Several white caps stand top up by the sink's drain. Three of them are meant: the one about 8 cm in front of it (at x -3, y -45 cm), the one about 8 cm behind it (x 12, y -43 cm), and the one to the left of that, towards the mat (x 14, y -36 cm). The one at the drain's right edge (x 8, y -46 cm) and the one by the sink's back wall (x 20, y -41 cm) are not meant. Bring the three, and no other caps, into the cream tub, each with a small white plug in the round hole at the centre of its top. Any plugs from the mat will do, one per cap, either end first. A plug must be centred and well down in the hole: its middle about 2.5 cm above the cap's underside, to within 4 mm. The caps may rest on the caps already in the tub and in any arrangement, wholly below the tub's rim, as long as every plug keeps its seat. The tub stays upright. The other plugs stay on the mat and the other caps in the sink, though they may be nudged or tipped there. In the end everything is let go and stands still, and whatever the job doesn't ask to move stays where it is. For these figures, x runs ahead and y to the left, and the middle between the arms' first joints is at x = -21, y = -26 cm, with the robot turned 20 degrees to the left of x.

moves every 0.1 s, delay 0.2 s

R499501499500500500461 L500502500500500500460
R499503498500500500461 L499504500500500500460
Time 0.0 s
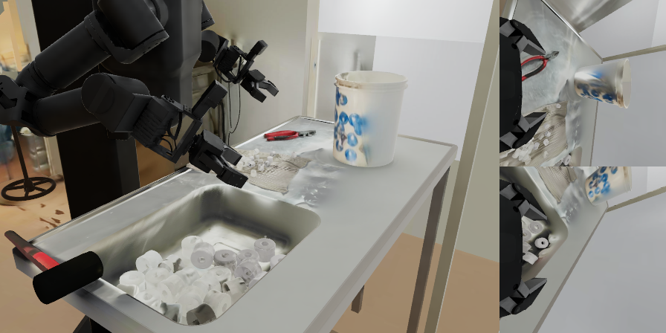C523 R498593449582557508510499401107e376562476 L522594610573558464458496409107e399557630

R498505497500500500470e493487488 L498506500500500500460e498487513
R498505497500500500490e491483484 L498506500500500501460e498483517
R496505498 L496506500500501502464
R498502499 L498503500500501500477
Re498496495 L499501500500500500491e500496504
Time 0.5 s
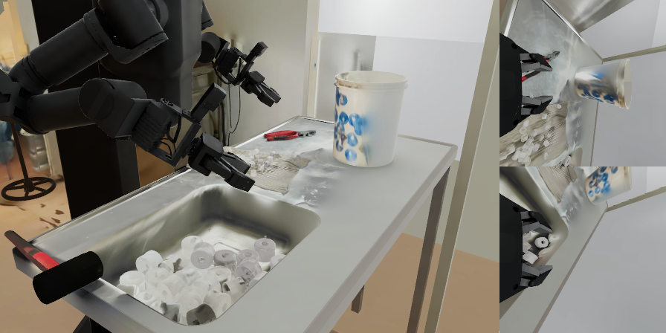C523 R498594448582556508510499401068e374559473 L522596611573558464458496409046e398554633

Re498496495 L499502499
hold
hold
hold
R499501499e500499498
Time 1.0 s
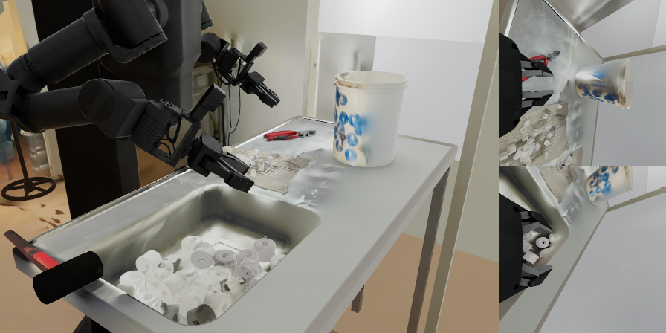C523 R497595448582556508510499401068e373557471 L522596610573558464458496409030e398553634

R498504497500500502500e499496492
R496509494499499504500e499492484
R494513491498499506500e499487477
R492516488498499508500e500482470
R491518486498498510500e502478464
R491520483498498511500e506474459
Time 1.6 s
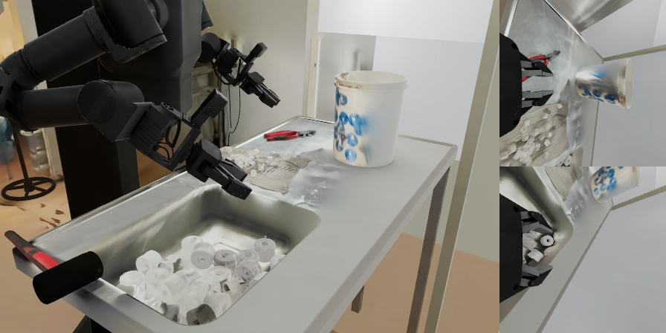C523 R495599444578562508511499401068e373551462 L522596610573558464458496409030e398553635

R491521480497498511500e510471455
R492521478496498512500e516468453
R494521479495498513500e523467451
R497521480495497514500e531467451
R500521482495497515500e539468452
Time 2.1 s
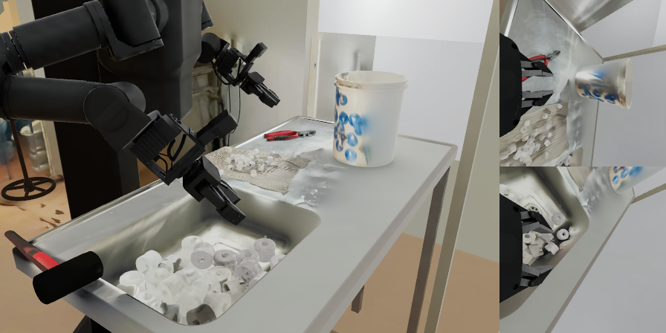C523 R492608435565575507513497401068e378539442 L522596610573558464458496409030e398553635

R505520484495497514500e547470455
R509520490495497513500e553474460
R512521495495497513500e559479465
R515522503495496513500e565485471
R517524510495495512500e568491478
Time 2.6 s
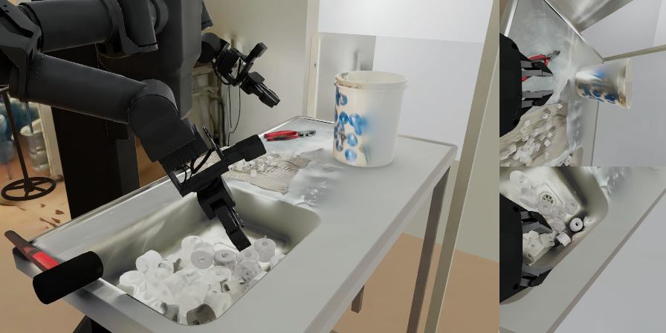C523 R495620428543590501518493402068e404525419 L522596610573558464458496409030e398553635

R518525519496495512500e569498485
R517526527497496512500e569504492
R516526534498495511500e566510499
R512527541499495510500e562514506
R510525544499496510500e558517511
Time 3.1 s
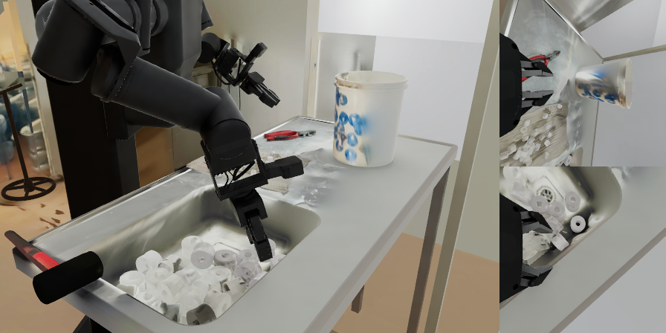C523 R504630436525597497524491403068e434523410 L522596610573558464458496409030e398553635

R507524548500496509500e552520515
R503522549501496508500e546522518
R499519548501496508500e539521519
R498516545501497507500e533520520
R496513540501497506500e526518518
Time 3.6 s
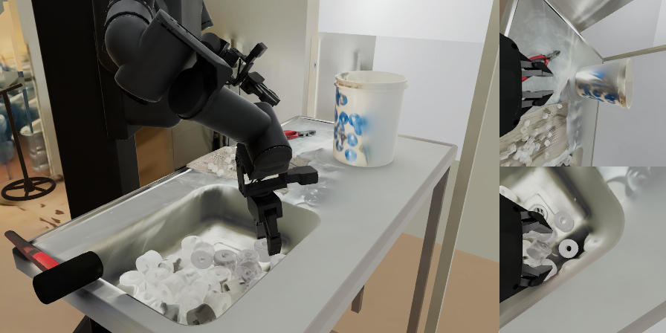C523 R508643461508600498532496405068e462532417 L522596610573558464458496409030e398553635

R495510532501498505500e519515515
R496507524501498504500e513511512
R498504514e508507507
R499501506e503502503
hold
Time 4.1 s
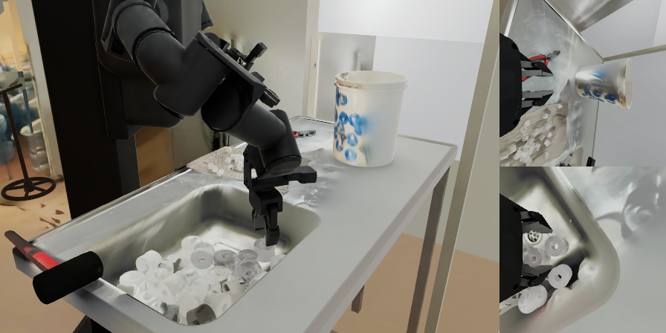C523 R507647475500600500535500406068e472539423 L522596610573558464458496409030e398553635

hold
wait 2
Le501499502
L499501500501502501500e503498506
L498504499503504502500e505496511
L499506500505506503500e509494517
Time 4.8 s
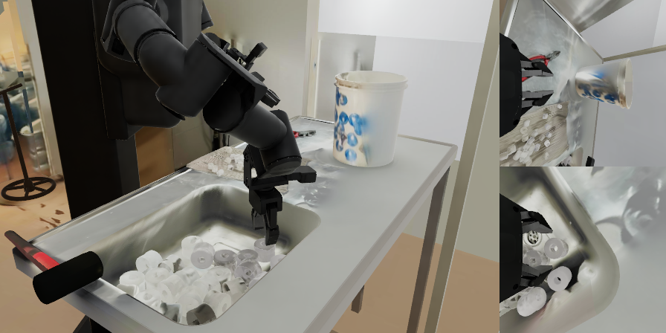C523 R507647476500600500535500406068e473539424 L522597610573558464458497409030e399552636

L498507500505508504500e512492523
L498508500507510504500e516489527
L498510500508512505500e520486531
L498510499509513506500e525485534
L498511500510514506500e529483535
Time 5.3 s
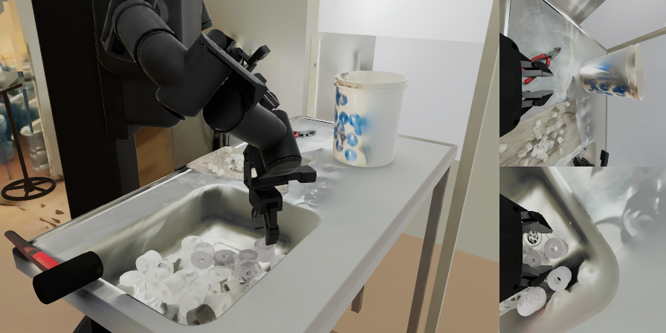C523 R507647476500600500535500406068e473539424 L521601610563567460444503417030e406547647

L499511499511516506500e534480535
L499512499512517507500e541479535
L501511498512519507500e546478533
L502510497513519506500e551477529
L503510496514519506500e555477525
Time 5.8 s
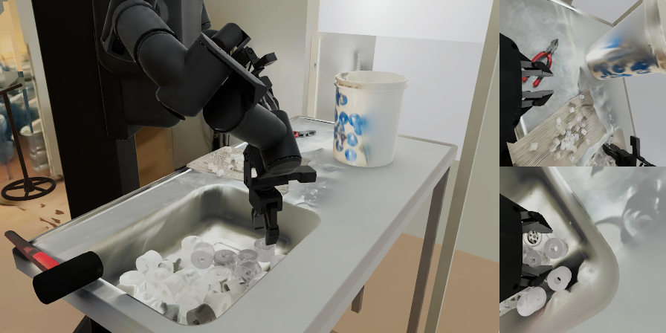C523 R507647476500600500535500406068e473539424 L520607609542581459422509438030e425538663

L504510493513521506500e560477520
L506509491513522505500e564477514
L506509488513521505500e567479508
L506509484512522505500e569482501
L507508480512522504500e569484493
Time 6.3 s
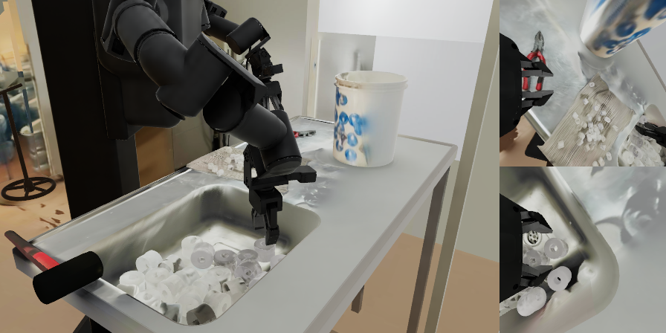C523 R507647476500600500535500406068e473539424 L522612606521593469405512472030e455527671

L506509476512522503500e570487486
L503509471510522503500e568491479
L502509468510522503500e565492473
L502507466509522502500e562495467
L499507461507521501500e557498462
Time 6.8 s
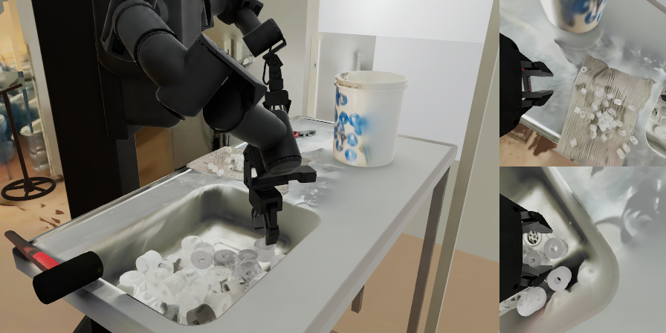C523 R507647476500600500535500406068e473539424 L525617594506599484401508512030e489521663

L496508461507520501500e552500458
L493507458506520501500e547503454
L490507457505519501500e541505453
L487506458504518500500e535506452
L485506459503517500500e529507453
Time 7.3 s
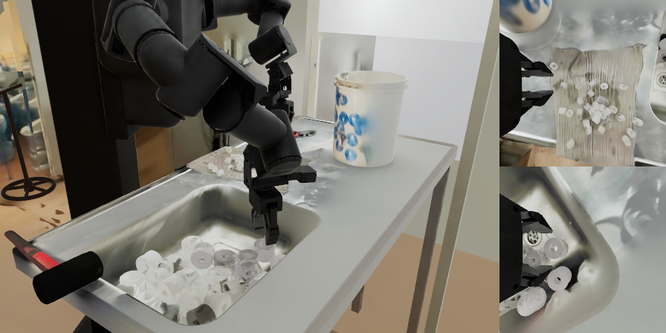C523 R507647476500600500535500406068e473539424 L522620574501600495412503547030e513521643

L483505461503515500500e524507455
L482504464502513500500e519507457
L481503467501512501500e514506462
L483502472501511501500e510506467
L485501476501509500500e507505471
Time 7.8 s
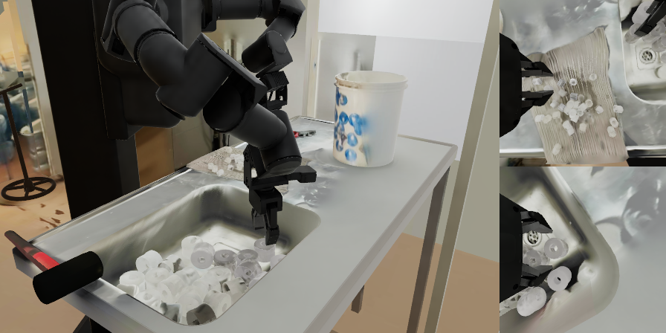C523 R507647476500600500535500406068e473539424 L514623555500600499426500568030e525524621

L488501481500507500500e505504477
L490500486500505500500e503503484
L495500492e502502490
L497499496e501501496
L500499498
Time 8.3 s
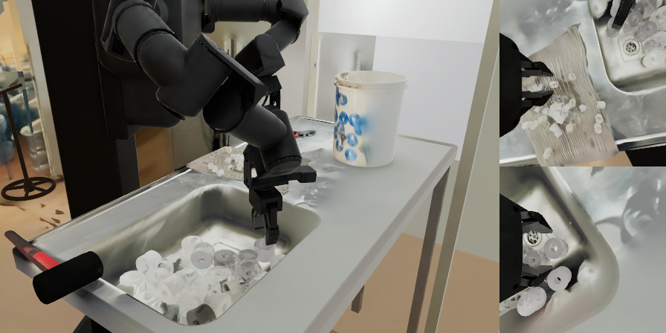C523 R507647476500600500535500406068e473539424 L508624547500600500434500575030e528526611

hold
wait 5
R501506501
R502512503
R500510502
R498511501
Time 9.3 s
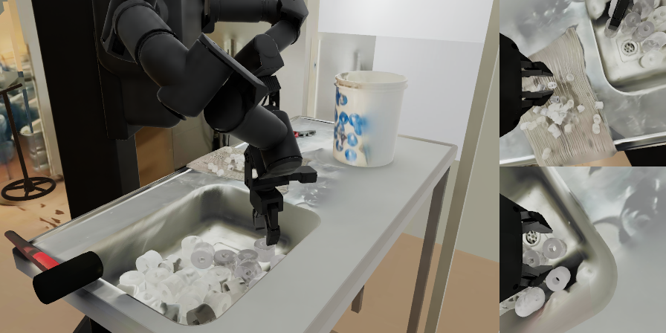C523 R508649477501600500535500406068e474540425 L508623547500600500434500575030e528526610

R499514500
R497516500
R497515499
R497509499500500501492
R498504500500500501492
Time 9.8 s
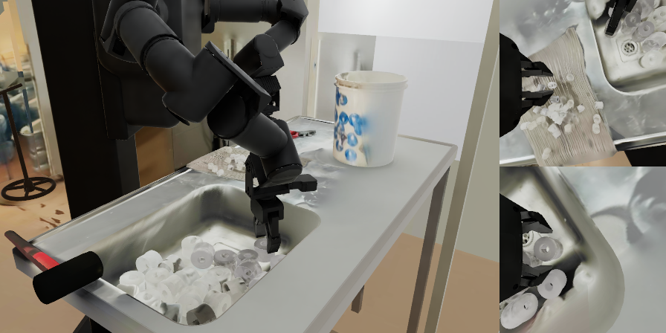C523 R508655477500600500536500407068e475543427 L508623547500600500434500575030e528526610

R499501500500500500484
R498501500500500500484
R498501499500500500484
R498501498500500500484
R498501498500501501492
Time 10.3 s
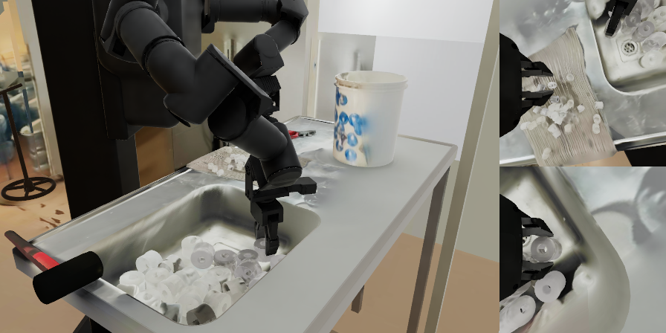C523 R508656478500600500536500407053e475544427 L508623547500600500434500575030e528526610

R498501499500501501492
R499489499500500500492
R499476499
R503460500500501500490
R505451501500502499490
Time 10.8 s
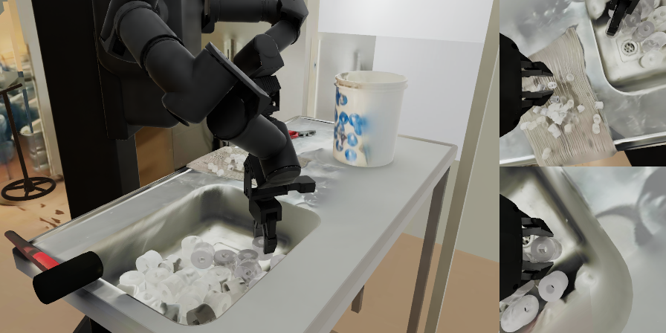C523 R506651478499600500535501407053e475541426 L508623547500600500434500575030e528526610

R511448506500502498490
R513450510500502499490
R520454518500502499490
R524459522500502499490
R527463528501502498490
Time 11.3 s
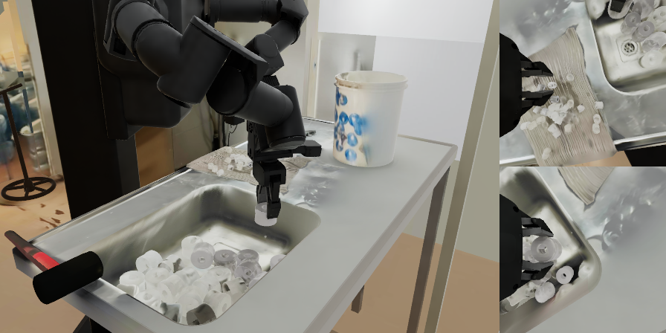C523 R510627482498600500531500405053e476532424 L508623547500600500434500575030e528526610

R529466530500502498490
R529468531500502499490
R530469532
R520482518
R508494506
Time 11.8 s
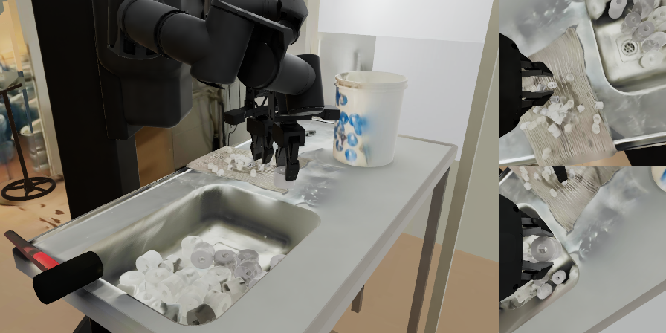C523 R523610497499600500528501404053e486527430 L508623547500600500434500575030e528526610

hold
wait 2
R504504503500501500490e503502504
R514513512e513507516
R524525523e522514531
R528532532e527519542
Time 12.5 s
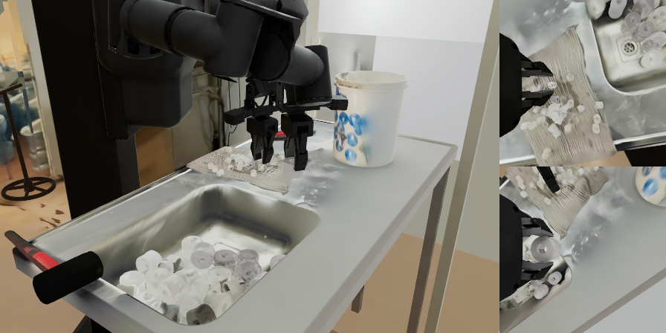C523 R528610501500600500527500404053e492527437 L508623547500600500434500575030e528526610

R526534536e525520546
R520529534e519518542
R510519523e511513528
R503509510e504506512
R500503502
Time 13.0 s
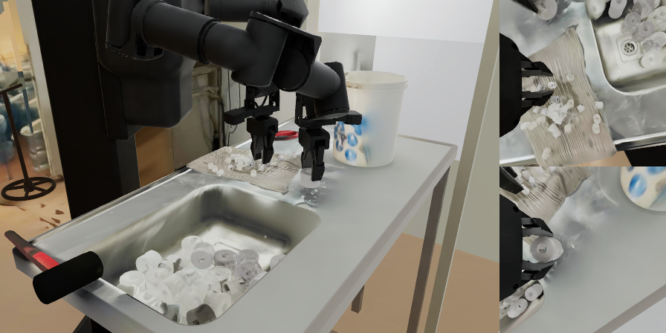C523 R540624516500600500527500404053e501534452 L508623547500600500434500575030e528526610

hold
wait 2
R500506500
R500512500
R499512500
R498506500500500501515
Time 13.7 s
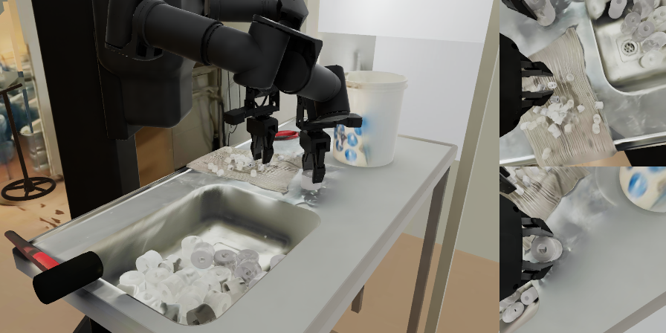C523 R541626516500600501527500404053e502535455 L508623547500600500434500575030e528526610

R499502500500500500515
R499502500500500500512
hold
hold
hold
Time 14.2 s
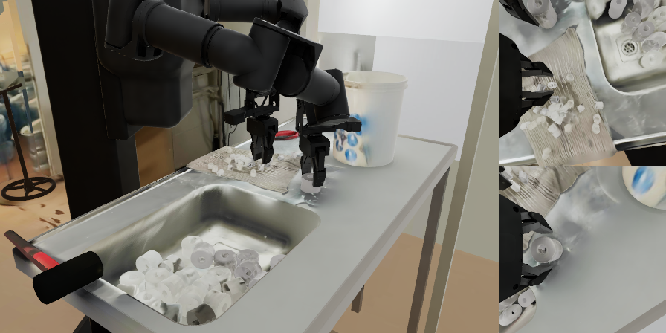C523 R541628516500600501527500404067e502536455 L508623547500600500434500575030e528526610

hold
R500488500
R499476499
R495465492
R488460484
R481464476
R477469472
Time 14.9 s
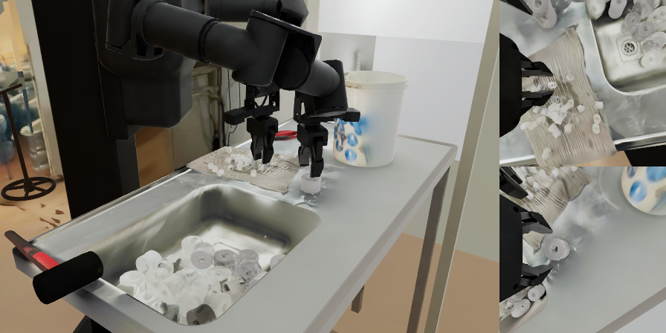C523 R537616513499600500527501404068e499531448 L508623547500600500434500575030e528526610

R474473470
R474473470
R486483482
R497494494
hold
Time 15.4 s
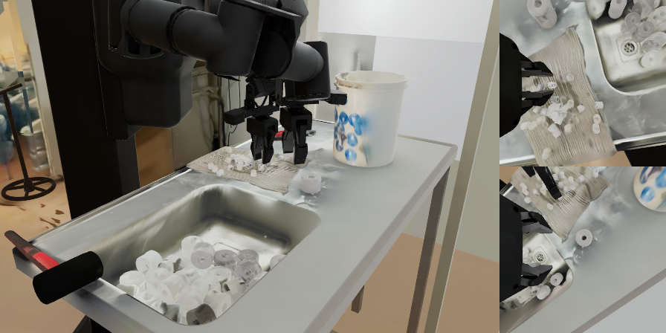C523 R525604500500600501527501404068e490525434 L508623547500600500434500575030e528526610

hold
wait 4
R501501499e500500500
R501506496500499499500e499501499
R499513492500498498500e497502497
R497521488499496498500e494503495
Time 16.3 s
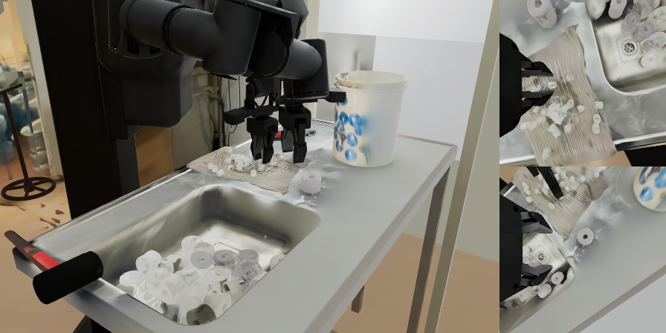C523 R525604500501600501528500404068e488525432 L508623547500600500434500575030e528526610

R494527485499495498500e493505494
R491531481500494498500e490506491
R487534478500492498500e488506490
R483536476499491499500e487506490
R479536475499490500500e487506490
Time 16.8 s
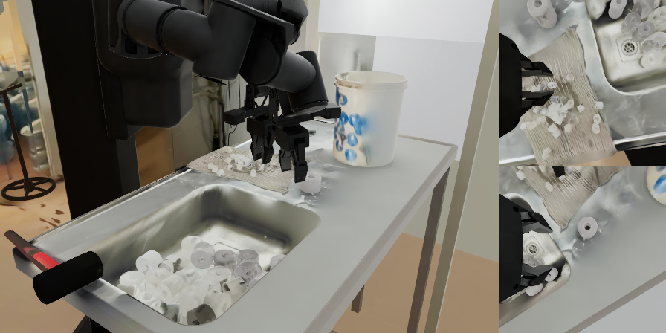C523 R524617491508600501538498407068e484526429 L508623547500600500434500575030e528526610

R476536473499489501500e486506489
R473535472499489502500e485506490
R470533473499489503500e485506490
R468530473499489504500e485505491
R468527475499489505500e486504492
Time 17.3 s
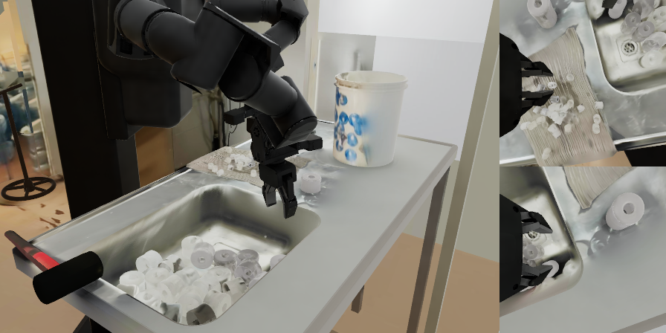C523 R514635478508600501556496417068e477529424 L508623547500600500434500575030e528526610

R469523477499490505500e488504493
R471519480499492505500e489503494
R475515483499493504500e490503495
R481511487499495503500e493502496
R486507493499497503500e496501498
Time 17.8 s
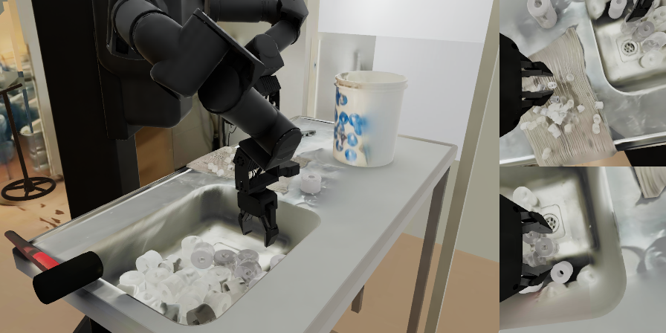C523 R502645468503600501569499428068e472530421 L508623547500600500434500575030e528526610

R492503497e499501499
R496501500
R498501500
R498501500
R498501500
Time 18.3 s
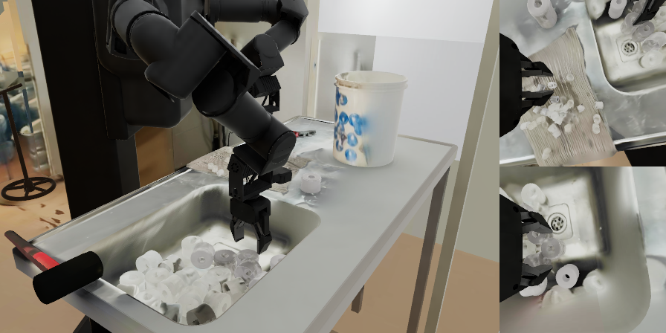C523 R497647465500600500572500430068e470531420 L508623547500600500434500575030e528526610

R498501500
R498501500
R498501500
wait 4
L499504502
L498508505
L498513505
L500515503
L500514501
L499508501500501500492
L499503501500501500492
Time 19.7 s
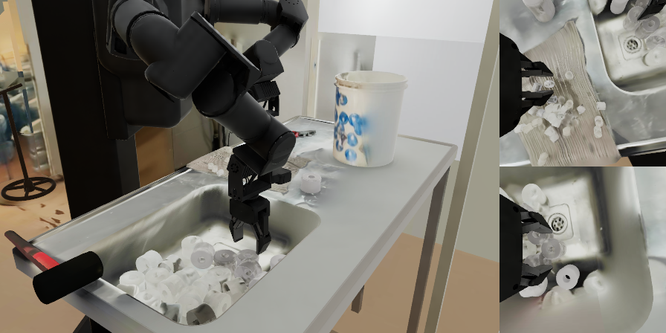C523 R497647465500600500572500430068e470531420 L508629548500600500434500575030e528528610

L500500500500500500484
L500500500500500500485
L500500500500500500487
L500500500500500500490
L500500500500500500494
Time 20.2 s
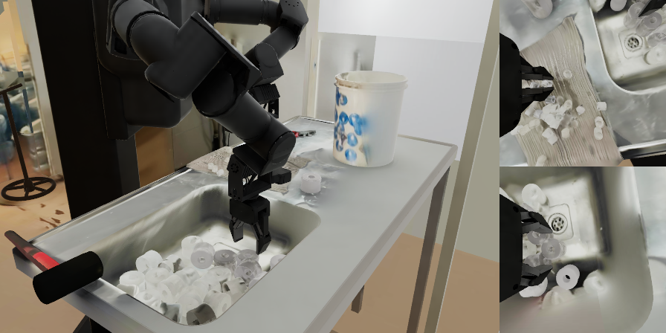C523 R497647465500600500572500430068e470531420 L507629548500600500435500576015e528529610

L500500500500500500494
L501486499500500500494
L501472499
L514460488
L525456479
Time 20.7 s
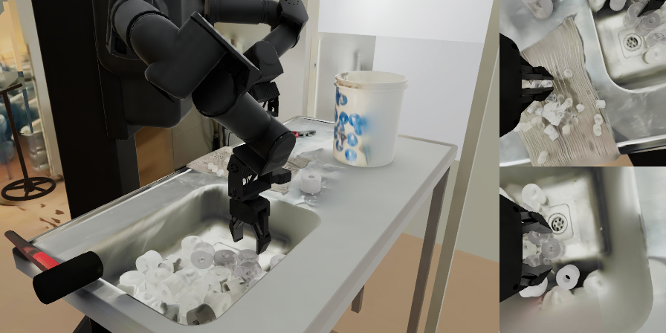C523 R497647465500600500572500430068e470531420 L507624548499600501435499576015e528526609

L521472483
L510490493
hold
hold
L502500498499499501490e500500500
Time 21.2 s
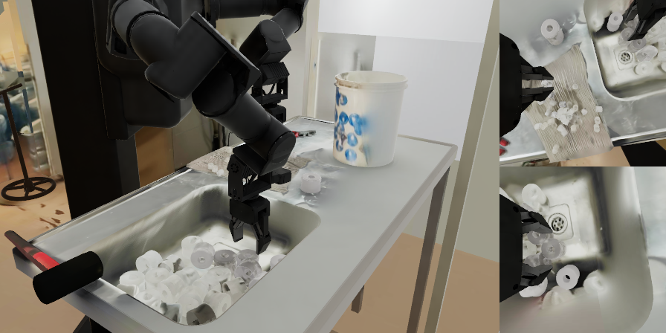C523 R497647465500600500572500430068e470531420 L513614542500600500435500576015e529519609

L507502491498498502490e500503500
L516504482497495504490e500507498
L521506474495493506490e500511497
L527507469493492507490e500513497
L531506469492491508490e500514497
L535505470491490508490e499514497
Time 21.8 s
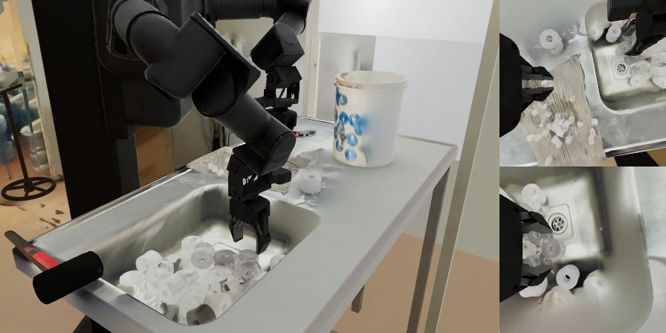C523 R497647465500600500572500430068e470531420 L519615534493600494430499571015e529521608

L537504473491491507490e499514497
L536503478491492506490e499514497
L532502484492492505490e499512498
L525502490495494504490e499510498
L515501494497497502490e499506498
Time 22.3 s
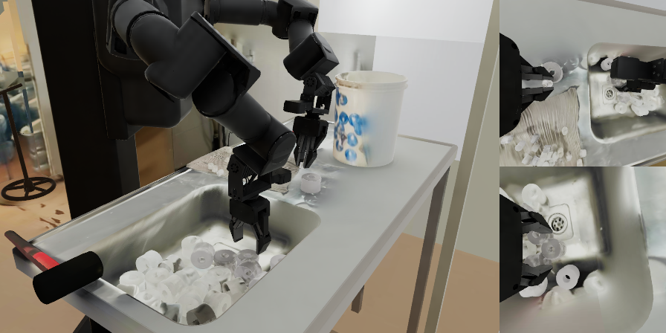C523 R497647465500600500572500430068e470531420 L537617520482595476420500560015e528527607

L505501497e500503499
hold
hold
hold
hold
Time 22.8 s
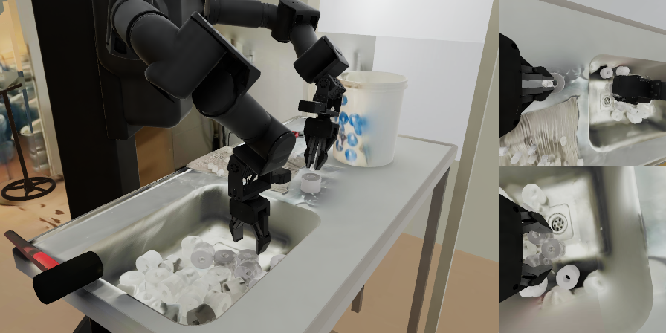C523 R497647465500600500572500430068e470531420 L542617518480594472418500557015e528530606

L499501498
L499502497
L498503497
L498503497
L498503497
L498503497
L498503497
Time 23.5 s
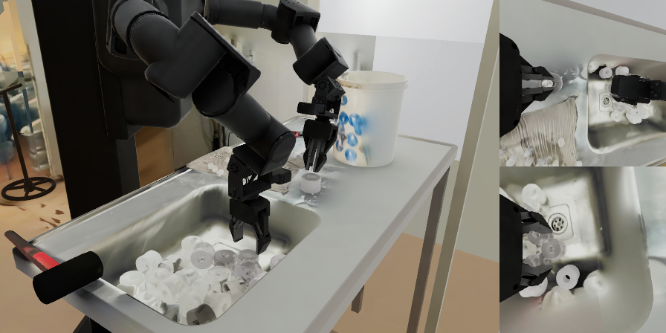C523 R497647465500600500572500430068e470531420 L541618516480594472418500557015e528531605

L498503497
L499502498
L500503500
L501504501
L502504502506499496490
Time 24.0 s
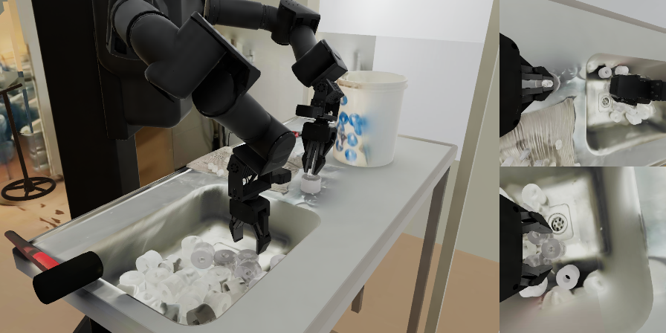C523 R497647465500600500572500430068e470531420 L540620515480594472418500557015e528531603

L503504504511500493490
L499501500513502491490
L500501500514501491490
L498501498513501491490
L499501499513501491490e497499469
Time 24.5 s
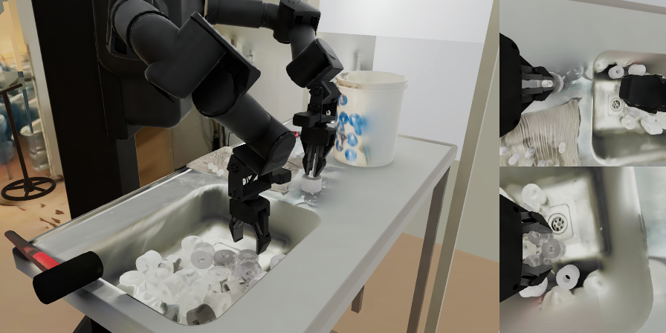C523 R497647465500600500572500430068e470531420 L541621516492599489417499556015e528529595

L500501499508501495540e498502482
L498502498502500499540
L501501501500500500540
L500500501500500500525
L501500501500500500513
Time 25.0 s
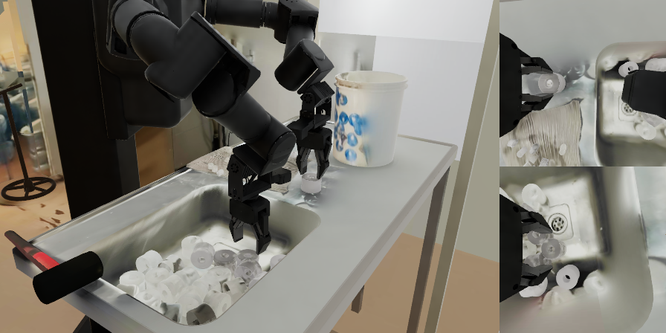C523 R497647465500600500572500430068e470531420 L541622516500600500417500556055e528528586

L501500501500500500505
hold
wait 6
L500506500
L500512500
L499516500
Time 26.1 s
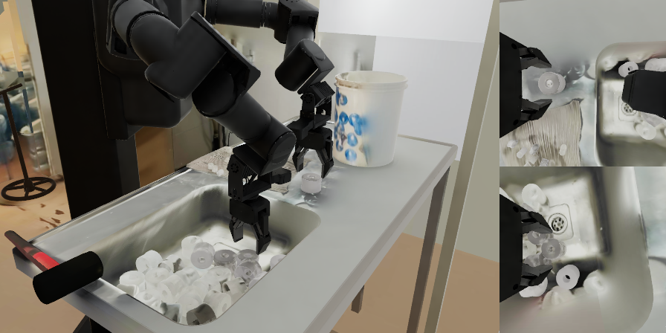C523 R497647465500600500572500430068e470531420 L541622516500600500417500556067e528529586

L498514499
L498508499500500500492
L498503500500500500492e499507501
L499501500500500500484e499506502
L497501499500500501484
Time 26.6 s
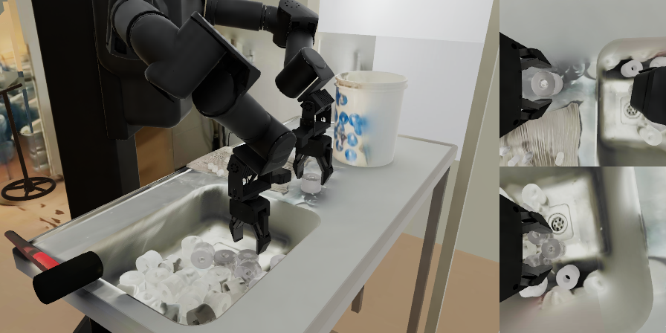C523 R497647465500600500572500430068e470531420 L541627516500600500417500556063e527532585

L498500499500500500484
L499500499500500500484
L499500499500500500492
L499500499500500500492
L499486499500500500492
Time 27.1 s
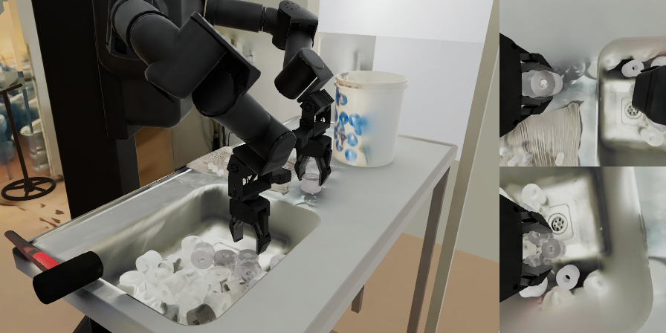C523 R497647465500600500572500430068e470531420 L541627516500600500417500556053e527532586

L499473499
L504457501499498500490
L507448505499496500490
L514445509499495499490
L517446513499494499490
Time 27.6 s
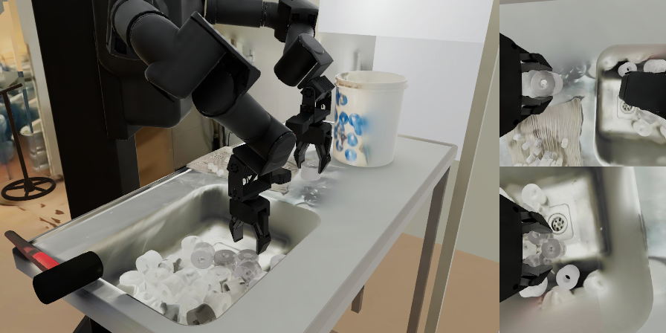C523 R497647465500600500572500430068e470531420 L541613518499600501415499553053e528525589

L519448518500494499490e501474522
L520449519500494498490e500474523
L519452520499494499490
L520451521499494499490
L522451523499494499490
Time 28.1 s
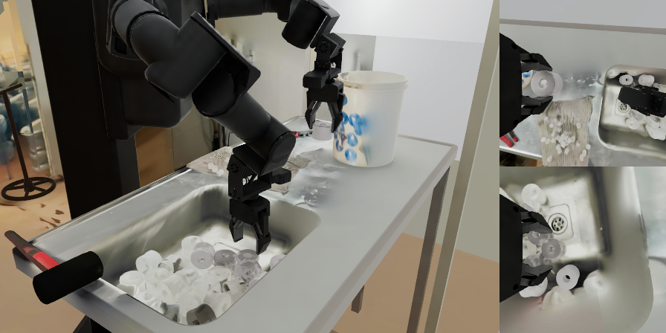C523 R497647465500600500572500430068e470531420 L549590526499600501411499545053e529512598

L522452523499494499490
L524454525499493498490
L525456527500493498490
L527459530500494499490
L529462532500494499490
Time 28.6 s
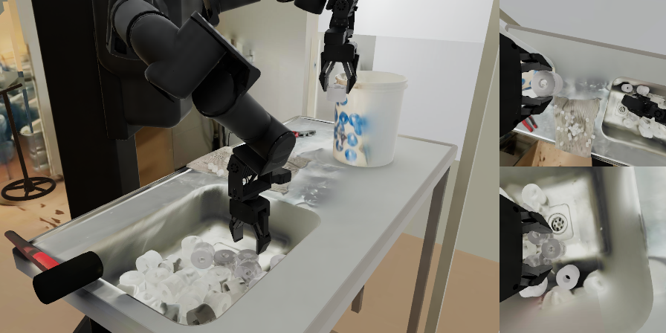C523 R497647465500600500572500430068e470531420 L560565539499600500406499534053e526498610

L531464535500493499490
L530466535500493499490
L530467535500493499490
L530468535500493499490
L531468536500493499490
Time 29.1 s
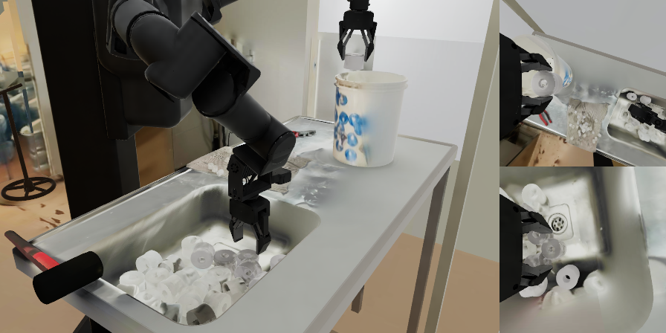C523 R497647465500600500572500430068e470531420 L573549554499600500403499525053e522490617

L530468536500493499490
L518481521500496499490e495489499
L506494507e497492498
hold
hold
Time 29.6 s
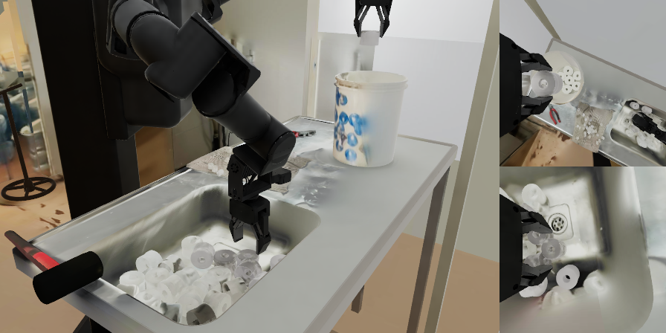C523 R497647465500600500572500430068e470531420 L585536568500600500401500516053e519486619

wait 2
L506516503e503508501
L519559514e510528506
L525609530e515551512
L516640542500498504490e513564516
L501635542500498504490e507562516
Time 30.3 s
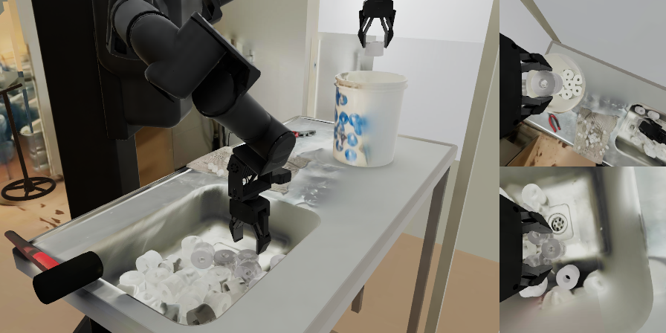C523 R497647465500600500572500430068e470531420 L594557573504600499402504518053e521493620

L492594530501499504490e502543511
L492542514501499503490e500520504
L498510503
hold
hold
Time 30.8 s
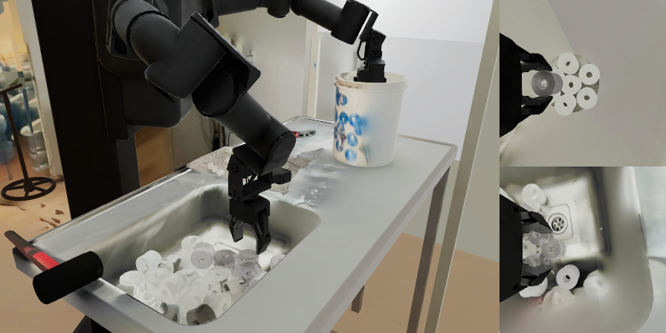C523 R497647465500600500572500430068e470531420 L594595584500600500401500516053e524512625

hold
L500502501
L500504500
L500505500
L500504500
L500504499
L500505499
L500505499
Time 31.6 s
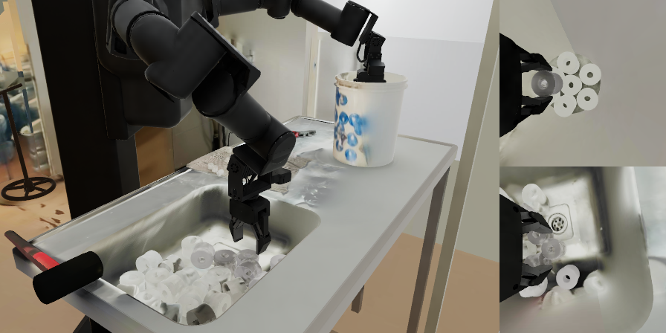C523 R497647465500600500572500430068e470531420 L594597585500600500401500516053e524513625

L500504499
L500505499
L500500500
L500500500
hold
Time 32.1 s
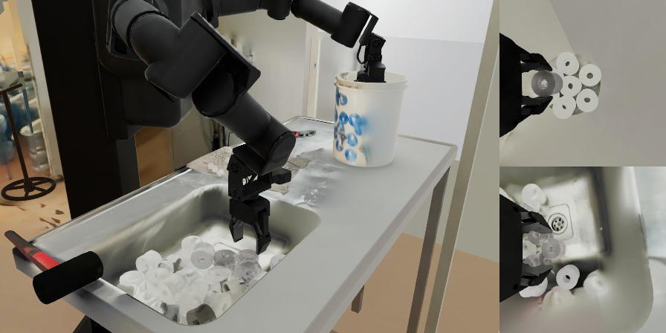C523 R497647465500600500572500430068e470531420 L594598585500600500401500516053e524514625

hold
hold
hold
L499501500500500500514
L499501500500500500513
L500500500500500500510
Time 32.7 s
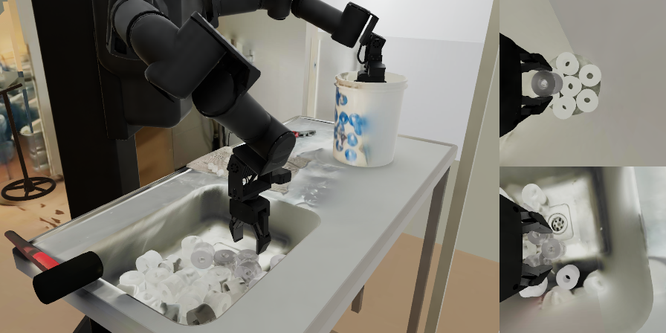C523 R497647465500600500572500430068e470531420 L594597585500600500401500516054e525514625

hold
hold
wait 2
L500487500
L500473500
L501456500500503499492
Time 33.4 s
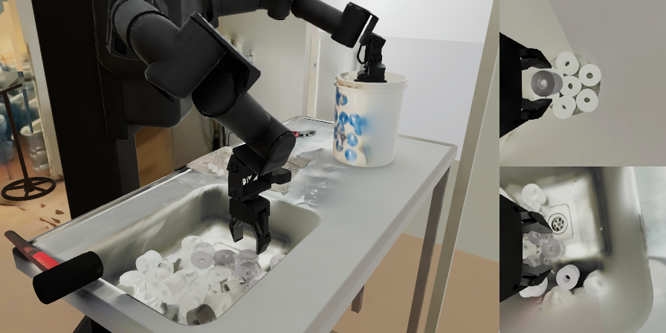C523 R497647465500600500572500430068e470531420 L594597585499600500401499516065e524512625

L501446500499506499492
L500441499499506499484
L498441498500506498484
L487447491500507498484
L477452486499507499484
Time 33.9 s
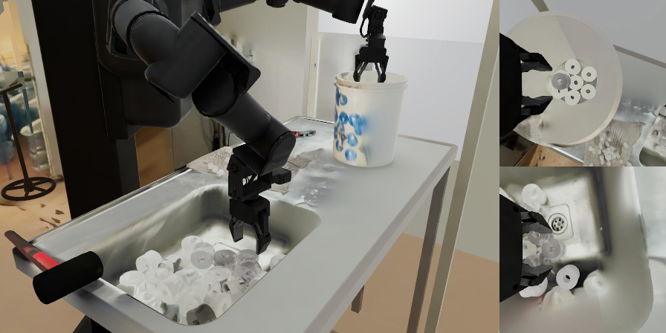C523 R497647465500600500572500430068e470531420 L593575585499600500403499523051e522503628

L470458480499507499487
L467462476499507499492
L464465473500508499500
L464466473500508499500
L463466473499508499500
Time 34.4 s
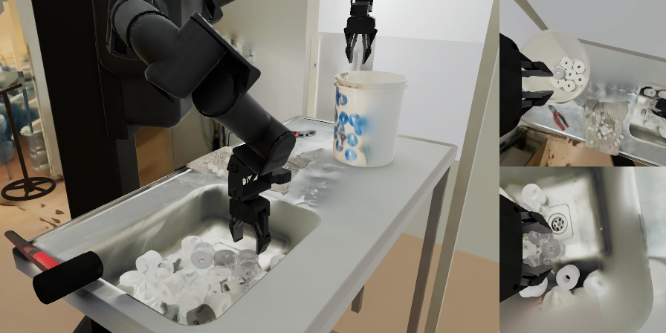C523 R497647465500600500572500430068e470531420 L577553575499600500407499536030e516491632

L463466473499508499500
L463467473500507499500
L463467472500507498500
L478479482500505498500
L494491493e496491497
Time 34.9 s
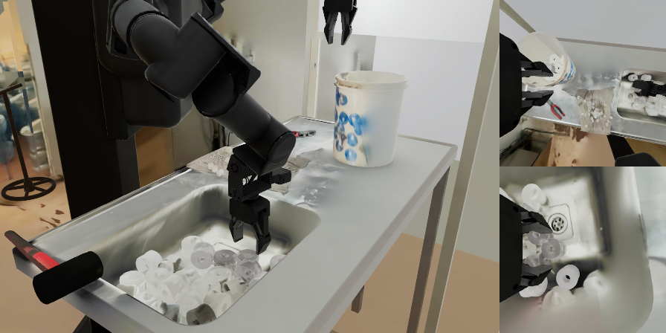C523 R497647465500600500572500430068e470531420 L557537562499600500412499547030e512483632

Le498495498
hold
hold
hold
hold
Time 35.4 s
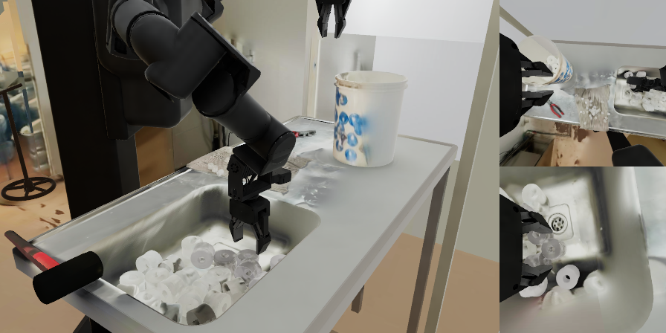C523 R497647465500600500572500430068e470531420 L556535560500600500413500549030e512480630

L501509499501501500500e503503498
L501534496505504500500e511510492
L497568491510509500500e521521484
L487597486512515500500e529534476
L472615482511521501500e531545472
L452622477509525503500e530555469
L430619473505528505500e526562466
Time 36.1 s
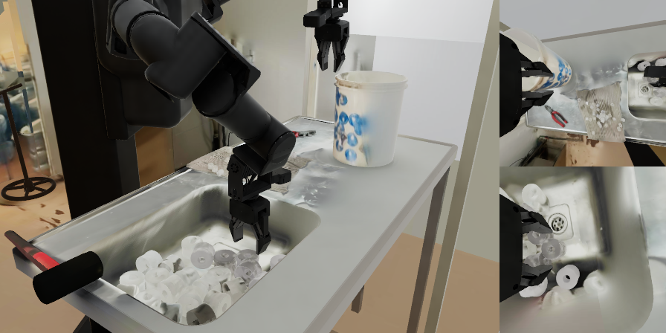C523 R497647465500600500572500430068e470531420 L554569554508599513424497565030e520493621

L412608470499530508500e518565468
L402590471495528509500e510564472
L404567474492524510500e504557476
L416544480492518510500e500544482
L446524489495511507500e498528489
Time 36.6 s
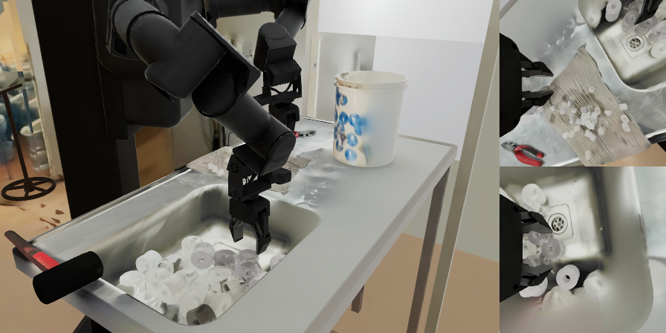C523 R497647465500600500572500430068e470531420 L520614540507600507460497592030e529517608

L475509496498505503500e499513495
L493502499
hold
hold
hold
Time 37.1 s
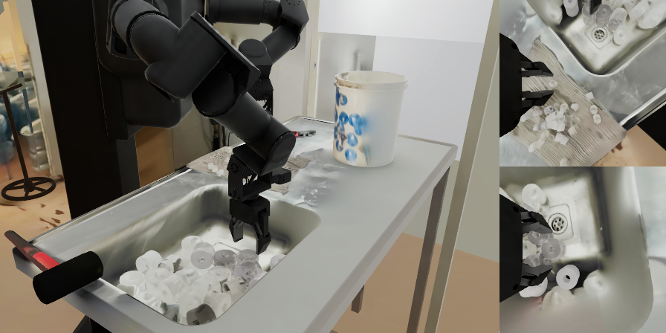C523 R497647465500600500572500430068e471531420 L502623536500600500473500596030e528528603

R501506501
R502511502
R500509502
R499510501
R500513500
R499515500
R498514500
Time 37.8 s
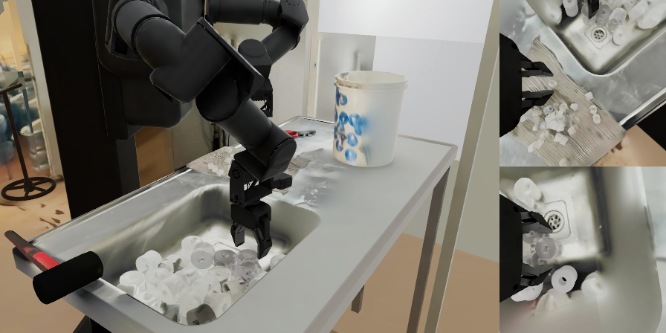C523 R498652466500600500572500430068e472534422 L501623536500600500473500596030e528528603

R498508500500500500492
R499503500500500500492
R500501500500500500484
R500500500500500500484
R500500500500500500484
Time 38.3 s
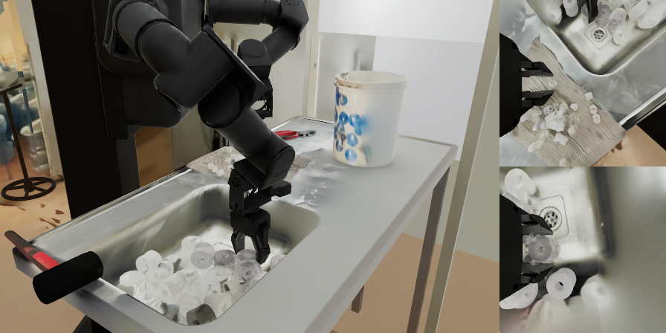C523 R498656466500600500572500430059e473536423 L501623536500600500473500596030e528528603

R500500500500500500484
R500500500500500500492
R500500500500500500492
R500487500500500500492
R500473500
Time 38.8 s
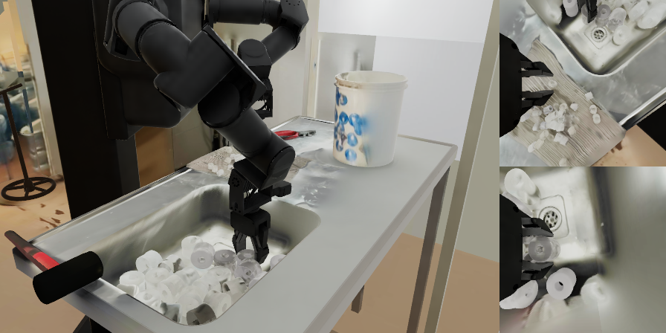C523 R498656466500600500572500430053e473535422 L501623536500600500473500596030e528528603

R507458503500505499490
R512449507500509498490
R521449516501509498490
R526454523501509498490
R530459528500508498490
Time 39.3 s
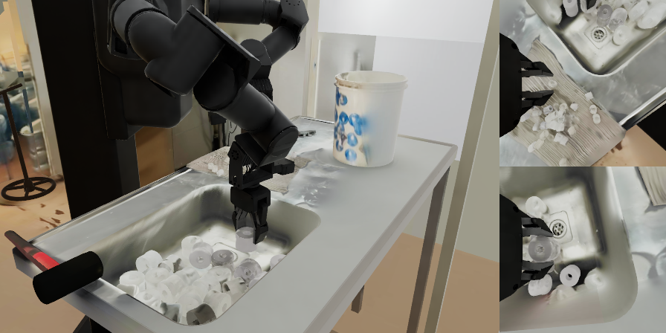C523 R499636470498600500564502423053e472528420 L501623536500600500473500596030e528528603

R531462530500508498490
R533464532500508498490
R533466533500509499490
R533467533500509499490
R533467533499509498490
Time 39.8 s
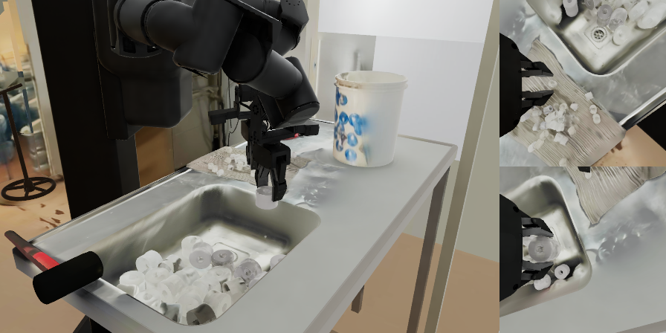C523 R511619484498600501552501414053e480521425 L501623536500600500473500596030e528528603

R521480519499505498490
R509493505
hold
hold
hold
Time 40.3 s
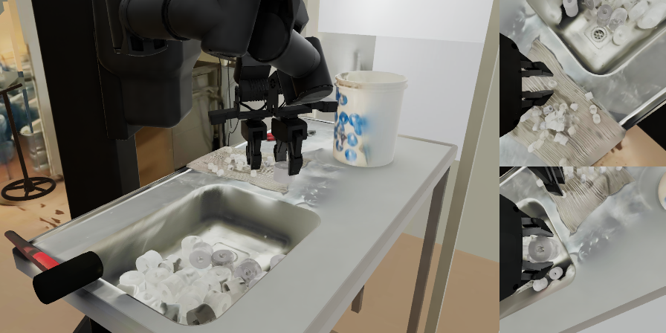C523 R521609494500600500543500410053e489517433 L501623536500600500473500596030e528528603

R505502502e502502503
R515507508500502499490e510507511
R526514518499504499490e518515521
R532520528499506499490e523522531
R532524537500507500490e524527537
R528526540501507501490e521530540
R522525540502507501490e516529538
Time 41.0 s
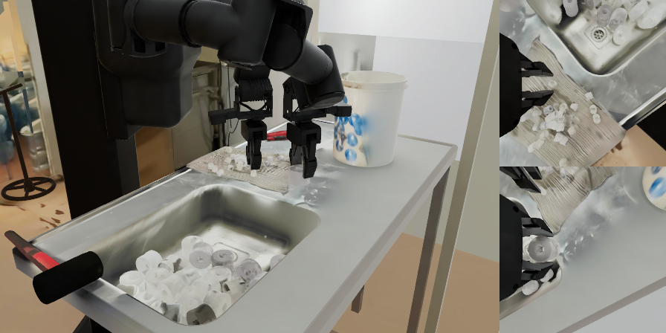C523 R535616503501600498536498407053e497524443 L501623536500600500473500596030e528528603

R515520534502507502490e511524532
R507513523501504502490e506515521
R502506510e502507509
R500502503
hold
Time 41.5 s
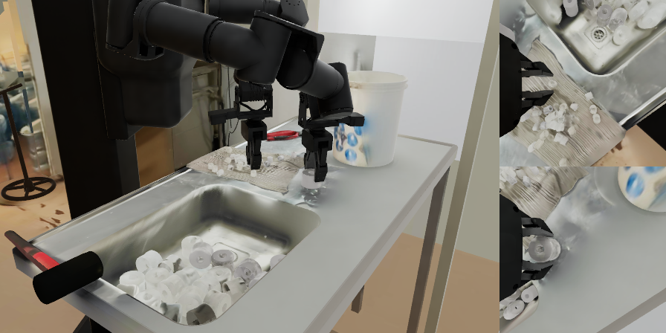C523 R542624516500600500528500404053e503533456 L501623536500600500473500596030e528528603

hold
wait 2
R499506501
R500512500
R499511500
R499505500500501500515
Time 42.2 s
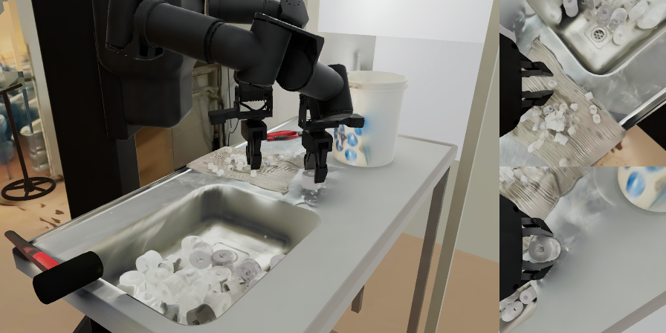C523 R543626517500600500527500404053e503534457 L501623536500600500473500596030e528528603

R499502500500500500515
R499501500500500500512
hold
hold
hold
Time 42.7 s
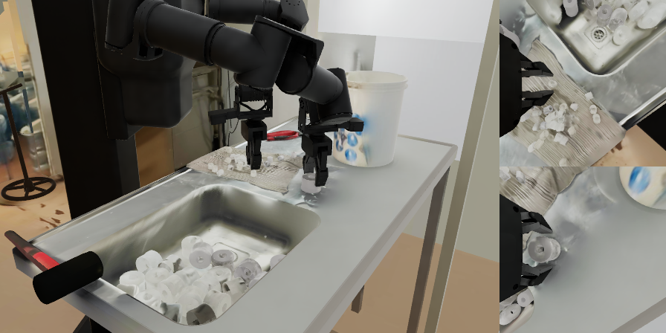C523 R542628517500600500527500404067e503535457 L501623536500600500473500596030e528528603

hold
R500488499
R499476499
R495465492
R488461484
R482465476
R478469472
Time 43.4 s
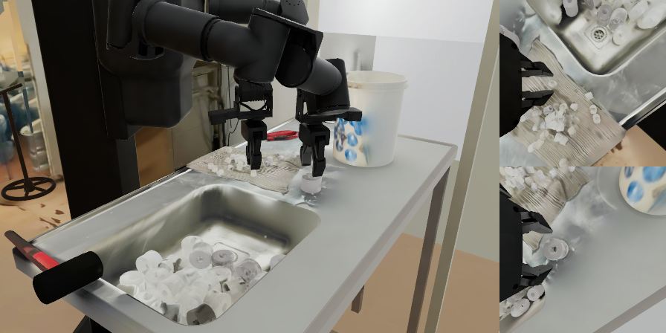C523 R538616514499600500527500404068e500530450 L501623536500600500473500596030e528528603

R474472470
R474473470
R485484482
R497494494
R501498500
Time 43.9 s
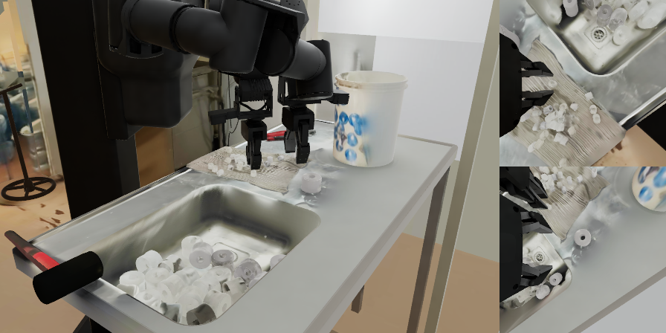C523 R526604501499600500527500404068e491524435 L501623536500600500473500596030e528528603

R502498500
R502499500
R502499500
R502499500
R502499500
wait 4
R498504498e498502498
R493515493500504500500e494507494
R483532487499509502500e487515489
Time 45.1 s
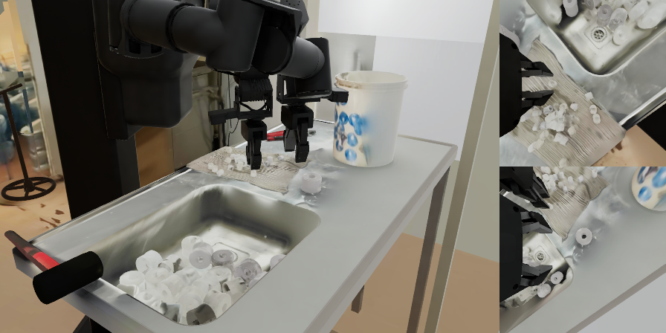C523 R527604500500600500527500404068e488525432 L501623536500600500473500596030e528528603

R471547480498511503500e480523485
R459556477498513503500e473527481
R448559475499515503500e466528479
R439559476499516504500e460527479
R431554477499517504500e456525480
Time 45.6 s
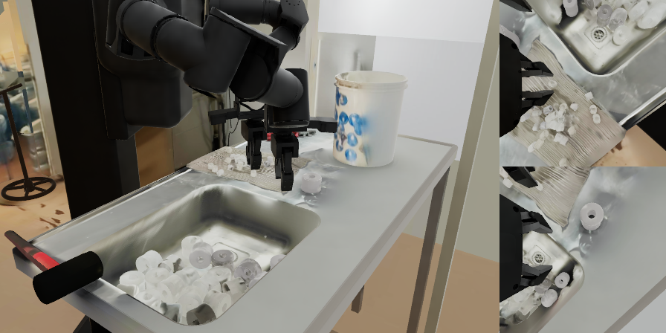C523 R514626491501600498506498400068e478533426 L501623536500600500473500596030e528528603

R425546481500516503500e452520481
R423536484501516502500e451514482
R425525487502516502500e452508485
R430515490502515502500e455502487
R439506493501513502500e461499490
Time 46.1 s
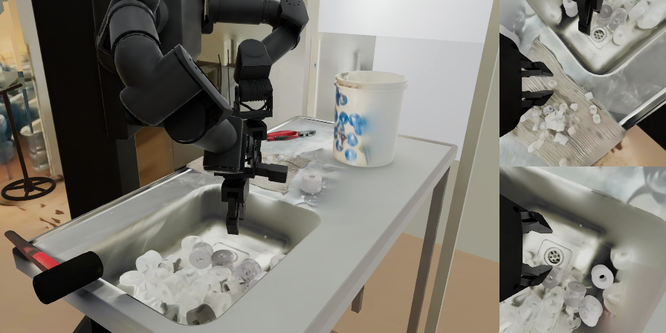C523 R485645483500600498479498402068e459542418 L501623536500600500473500596030e528528603

R450501495501511501500e468497493
R463499497502509501500e476496495
R475499498501505502500e486496497
R488499499e494499499
R495499500
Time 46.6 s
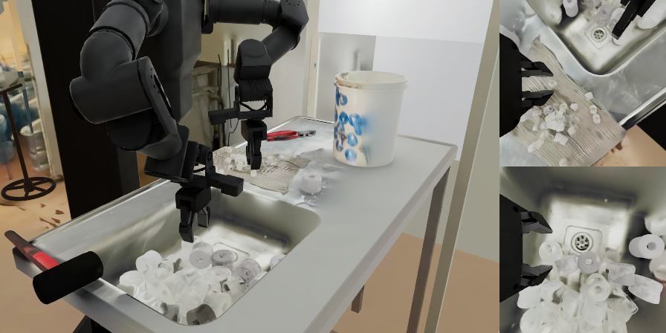C523 R463647480501600500460501408068e442541414 L501623536500600500473500596030e528528603

R497500500
hold
R498500499
hold
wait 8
L500506500
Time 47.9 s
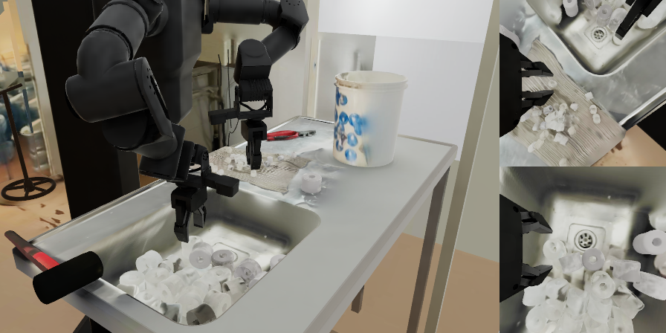C523 R461647480500600500459500409068e441541414 L501623536500600500473500596030e528529603

L500512501
L500516502
L500516502
L500510502
L500504501501499500492
L500501500500500500492
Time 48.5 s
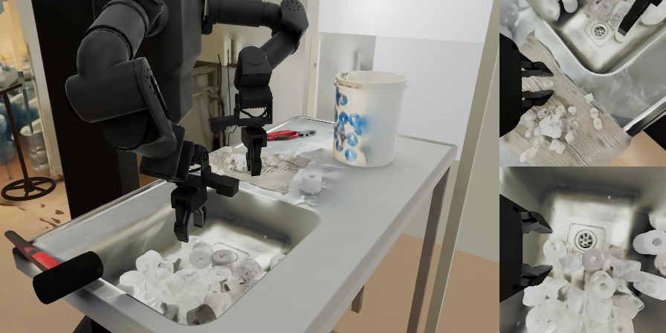C523 R461647480500600500459500409068e441541414 L501629536500600500473500596030e528531603

L500500500500500500484
L501500501500500500485
L501500501500500500487
L501500501500500500490
L501500501500499500494
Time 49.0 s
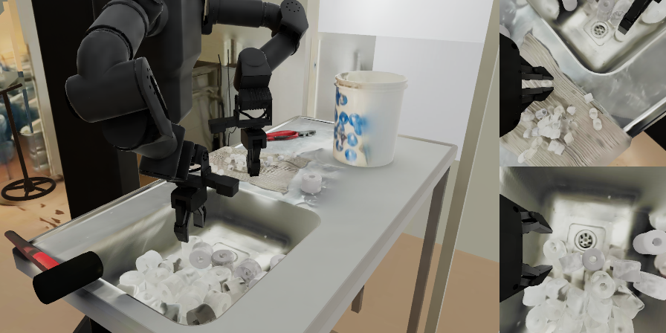C523 R461647480500600500459500409068e441541414 L501629536500600500473500596015e528532602

L501500501500499500494
L502486500500500500494
L502472500
L517460492
L529456486e502477510
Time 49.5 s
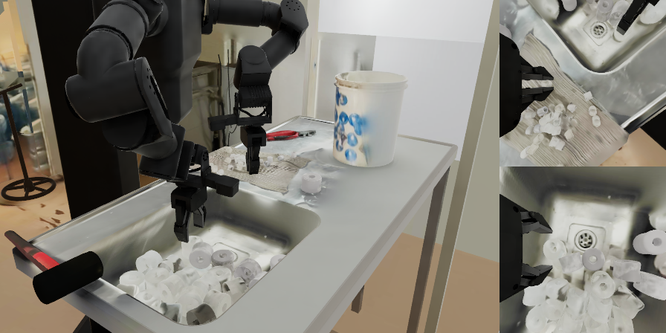C523 R461647480500600500459500409068e441541414 L501625537499600500473499596015e528529603

L525472488e501487507
L511490495
L502499500
hold
hold
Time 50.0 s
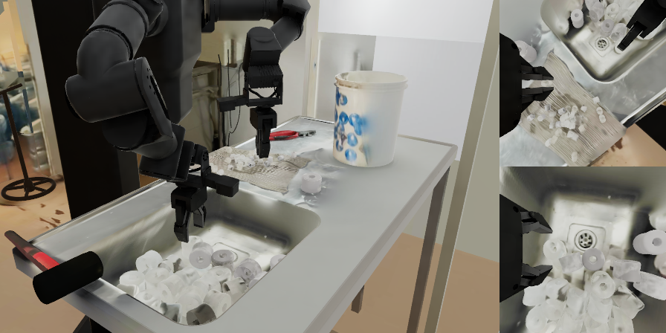C523 R461647480500600500459500409068e441541414 L508613533500600500473500596015e529524606

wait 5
L504501498500498501490e500501500
L513503492499492503490e500505500
L526505483496485505490e499511501
L536507477494479507490e498515502
L544507476493474510490e497518502
L548506478492472511490e497519503
L549505481491472511490e496518503
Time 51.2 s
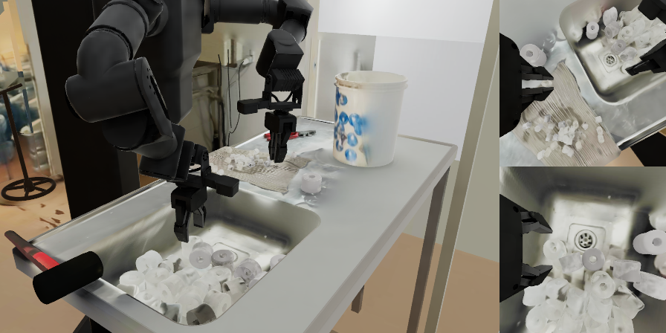C523 R461647480500600500459500409068e441541414 L522616524489599492446501584015e528528607

L544504486491475510490e496516503
L536503492492480508490e497513503
L522503496495487505490e498509502
L509502499498495502490e499505501
hold
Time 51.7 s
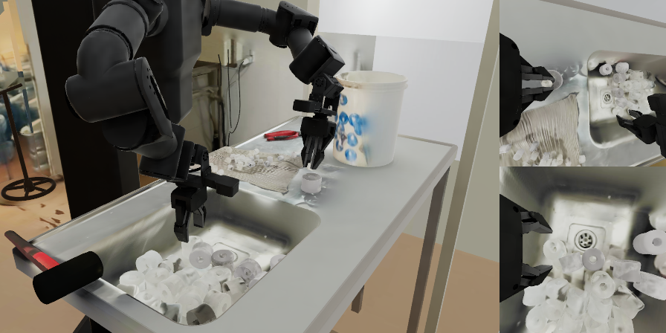C523 R461647480500600500459500409068e441541414 L542617518481594472418500557015e527534608

hold
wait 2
L499502499
L498503498
L498504497
L497504495
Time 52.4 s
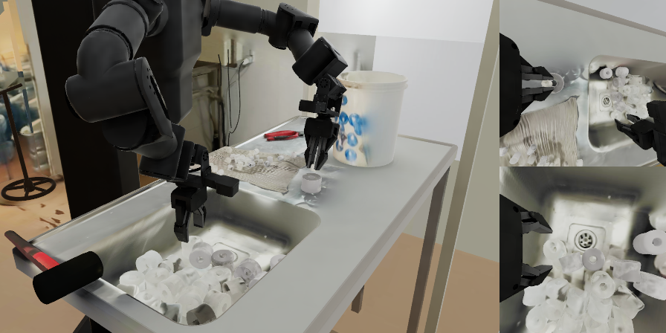C523 R461647480500600500459500409068e441541414 L542617518480594472417500556015e527535608

L497504496
L497504496
L498504496
L498503497
L499504499
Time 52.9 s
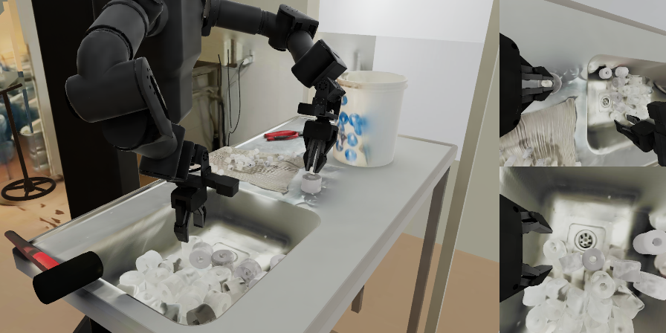C523 R461647480500600500459500409068e441541414 L541619516480594471417500556015e526536607

L500505500
L500505502506500496490
L500504503512500492490
L498501498513502491490
L498500497513502491490
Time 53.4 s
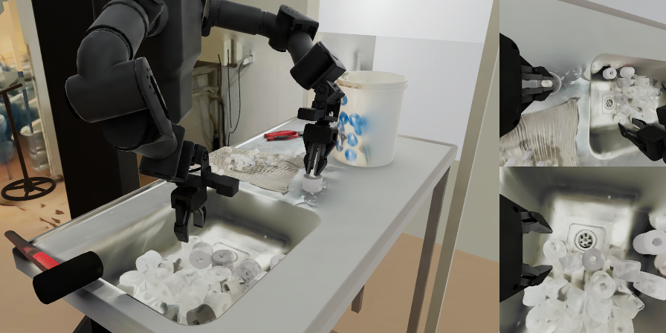C523 R461647480500600500459500409068e441541414 L542621517484596477417499555015e527536603

L498501498513501491490
L497502497513501491490
L497501497508502495540
L498500497502502499540
L502500501500500499540
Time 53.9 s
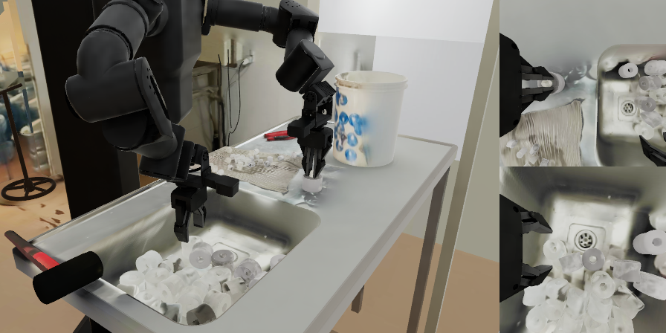C523 R461647480500600500459500409068e441541414 L541622517499600499417500556019e528532590

L501500501500500499525
L500500501500500500513
L500500500500500500505
hold
hold
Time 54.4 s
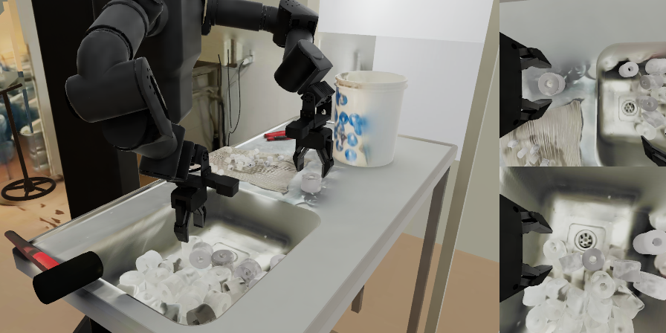C523 R461647480500600500459500409068e441541414 L541622516500600500417500556067e527532588

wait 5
L500506500
L499512501
L498517502
L498514501
L498508500501500500492
L499503500500500500492
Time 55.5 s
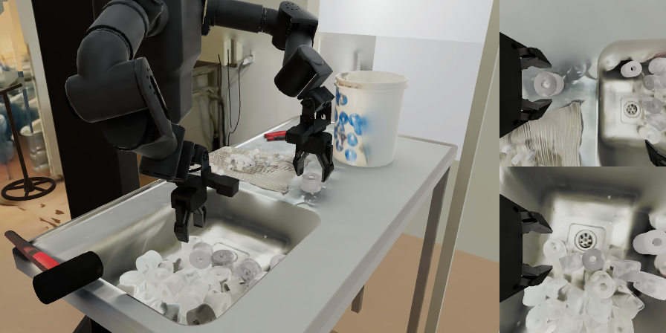C523 R461647480500600500459500409068e441541414 L541626517500600499417500556067e527534588

L500501500500500500484e499505502
L500501501500500500484
L498501500500500501484
L498501500500500501484
L498501500500500501492
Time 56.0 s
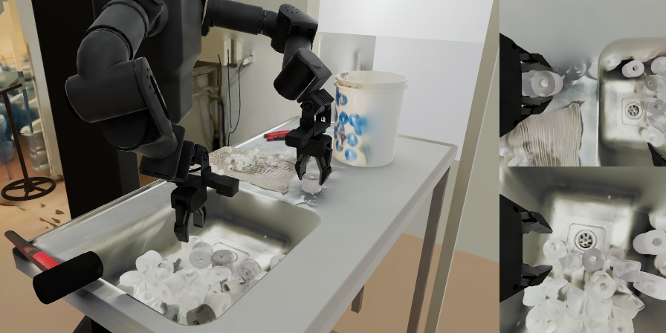C523 R461647480500600500459500409068e441541414 L542627517500600500417500556053e527535588

L499501500500500501492
L499488501500500501492
L499474501
L504457502500498499490
L507448505500495499490
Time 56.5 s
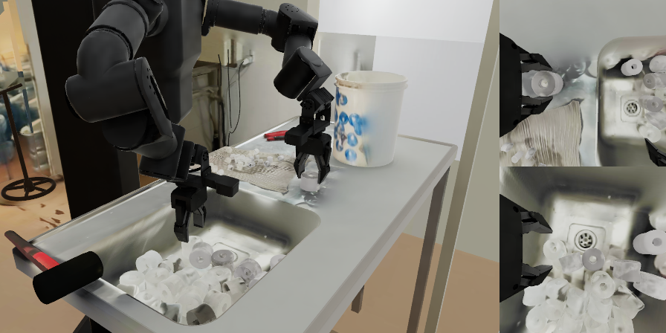C523 R461647480500600500459500409068e441541414 L541624517499600500417499556053e527533588

L513445509499494499490
L517446514499494499490
L519448518499494499490
L520449519499494498490
L521450521499494498490
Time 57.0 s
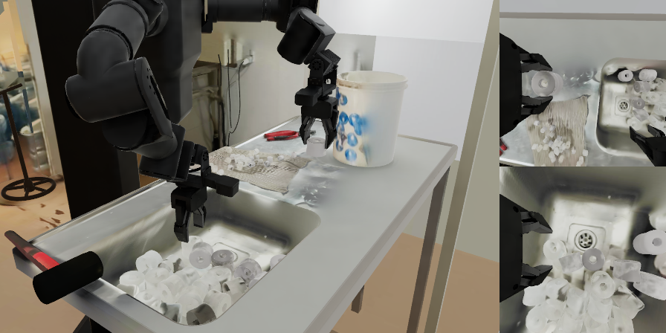C523 R461647480500600500459500409068e441541414 L545600522498600501413498548053e529520595

L521451521499494499490
L522452523500494499490
L523452523500494499490
L525454525499494499490
L526456528499494499490
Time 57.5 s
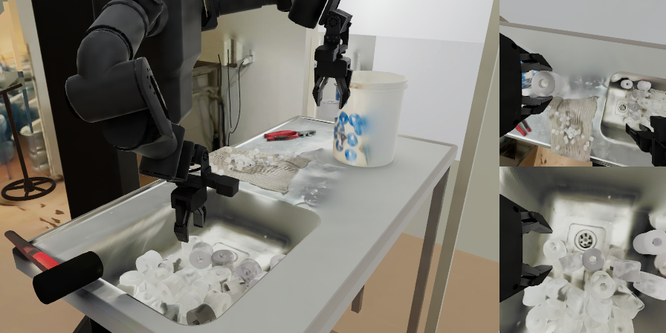C523 R461647480500600500459500409068e441541414 L554576533499600500408499539053e528505605

L528460532500493499490
L530462533500493498490
L530465534500493499490
L530466535500493499490
L531467536500493499490
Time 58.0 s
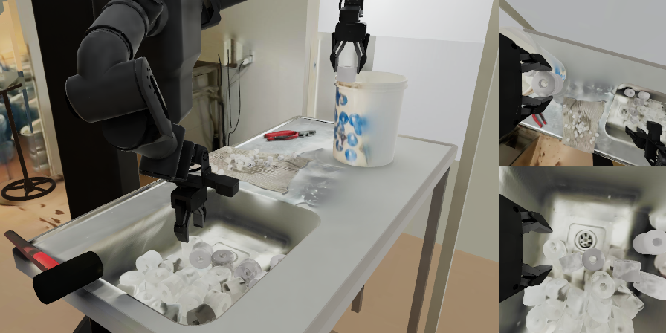C523 R461647480500600500459500409068e441541414 L567556547499600500404499530053e524494614

L530467536500493499490
L530468537500493499490
L530469536500493499490
L519482522500495499490
L506494507e497493499
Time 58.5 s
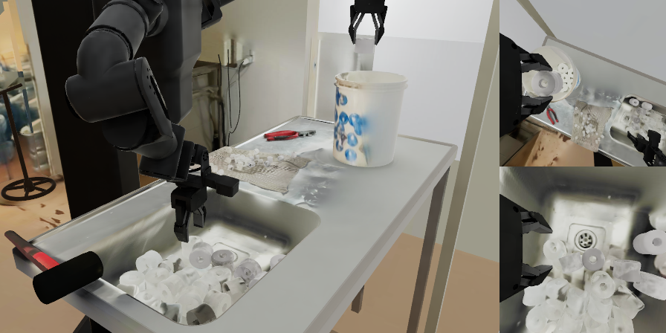C523 R461647480500600500459500409068e441541414 L584538566499600500402499518053e520488619

Le498495498
L501498501
hold
hold
hold
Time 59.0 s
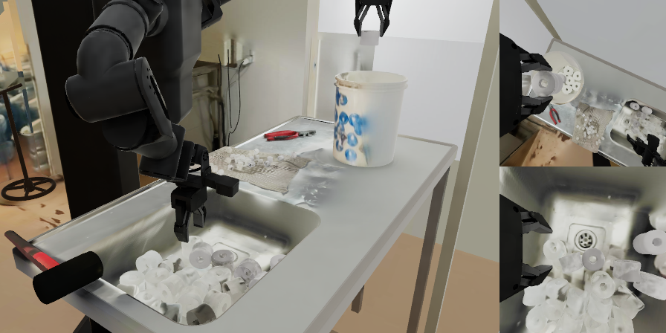C523 R461647480500600500459500409068e441541414 L585536568500600500401500516053e520488619

L504513501e503506499
L512545501e509520498
L517586501e516539496
L513616503501500503490e518553495
L503624504501500504490e515557495
L494610505500500504490e509551497
L490574504500500503490e504535499
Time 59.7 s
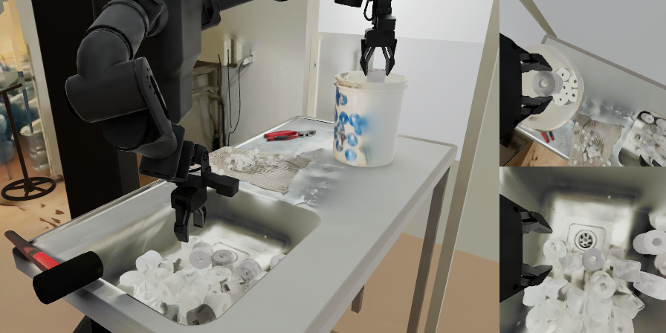C523 R461647480500600500459500409068e441541414 L594576568503600500401503516053e525502618

L493532502e501516500
L497507500
hold
hold
hold
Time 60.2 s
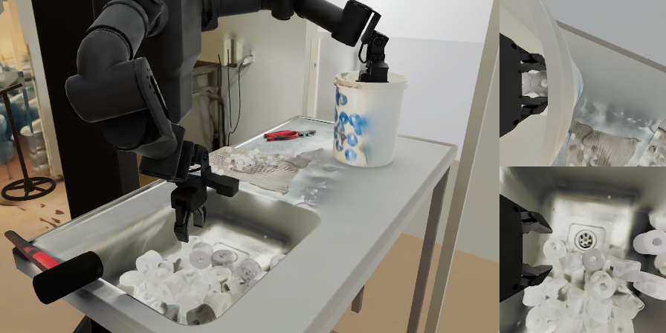C523 R461647480500600500459500409068e441541414 L591595569500600500401500516053e527514617

L500502500
L500504500
L499506500
L500505500
L500505500
L500505500
L500505499
L500505499
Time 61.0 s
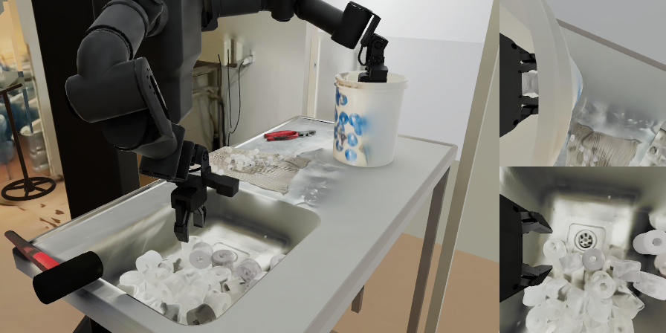C523 R461647480500600500459500409068e441541414 L591597570500600500401500516053e527515617

L500506500
L500500500
L500500500
hold
hold
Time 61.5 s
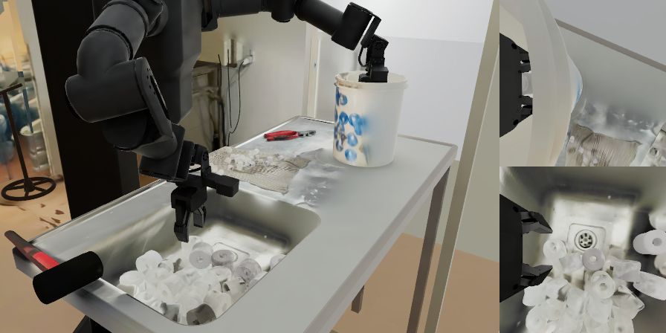C523 R461647480500600500459500409068e441541414 L592597569500600499401500516053e527515617

hold
hold
L500501500500500500514
L500501500500500500514
L500501500500500500510
L500500500
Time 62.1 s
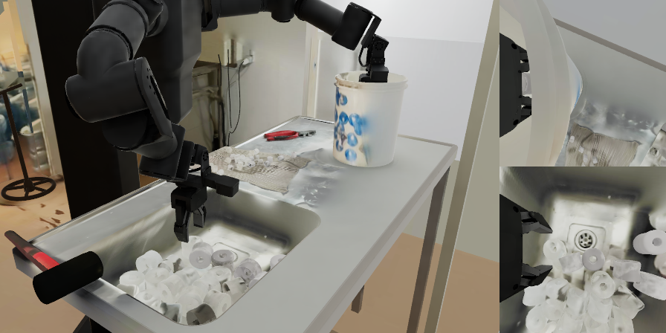C523 R461647480500600500459500409068e441541414 L592597569500600500401500516063e527515617

hold
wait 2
L500487500
L500473500
L501456500500503499492
L501446500499505499492
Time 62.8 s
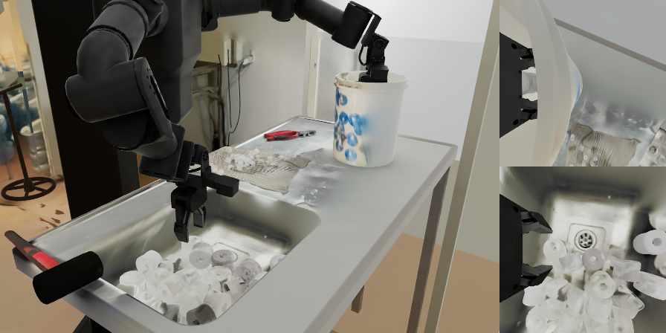C523 R461647480500600500459500409068e441541414 L591595569500600500401500516065e527513617

L500442500499506498484
L498442500500507498484
L485447498500507499484
L475452497500506499484
L465458497500507499487
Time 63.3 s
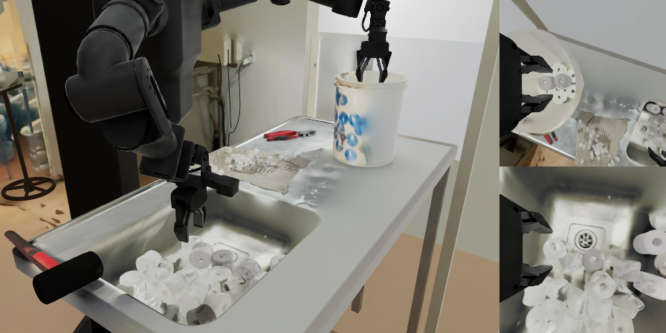C523 R461647480500600500459500409068e441541414 L588567569500600500404500527043e523500622

L461461498499507499493
L459462499499507499500
L459462500499507499500
L458463499499507499500
L458463500500507499500
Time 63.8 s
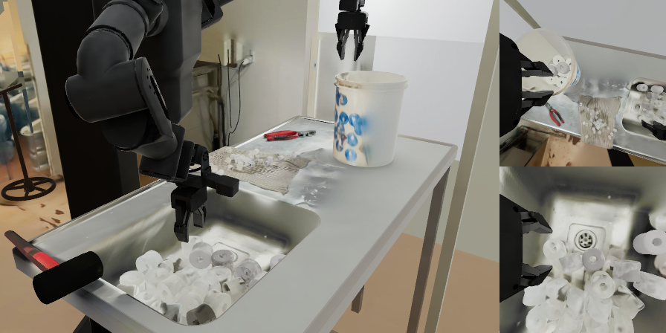C523 R461647480500600500459500409068e441541414 L570550568499600500407499538031e516490631

L458463500500507499500
L458464500499507498500
L476478500499504498500e484485508
L494491500e492490502
L501498501
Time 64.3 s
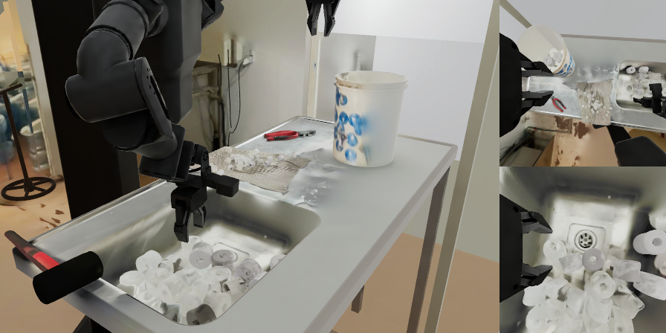C523 R461647480500600500459500409068e441541414 L548533568499600499413500549031e507483639

hold
hold
L502507500501501499500e502501499
L508530500504503498500e508507496
L511561499507508497500e516515492
L506590499509513498500e523524489
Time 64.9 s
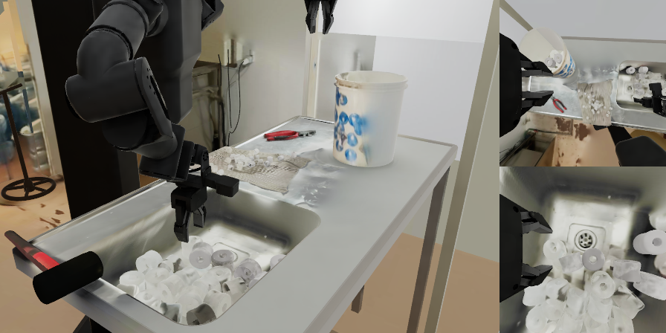C523 R461647480500600500459500409068e441541414 L549535569502600501413501550031e506482639

L495609499509517500500e526532487
L477619498508521502500e526538485
L457620496505525504500e524542485
L438613493500526507500e520544486
L425597493497524510500e516543488
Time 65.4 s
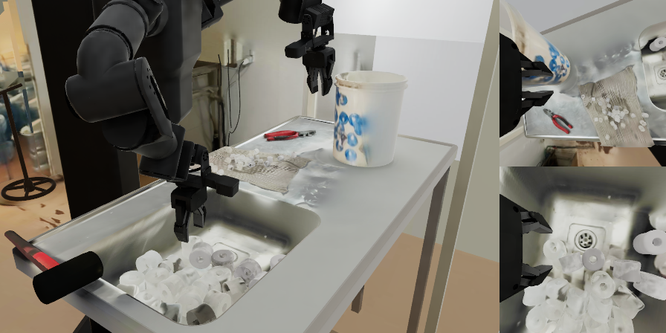C523 R461647480500600500459500409068e441541414 L548589566512599510435500576031e517497633

L422576495496521511500e511538490
L431554496495517510500e507530492
L454531498497510507500e504519495
L480512500499503503500e501509498
L495503500
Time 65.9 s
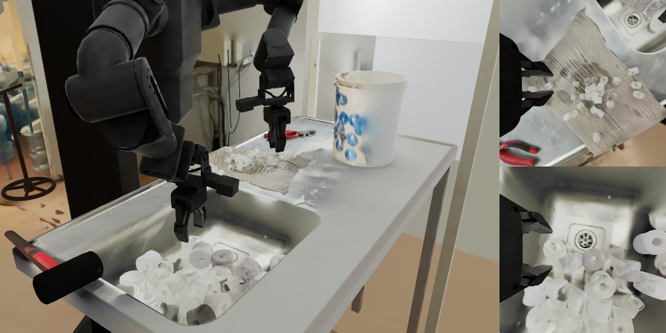C523 R461647480500600500459500409068e441541414 L516623563500600501464500593031e523512628

hold
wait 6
R500506500
R500512500
R500515501
R499515501
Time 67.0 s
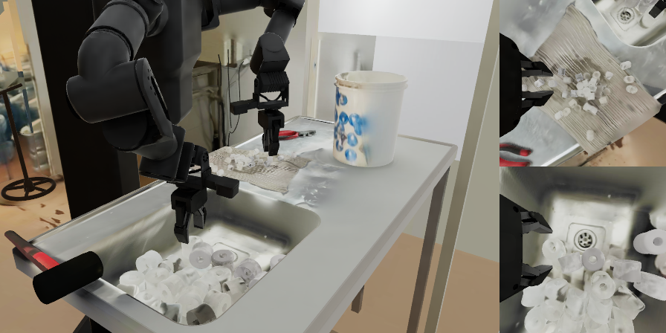C523 R461649480500600500459500409068e442542414 L515623563500600500464500593031e523514628

R499515501
R499514501
R499508501500500500492
R499503501500500500492
R499501501500500500484
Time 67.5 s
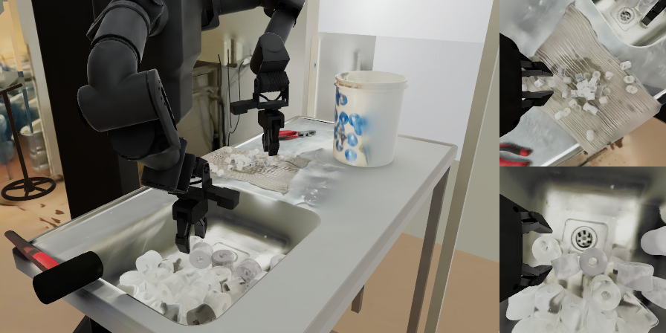C523 R461656480500600500459500409066e444546416 L515623563500600500464500593031e523514628

R500500501500500500484
R500500501500500500484
R500500501500500500484
R500500500500500500492
R500500501500500500492
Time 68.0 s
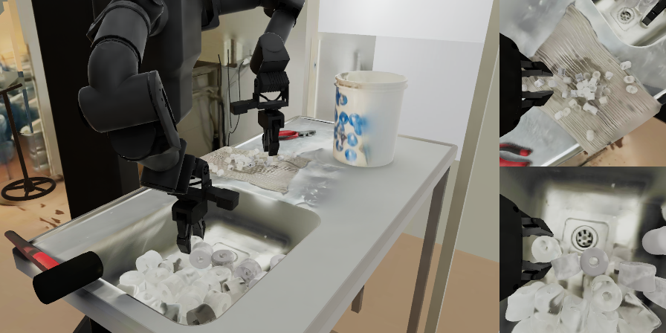C523 R461656480500600500459500409053e444545416 L515623563500600500464500593031e523514628

R500487501500500500492
R500473501
R508458502501496499490
R514450505501492499490
R527450509500491498490
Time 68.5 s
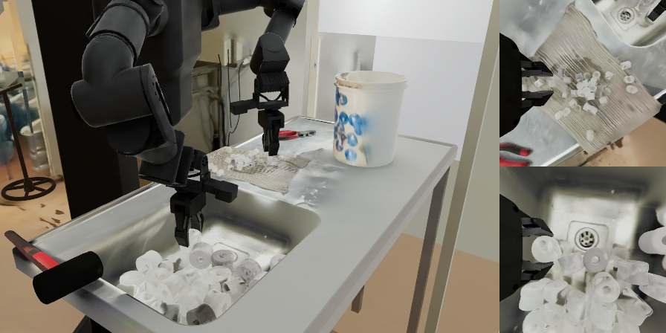C523 R460648481499600500460499408053e443542415 L515624563500600500464500593031e523514628

R535454514500491498490
R543459517501491497490
R546462519501490497490
R547463520500490497490
R548464521500490497490
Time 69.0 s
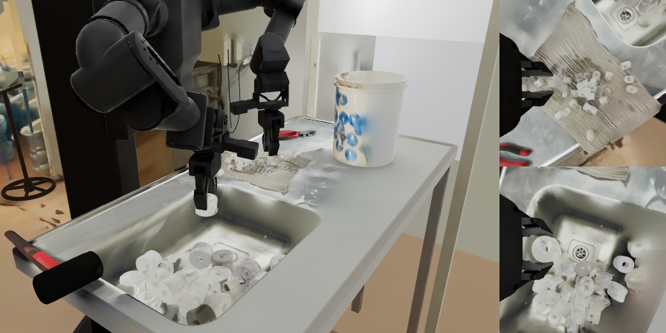C523 R474624487497600500477499403053e448534413 L515624563500600500464500593031e523514628

R548466520501490497490
R549466520501490497490
R532479511500494497490
R515492504500498497490e512492504
Re504495501
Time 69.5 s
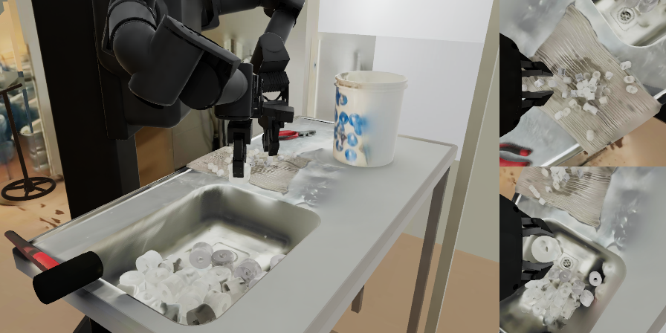C523 R493610495499600501492501400053e464532417 L515624563500600500464500593031e523514628

hold
hold
hold
R503501501e503500502
R510504503500498500490e509501505
R519509505500496500490e516503509
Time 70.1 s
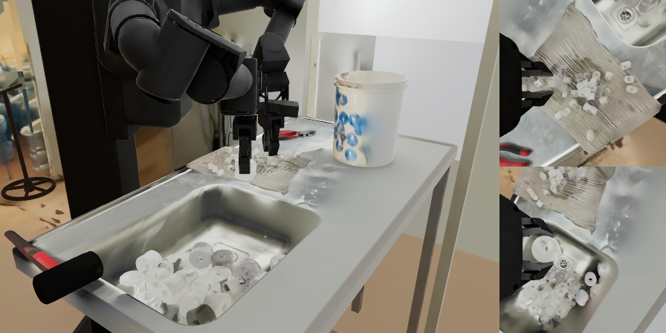C523 R495609496500600501493501400053e468531419 L515624563500600500464500593031e523514628

R529514507500495499490e523504514
R536516510499494498490e528505519
R541517512499492498490e532505524
R543517516500491499490e534504528
R545516517499491499490e534503531
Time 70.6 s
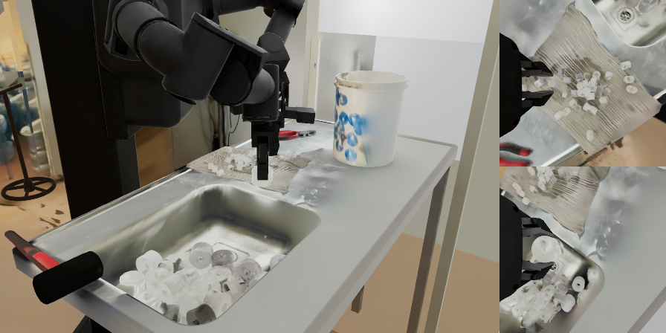C523 R507615499501600500502500400053e477532425 L515624563500600500464500593031e523514628

R544514519499491499490e533503534
R541512521500492500490e531502536
R538508521500493500490e527501536
R533506520499493500490e523500535
R528503519500494500490e519499532
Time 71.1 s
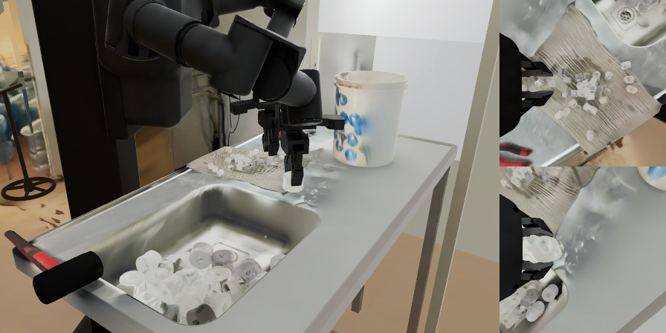C523 R530623509501600500519500402053e494534442 L515624563500600500464500593031e523514628

R522501516500495500490e515499527
R516500511500497500490e510499520
R509500508e506499513
R504500503e503500506
hold
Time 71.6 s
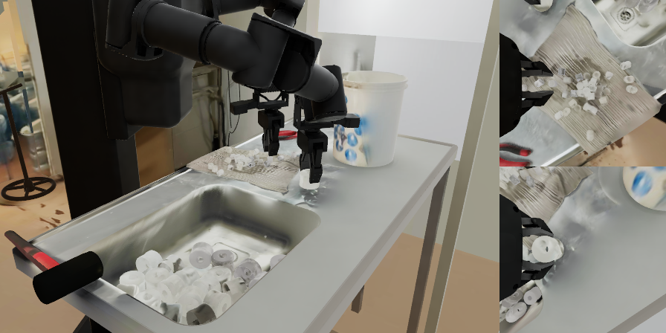C523 R539624516500600501526501404053e501534453 L515624563500600500464500593031e523514628

hold
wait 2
R500506500
R500512500
R499512500
R498506500500499501515
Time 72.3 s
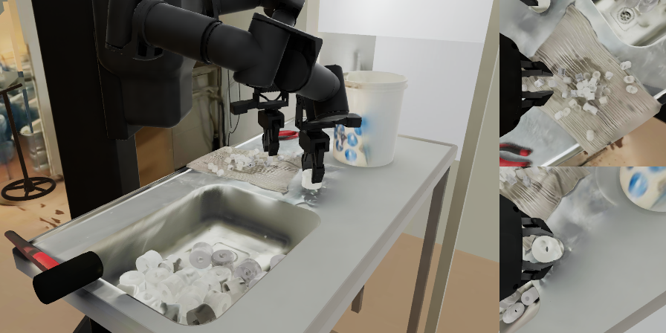C523 R541626516501600501527500404053e502534455 L515624563500600500464500593031e523514628

R499501500500499501515
R500500501500500500512
R500500501
hold
hold
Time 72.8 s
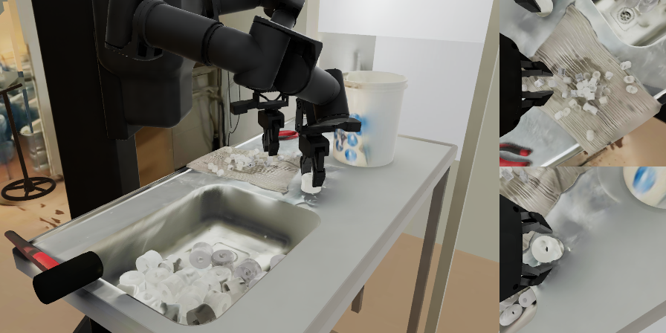C523 R540628516500600501527501404067e502535455 L515624563500600500464500593031e523514628

hold
R499488499
R498475498
R493465489
R485461480
R478463473
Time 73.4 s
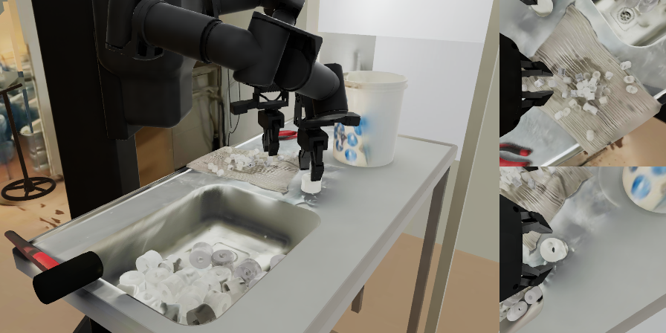C523 R538620515499600500527501404068e500532450 L515624563500600500464500593031e523514628

R476466471
R474469469
R473470469
R473470468
R472470468
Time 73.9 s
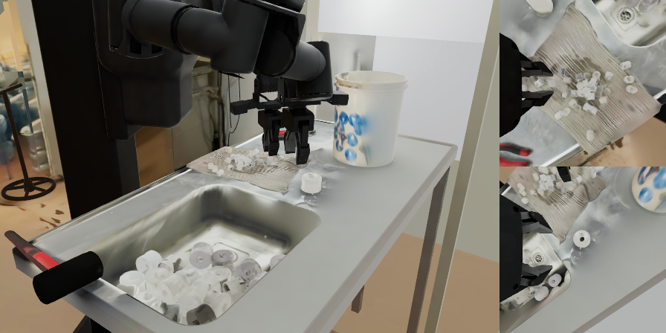C523 R525605502499600500527501404068e490524434 L515624563500600500464500593031e523514628

R473471468
R473471469e463478474
R473471468e460478477
R472471467
R472472468
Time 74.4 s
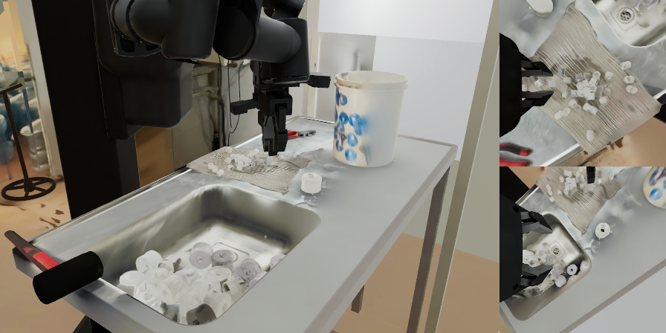C523 R509588484499600501528501404068e470515419 L515624563500600500464500593031e523514628

R472472469
R485483481
R497495494e492495498
Re501495501
hold
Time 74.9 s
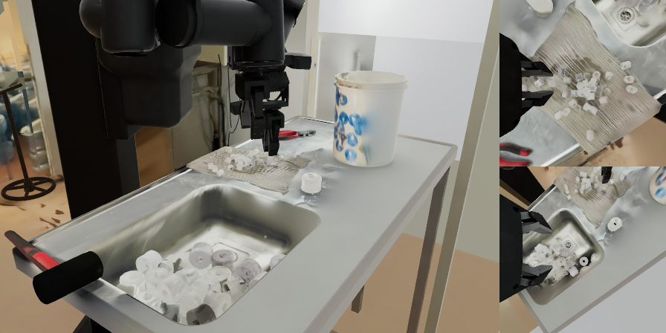C523 R498579473500600501527501404068e453512412 L515624563500600500464500593031e523514628

hold
hold
hold
L499506500
L499512500
L499515501
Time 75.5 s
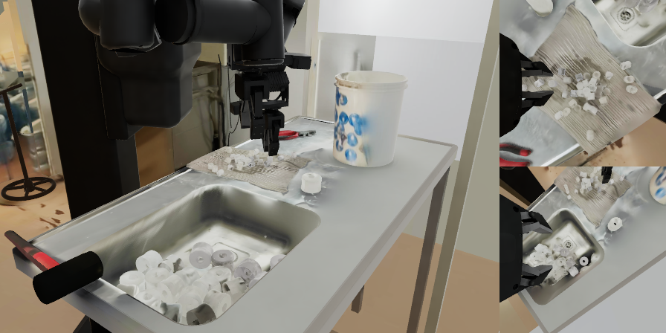C523 R498579473500600501527501404068e453511412 L515624563500600500464500593031e523514628

L500515501
L500510501
L499504501501501501492
L500501500500501500492
L501500500500500500484
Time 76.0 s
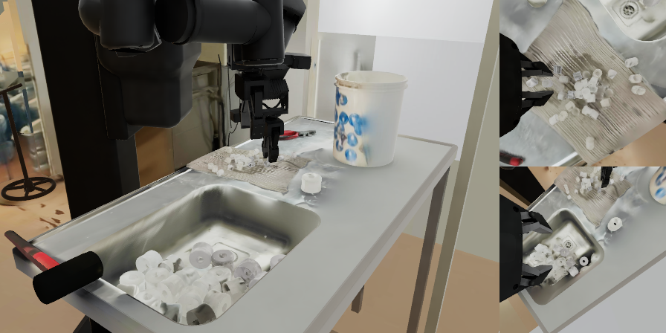C523 R498579473500600501527501404068e453511412 L515629563500600500464500593030e524518626

L501500500500500500485
L500500500500500500487
L501500500500500500489
L501500500500500500494
L501500500500500500494
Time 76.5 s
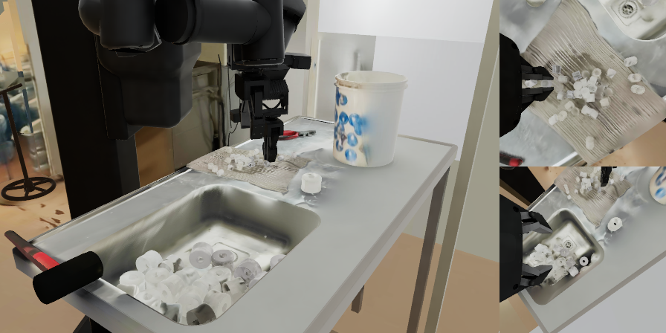C523 R498579473500600501527501404068e453511412 L515630563499600500465500594015e524517626

L502486499500500500494
L502472499
L511460485
L518455473
L515471478
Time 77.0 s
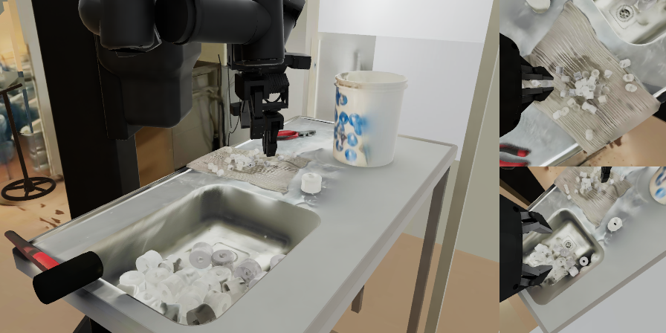C523 R498579473500600501527501404068e453511412 L515623563498600501464499593015e523514628

L508490491
hold
hold
L504500497500499500490e502501497
L511502490500495500490e504505492
L519505480498491502490e506510487
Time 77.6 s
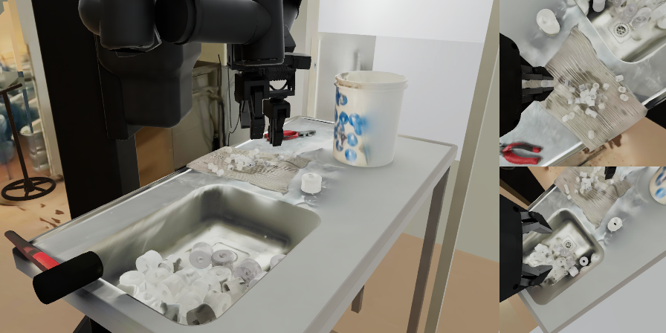C523 R498579473500600501527501404068e453511412 L519614557499600500464500593015e524510626

L525507470496488503490e508516482
L531507461495484504490e508520478
L530507454493482507490e508524475
L528505450491480508490e506526475
L525503450491480509490e505527476
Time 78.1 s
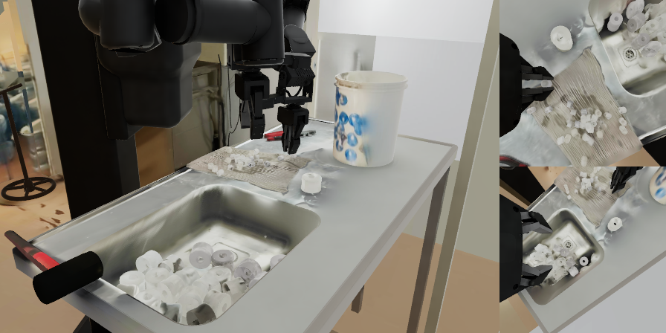C523 R498579473500600501527501404068e453511412 L530616543494600494445502583015e526516619

L520502453491481510490e503526477
L516501459491483510490e501522481
L511500469493487508490e500518485
L506500481496493505490e500511491
L502500491498497502490e500505496
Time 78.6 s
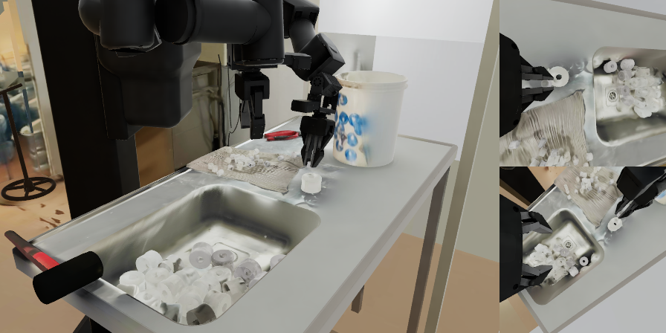C523 R498579473500600501527501404068e453511412 L541617521482595475420501560015e528527608

L500500497
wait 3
L499501497
L498502496
L498503496
L498503496
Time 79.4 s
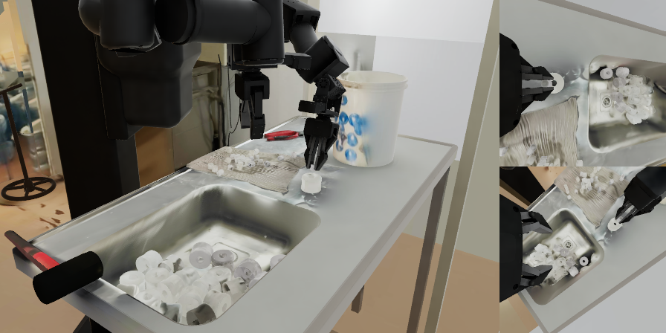C523 R498579473500600501527501404068e453511412 L542618518481594472417500556015e528530606

L498503496
L498503496
L499503497
L499503497
L500503498
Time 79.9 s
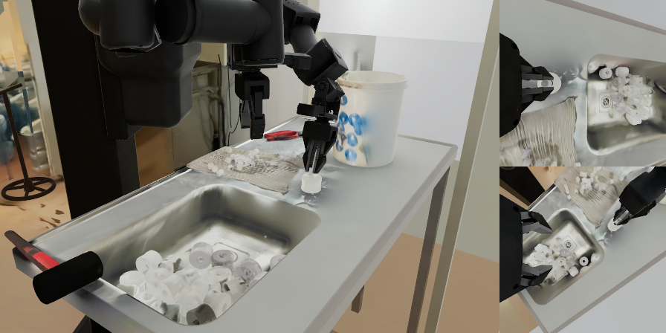C523 R498579473500600501527501404068e453511412 L541619516481594472417500556015e528531604

L500504500
L501504502506500496490
L502503503511500493490
L500500499513502491490
L500501499513502491490
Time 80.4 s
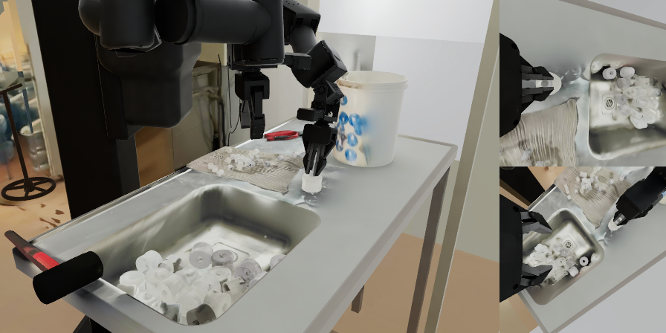C523 R498579473500600501527501404068e453511412 L541621517484596477416499555015e528531601

L498501497513502491490
L498502498513501491490
L499501498508501495540e498503481
L500500498502501499540e499505496
L499501500500499500540
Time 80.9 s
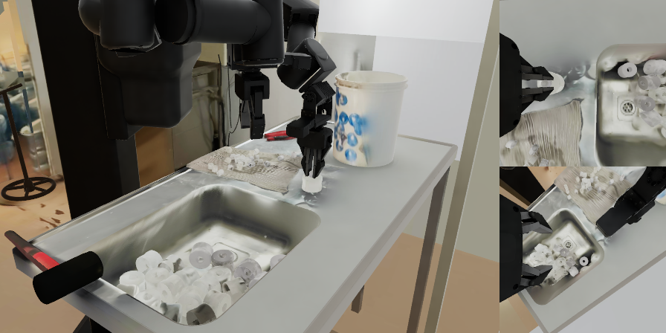C523 R498579473500600501527501404068e453511412 L541622516499600499417500556019e528527587

L500500500500500500525
L500500500500500500513
L500500500500500500505
hold
hold
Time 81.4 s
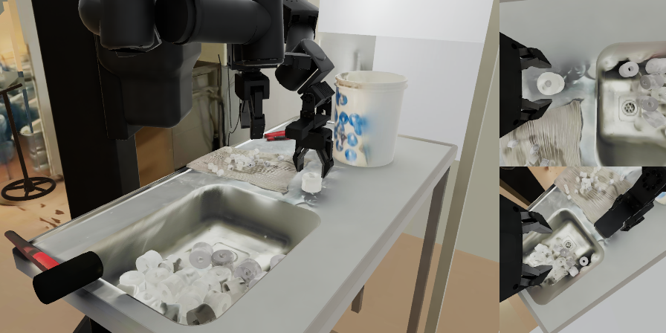C523 R498579473500600501527501404068e453511412 L541622516500600500417500556067e528528586

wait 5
L500506501
L501512501
L501516502
L499513502
L499507501500500500492
L500503500500500500492e499507502
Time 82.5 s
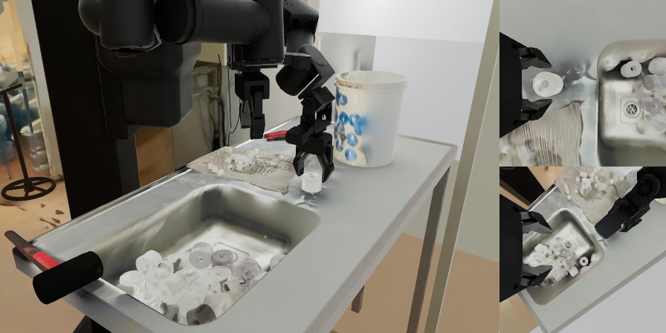C523 R498579473500600501527501404068e453511412 L541626516500600500417500556067e527530586

L501501501500500500484e499506502
L499501501500499501484
L500500501500500500484
L500500500500500500484
L500500500500500500492
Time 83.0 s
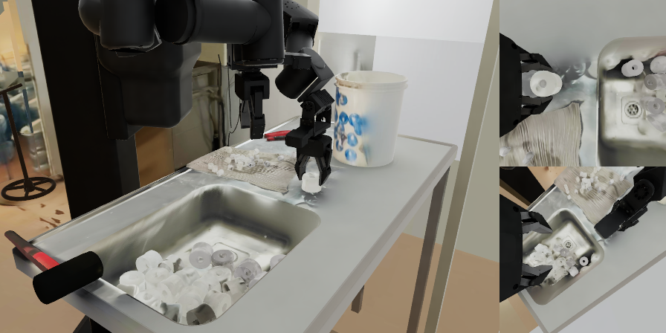C523 R498579473500600501527501404068e453511412 L541627516500600500417500556053e527532586

L500500500500500500492
L500487500500500500492
L500473500
L505456502500497499490
L508447506500495499490
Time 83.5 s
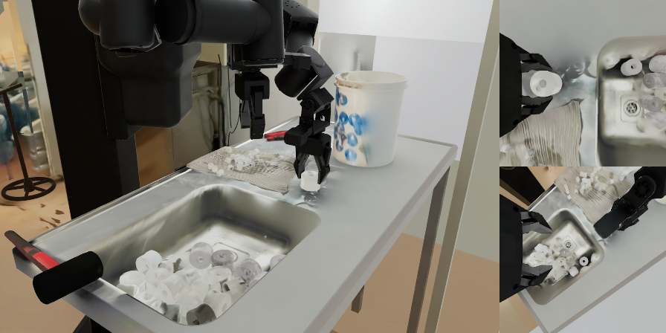C523 R498579473500600501527501404068e453511412 L540623517499600500418499557053e528529588

L514445510499494499490
L518447514499494499490e503473521
L520448518500494499490
L519450519499494499490
L521450521499494498490
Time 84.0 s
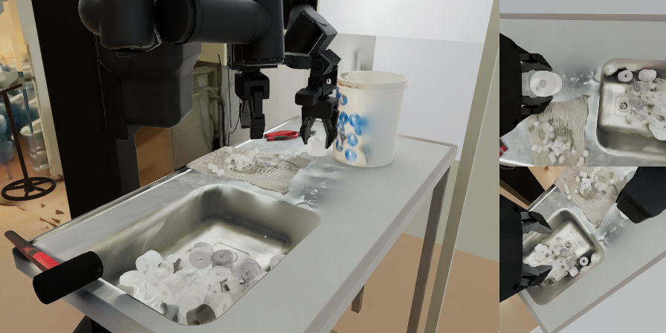C523 R498579473500600501527501404068e453511412 L546597523498600501412498548053e529516595

L522450523500494498490
L522451523500493499490
L523452523499493499490
L525453525499494498490
L526455527500494498490
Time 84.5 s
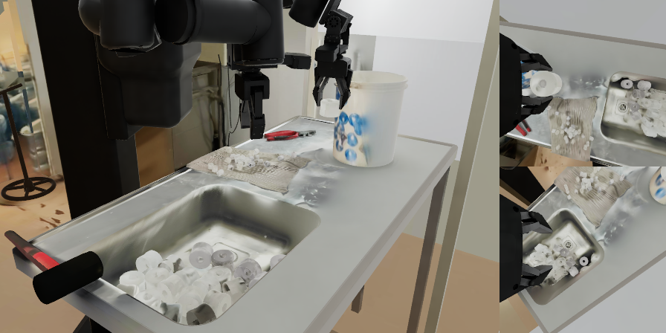C523 R498579473500600501527501404068e453511412 L554576533498600500408498539053e528503604

L528459531500493499490
L530462533500493499490
L531464535500493498490
L530466536500493499490
L530467536500493499490
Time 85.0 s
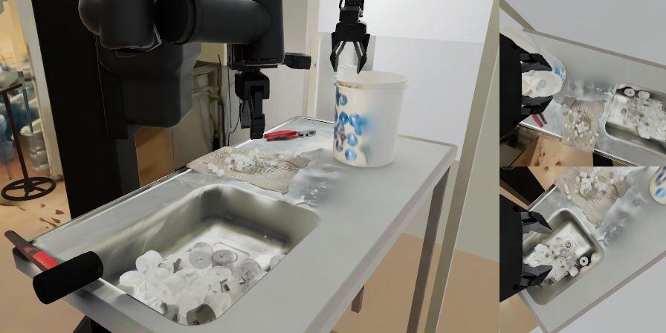C523 R498579473500600501527501404068e453511412 L569554549499600500404499529053e523491614

L531467536500492499490
L531468536500493499490
L531468537500493499490
L518481523500495499490
L507493508e497493499
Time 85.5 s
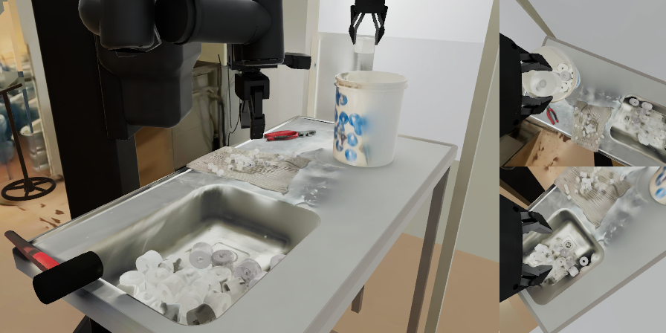C523 R498579473500600501527501404068e453511412 L582539564499600500402499519053e520487619

Le498495498
hold
hold
hold
hold
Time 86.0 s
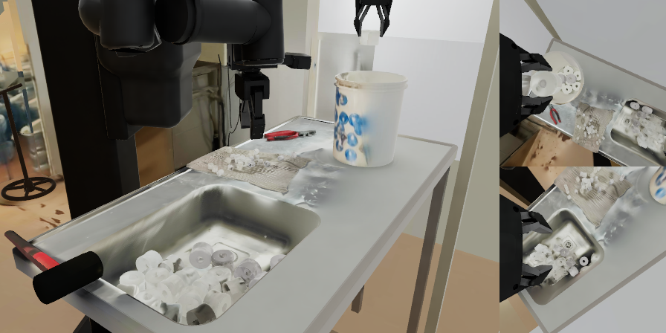C523 R498579473500600501527501404068e453511412 L586536568500600500401500516053e520487619

hold
L504514502e503506501
L514550508e509523503
L518592517e514542507
L513616524500499503490e514553509
L503611523500499504490e510551509
L496578517501499504490e505536506
L495536508e502516503
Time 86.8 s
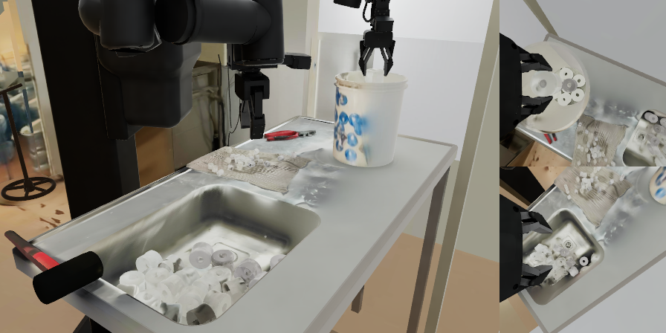C523 R498579473500600501527501404068e453511412 L594576575502600499401502516053e524500621

L498509502
hold
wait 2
L499503500
L499504500
L499506500
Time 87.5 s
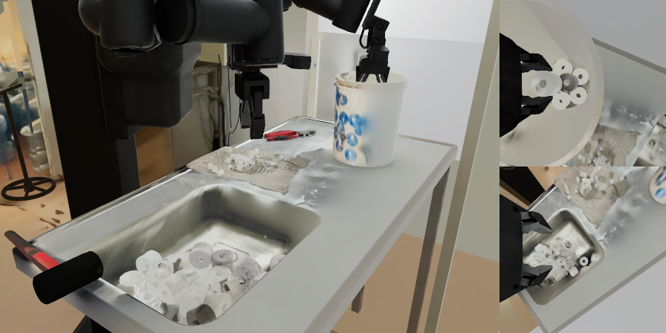C523 R498579473500600501527501404068e453511412 L593585577500600500401500516053e525507622

L499505500
L499505500
L500505500
L500506500
L500506500
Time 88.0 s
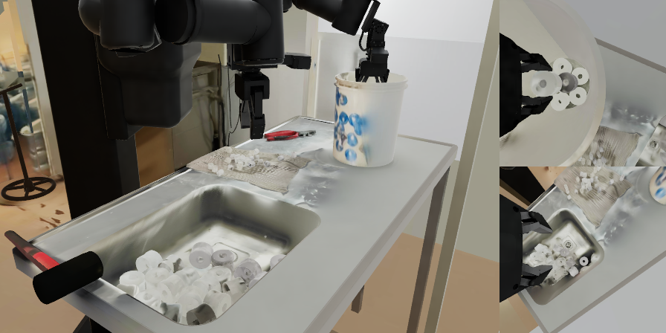C523 R498579473500600501527501404068e453511412 L593587577500600500401500516053e525508622

L499505499
L499506499
L500500500
L500500500
hold
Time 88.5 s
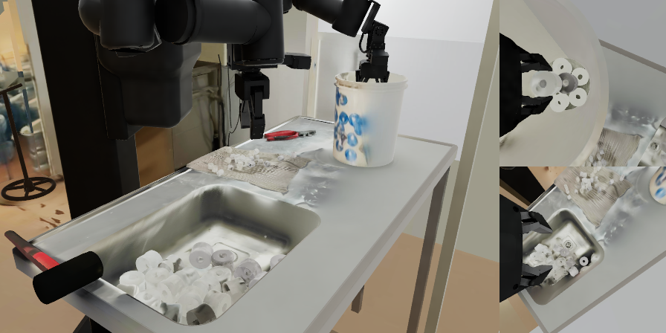C523 R498579473500600501527501404068e453511412 L593588577500600500401500516053e525509622

hold
hold
hold
L499501500500500500514
L499501500500500500513
L500500500500500500510
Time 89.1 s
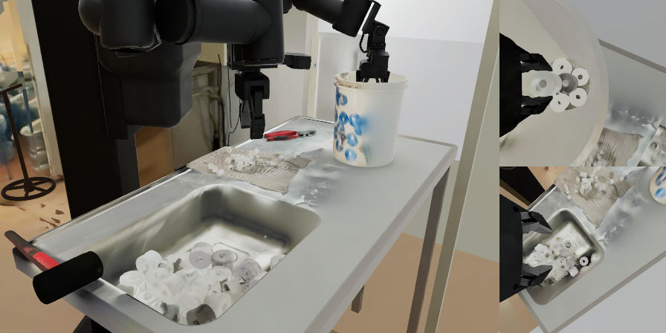C523 R498579473500600501527501404068e453511412 L593588577500600500401500516055e525509621

hold
hold
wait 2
L500487500
L500474500
L502456502
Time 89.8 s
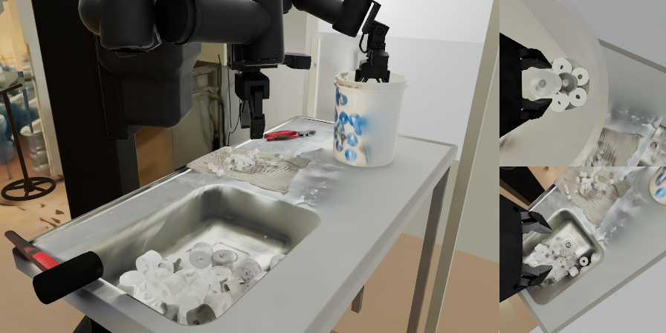C523 R498579473500600501527501404068e453511412 L593588577499600500401499516064e525508622

L502446504
L503442508
L503443510
L503444513
L504445515
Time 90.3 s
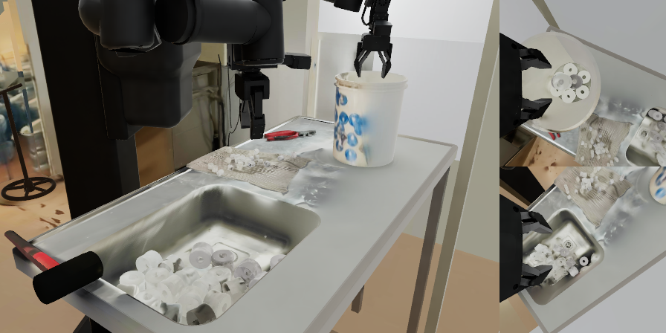C523 R498579473500600501527501404068e453511412 L592565579499600500401498516064e523499623

L503466509
L502487503
hold
hold
hold
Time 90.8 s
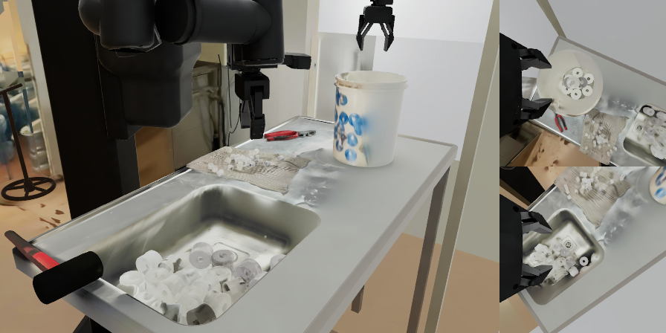C523 R498579473500600501527501404068e453511412 L593549583500600500401500516064e520492625

hold
hold
hold
hold
hold
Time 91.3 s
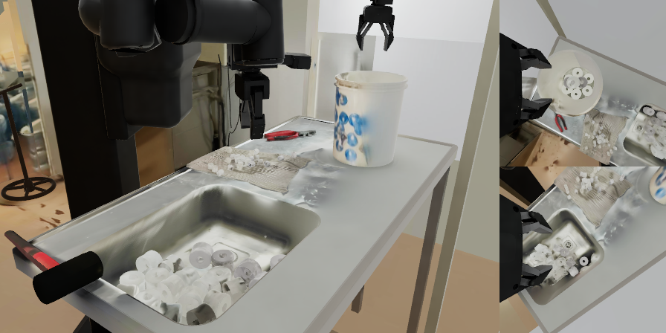C523 R498579473500600501527501404068e453511412 L593549583500600500401500516064e520492625

hold
hold
hold
hold
hold
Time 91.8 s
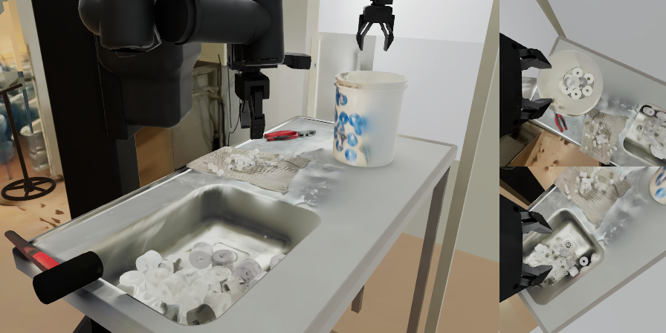C523 R498579473500600501527501404068e453511412 L593549583500600500401500516064e520492625

done
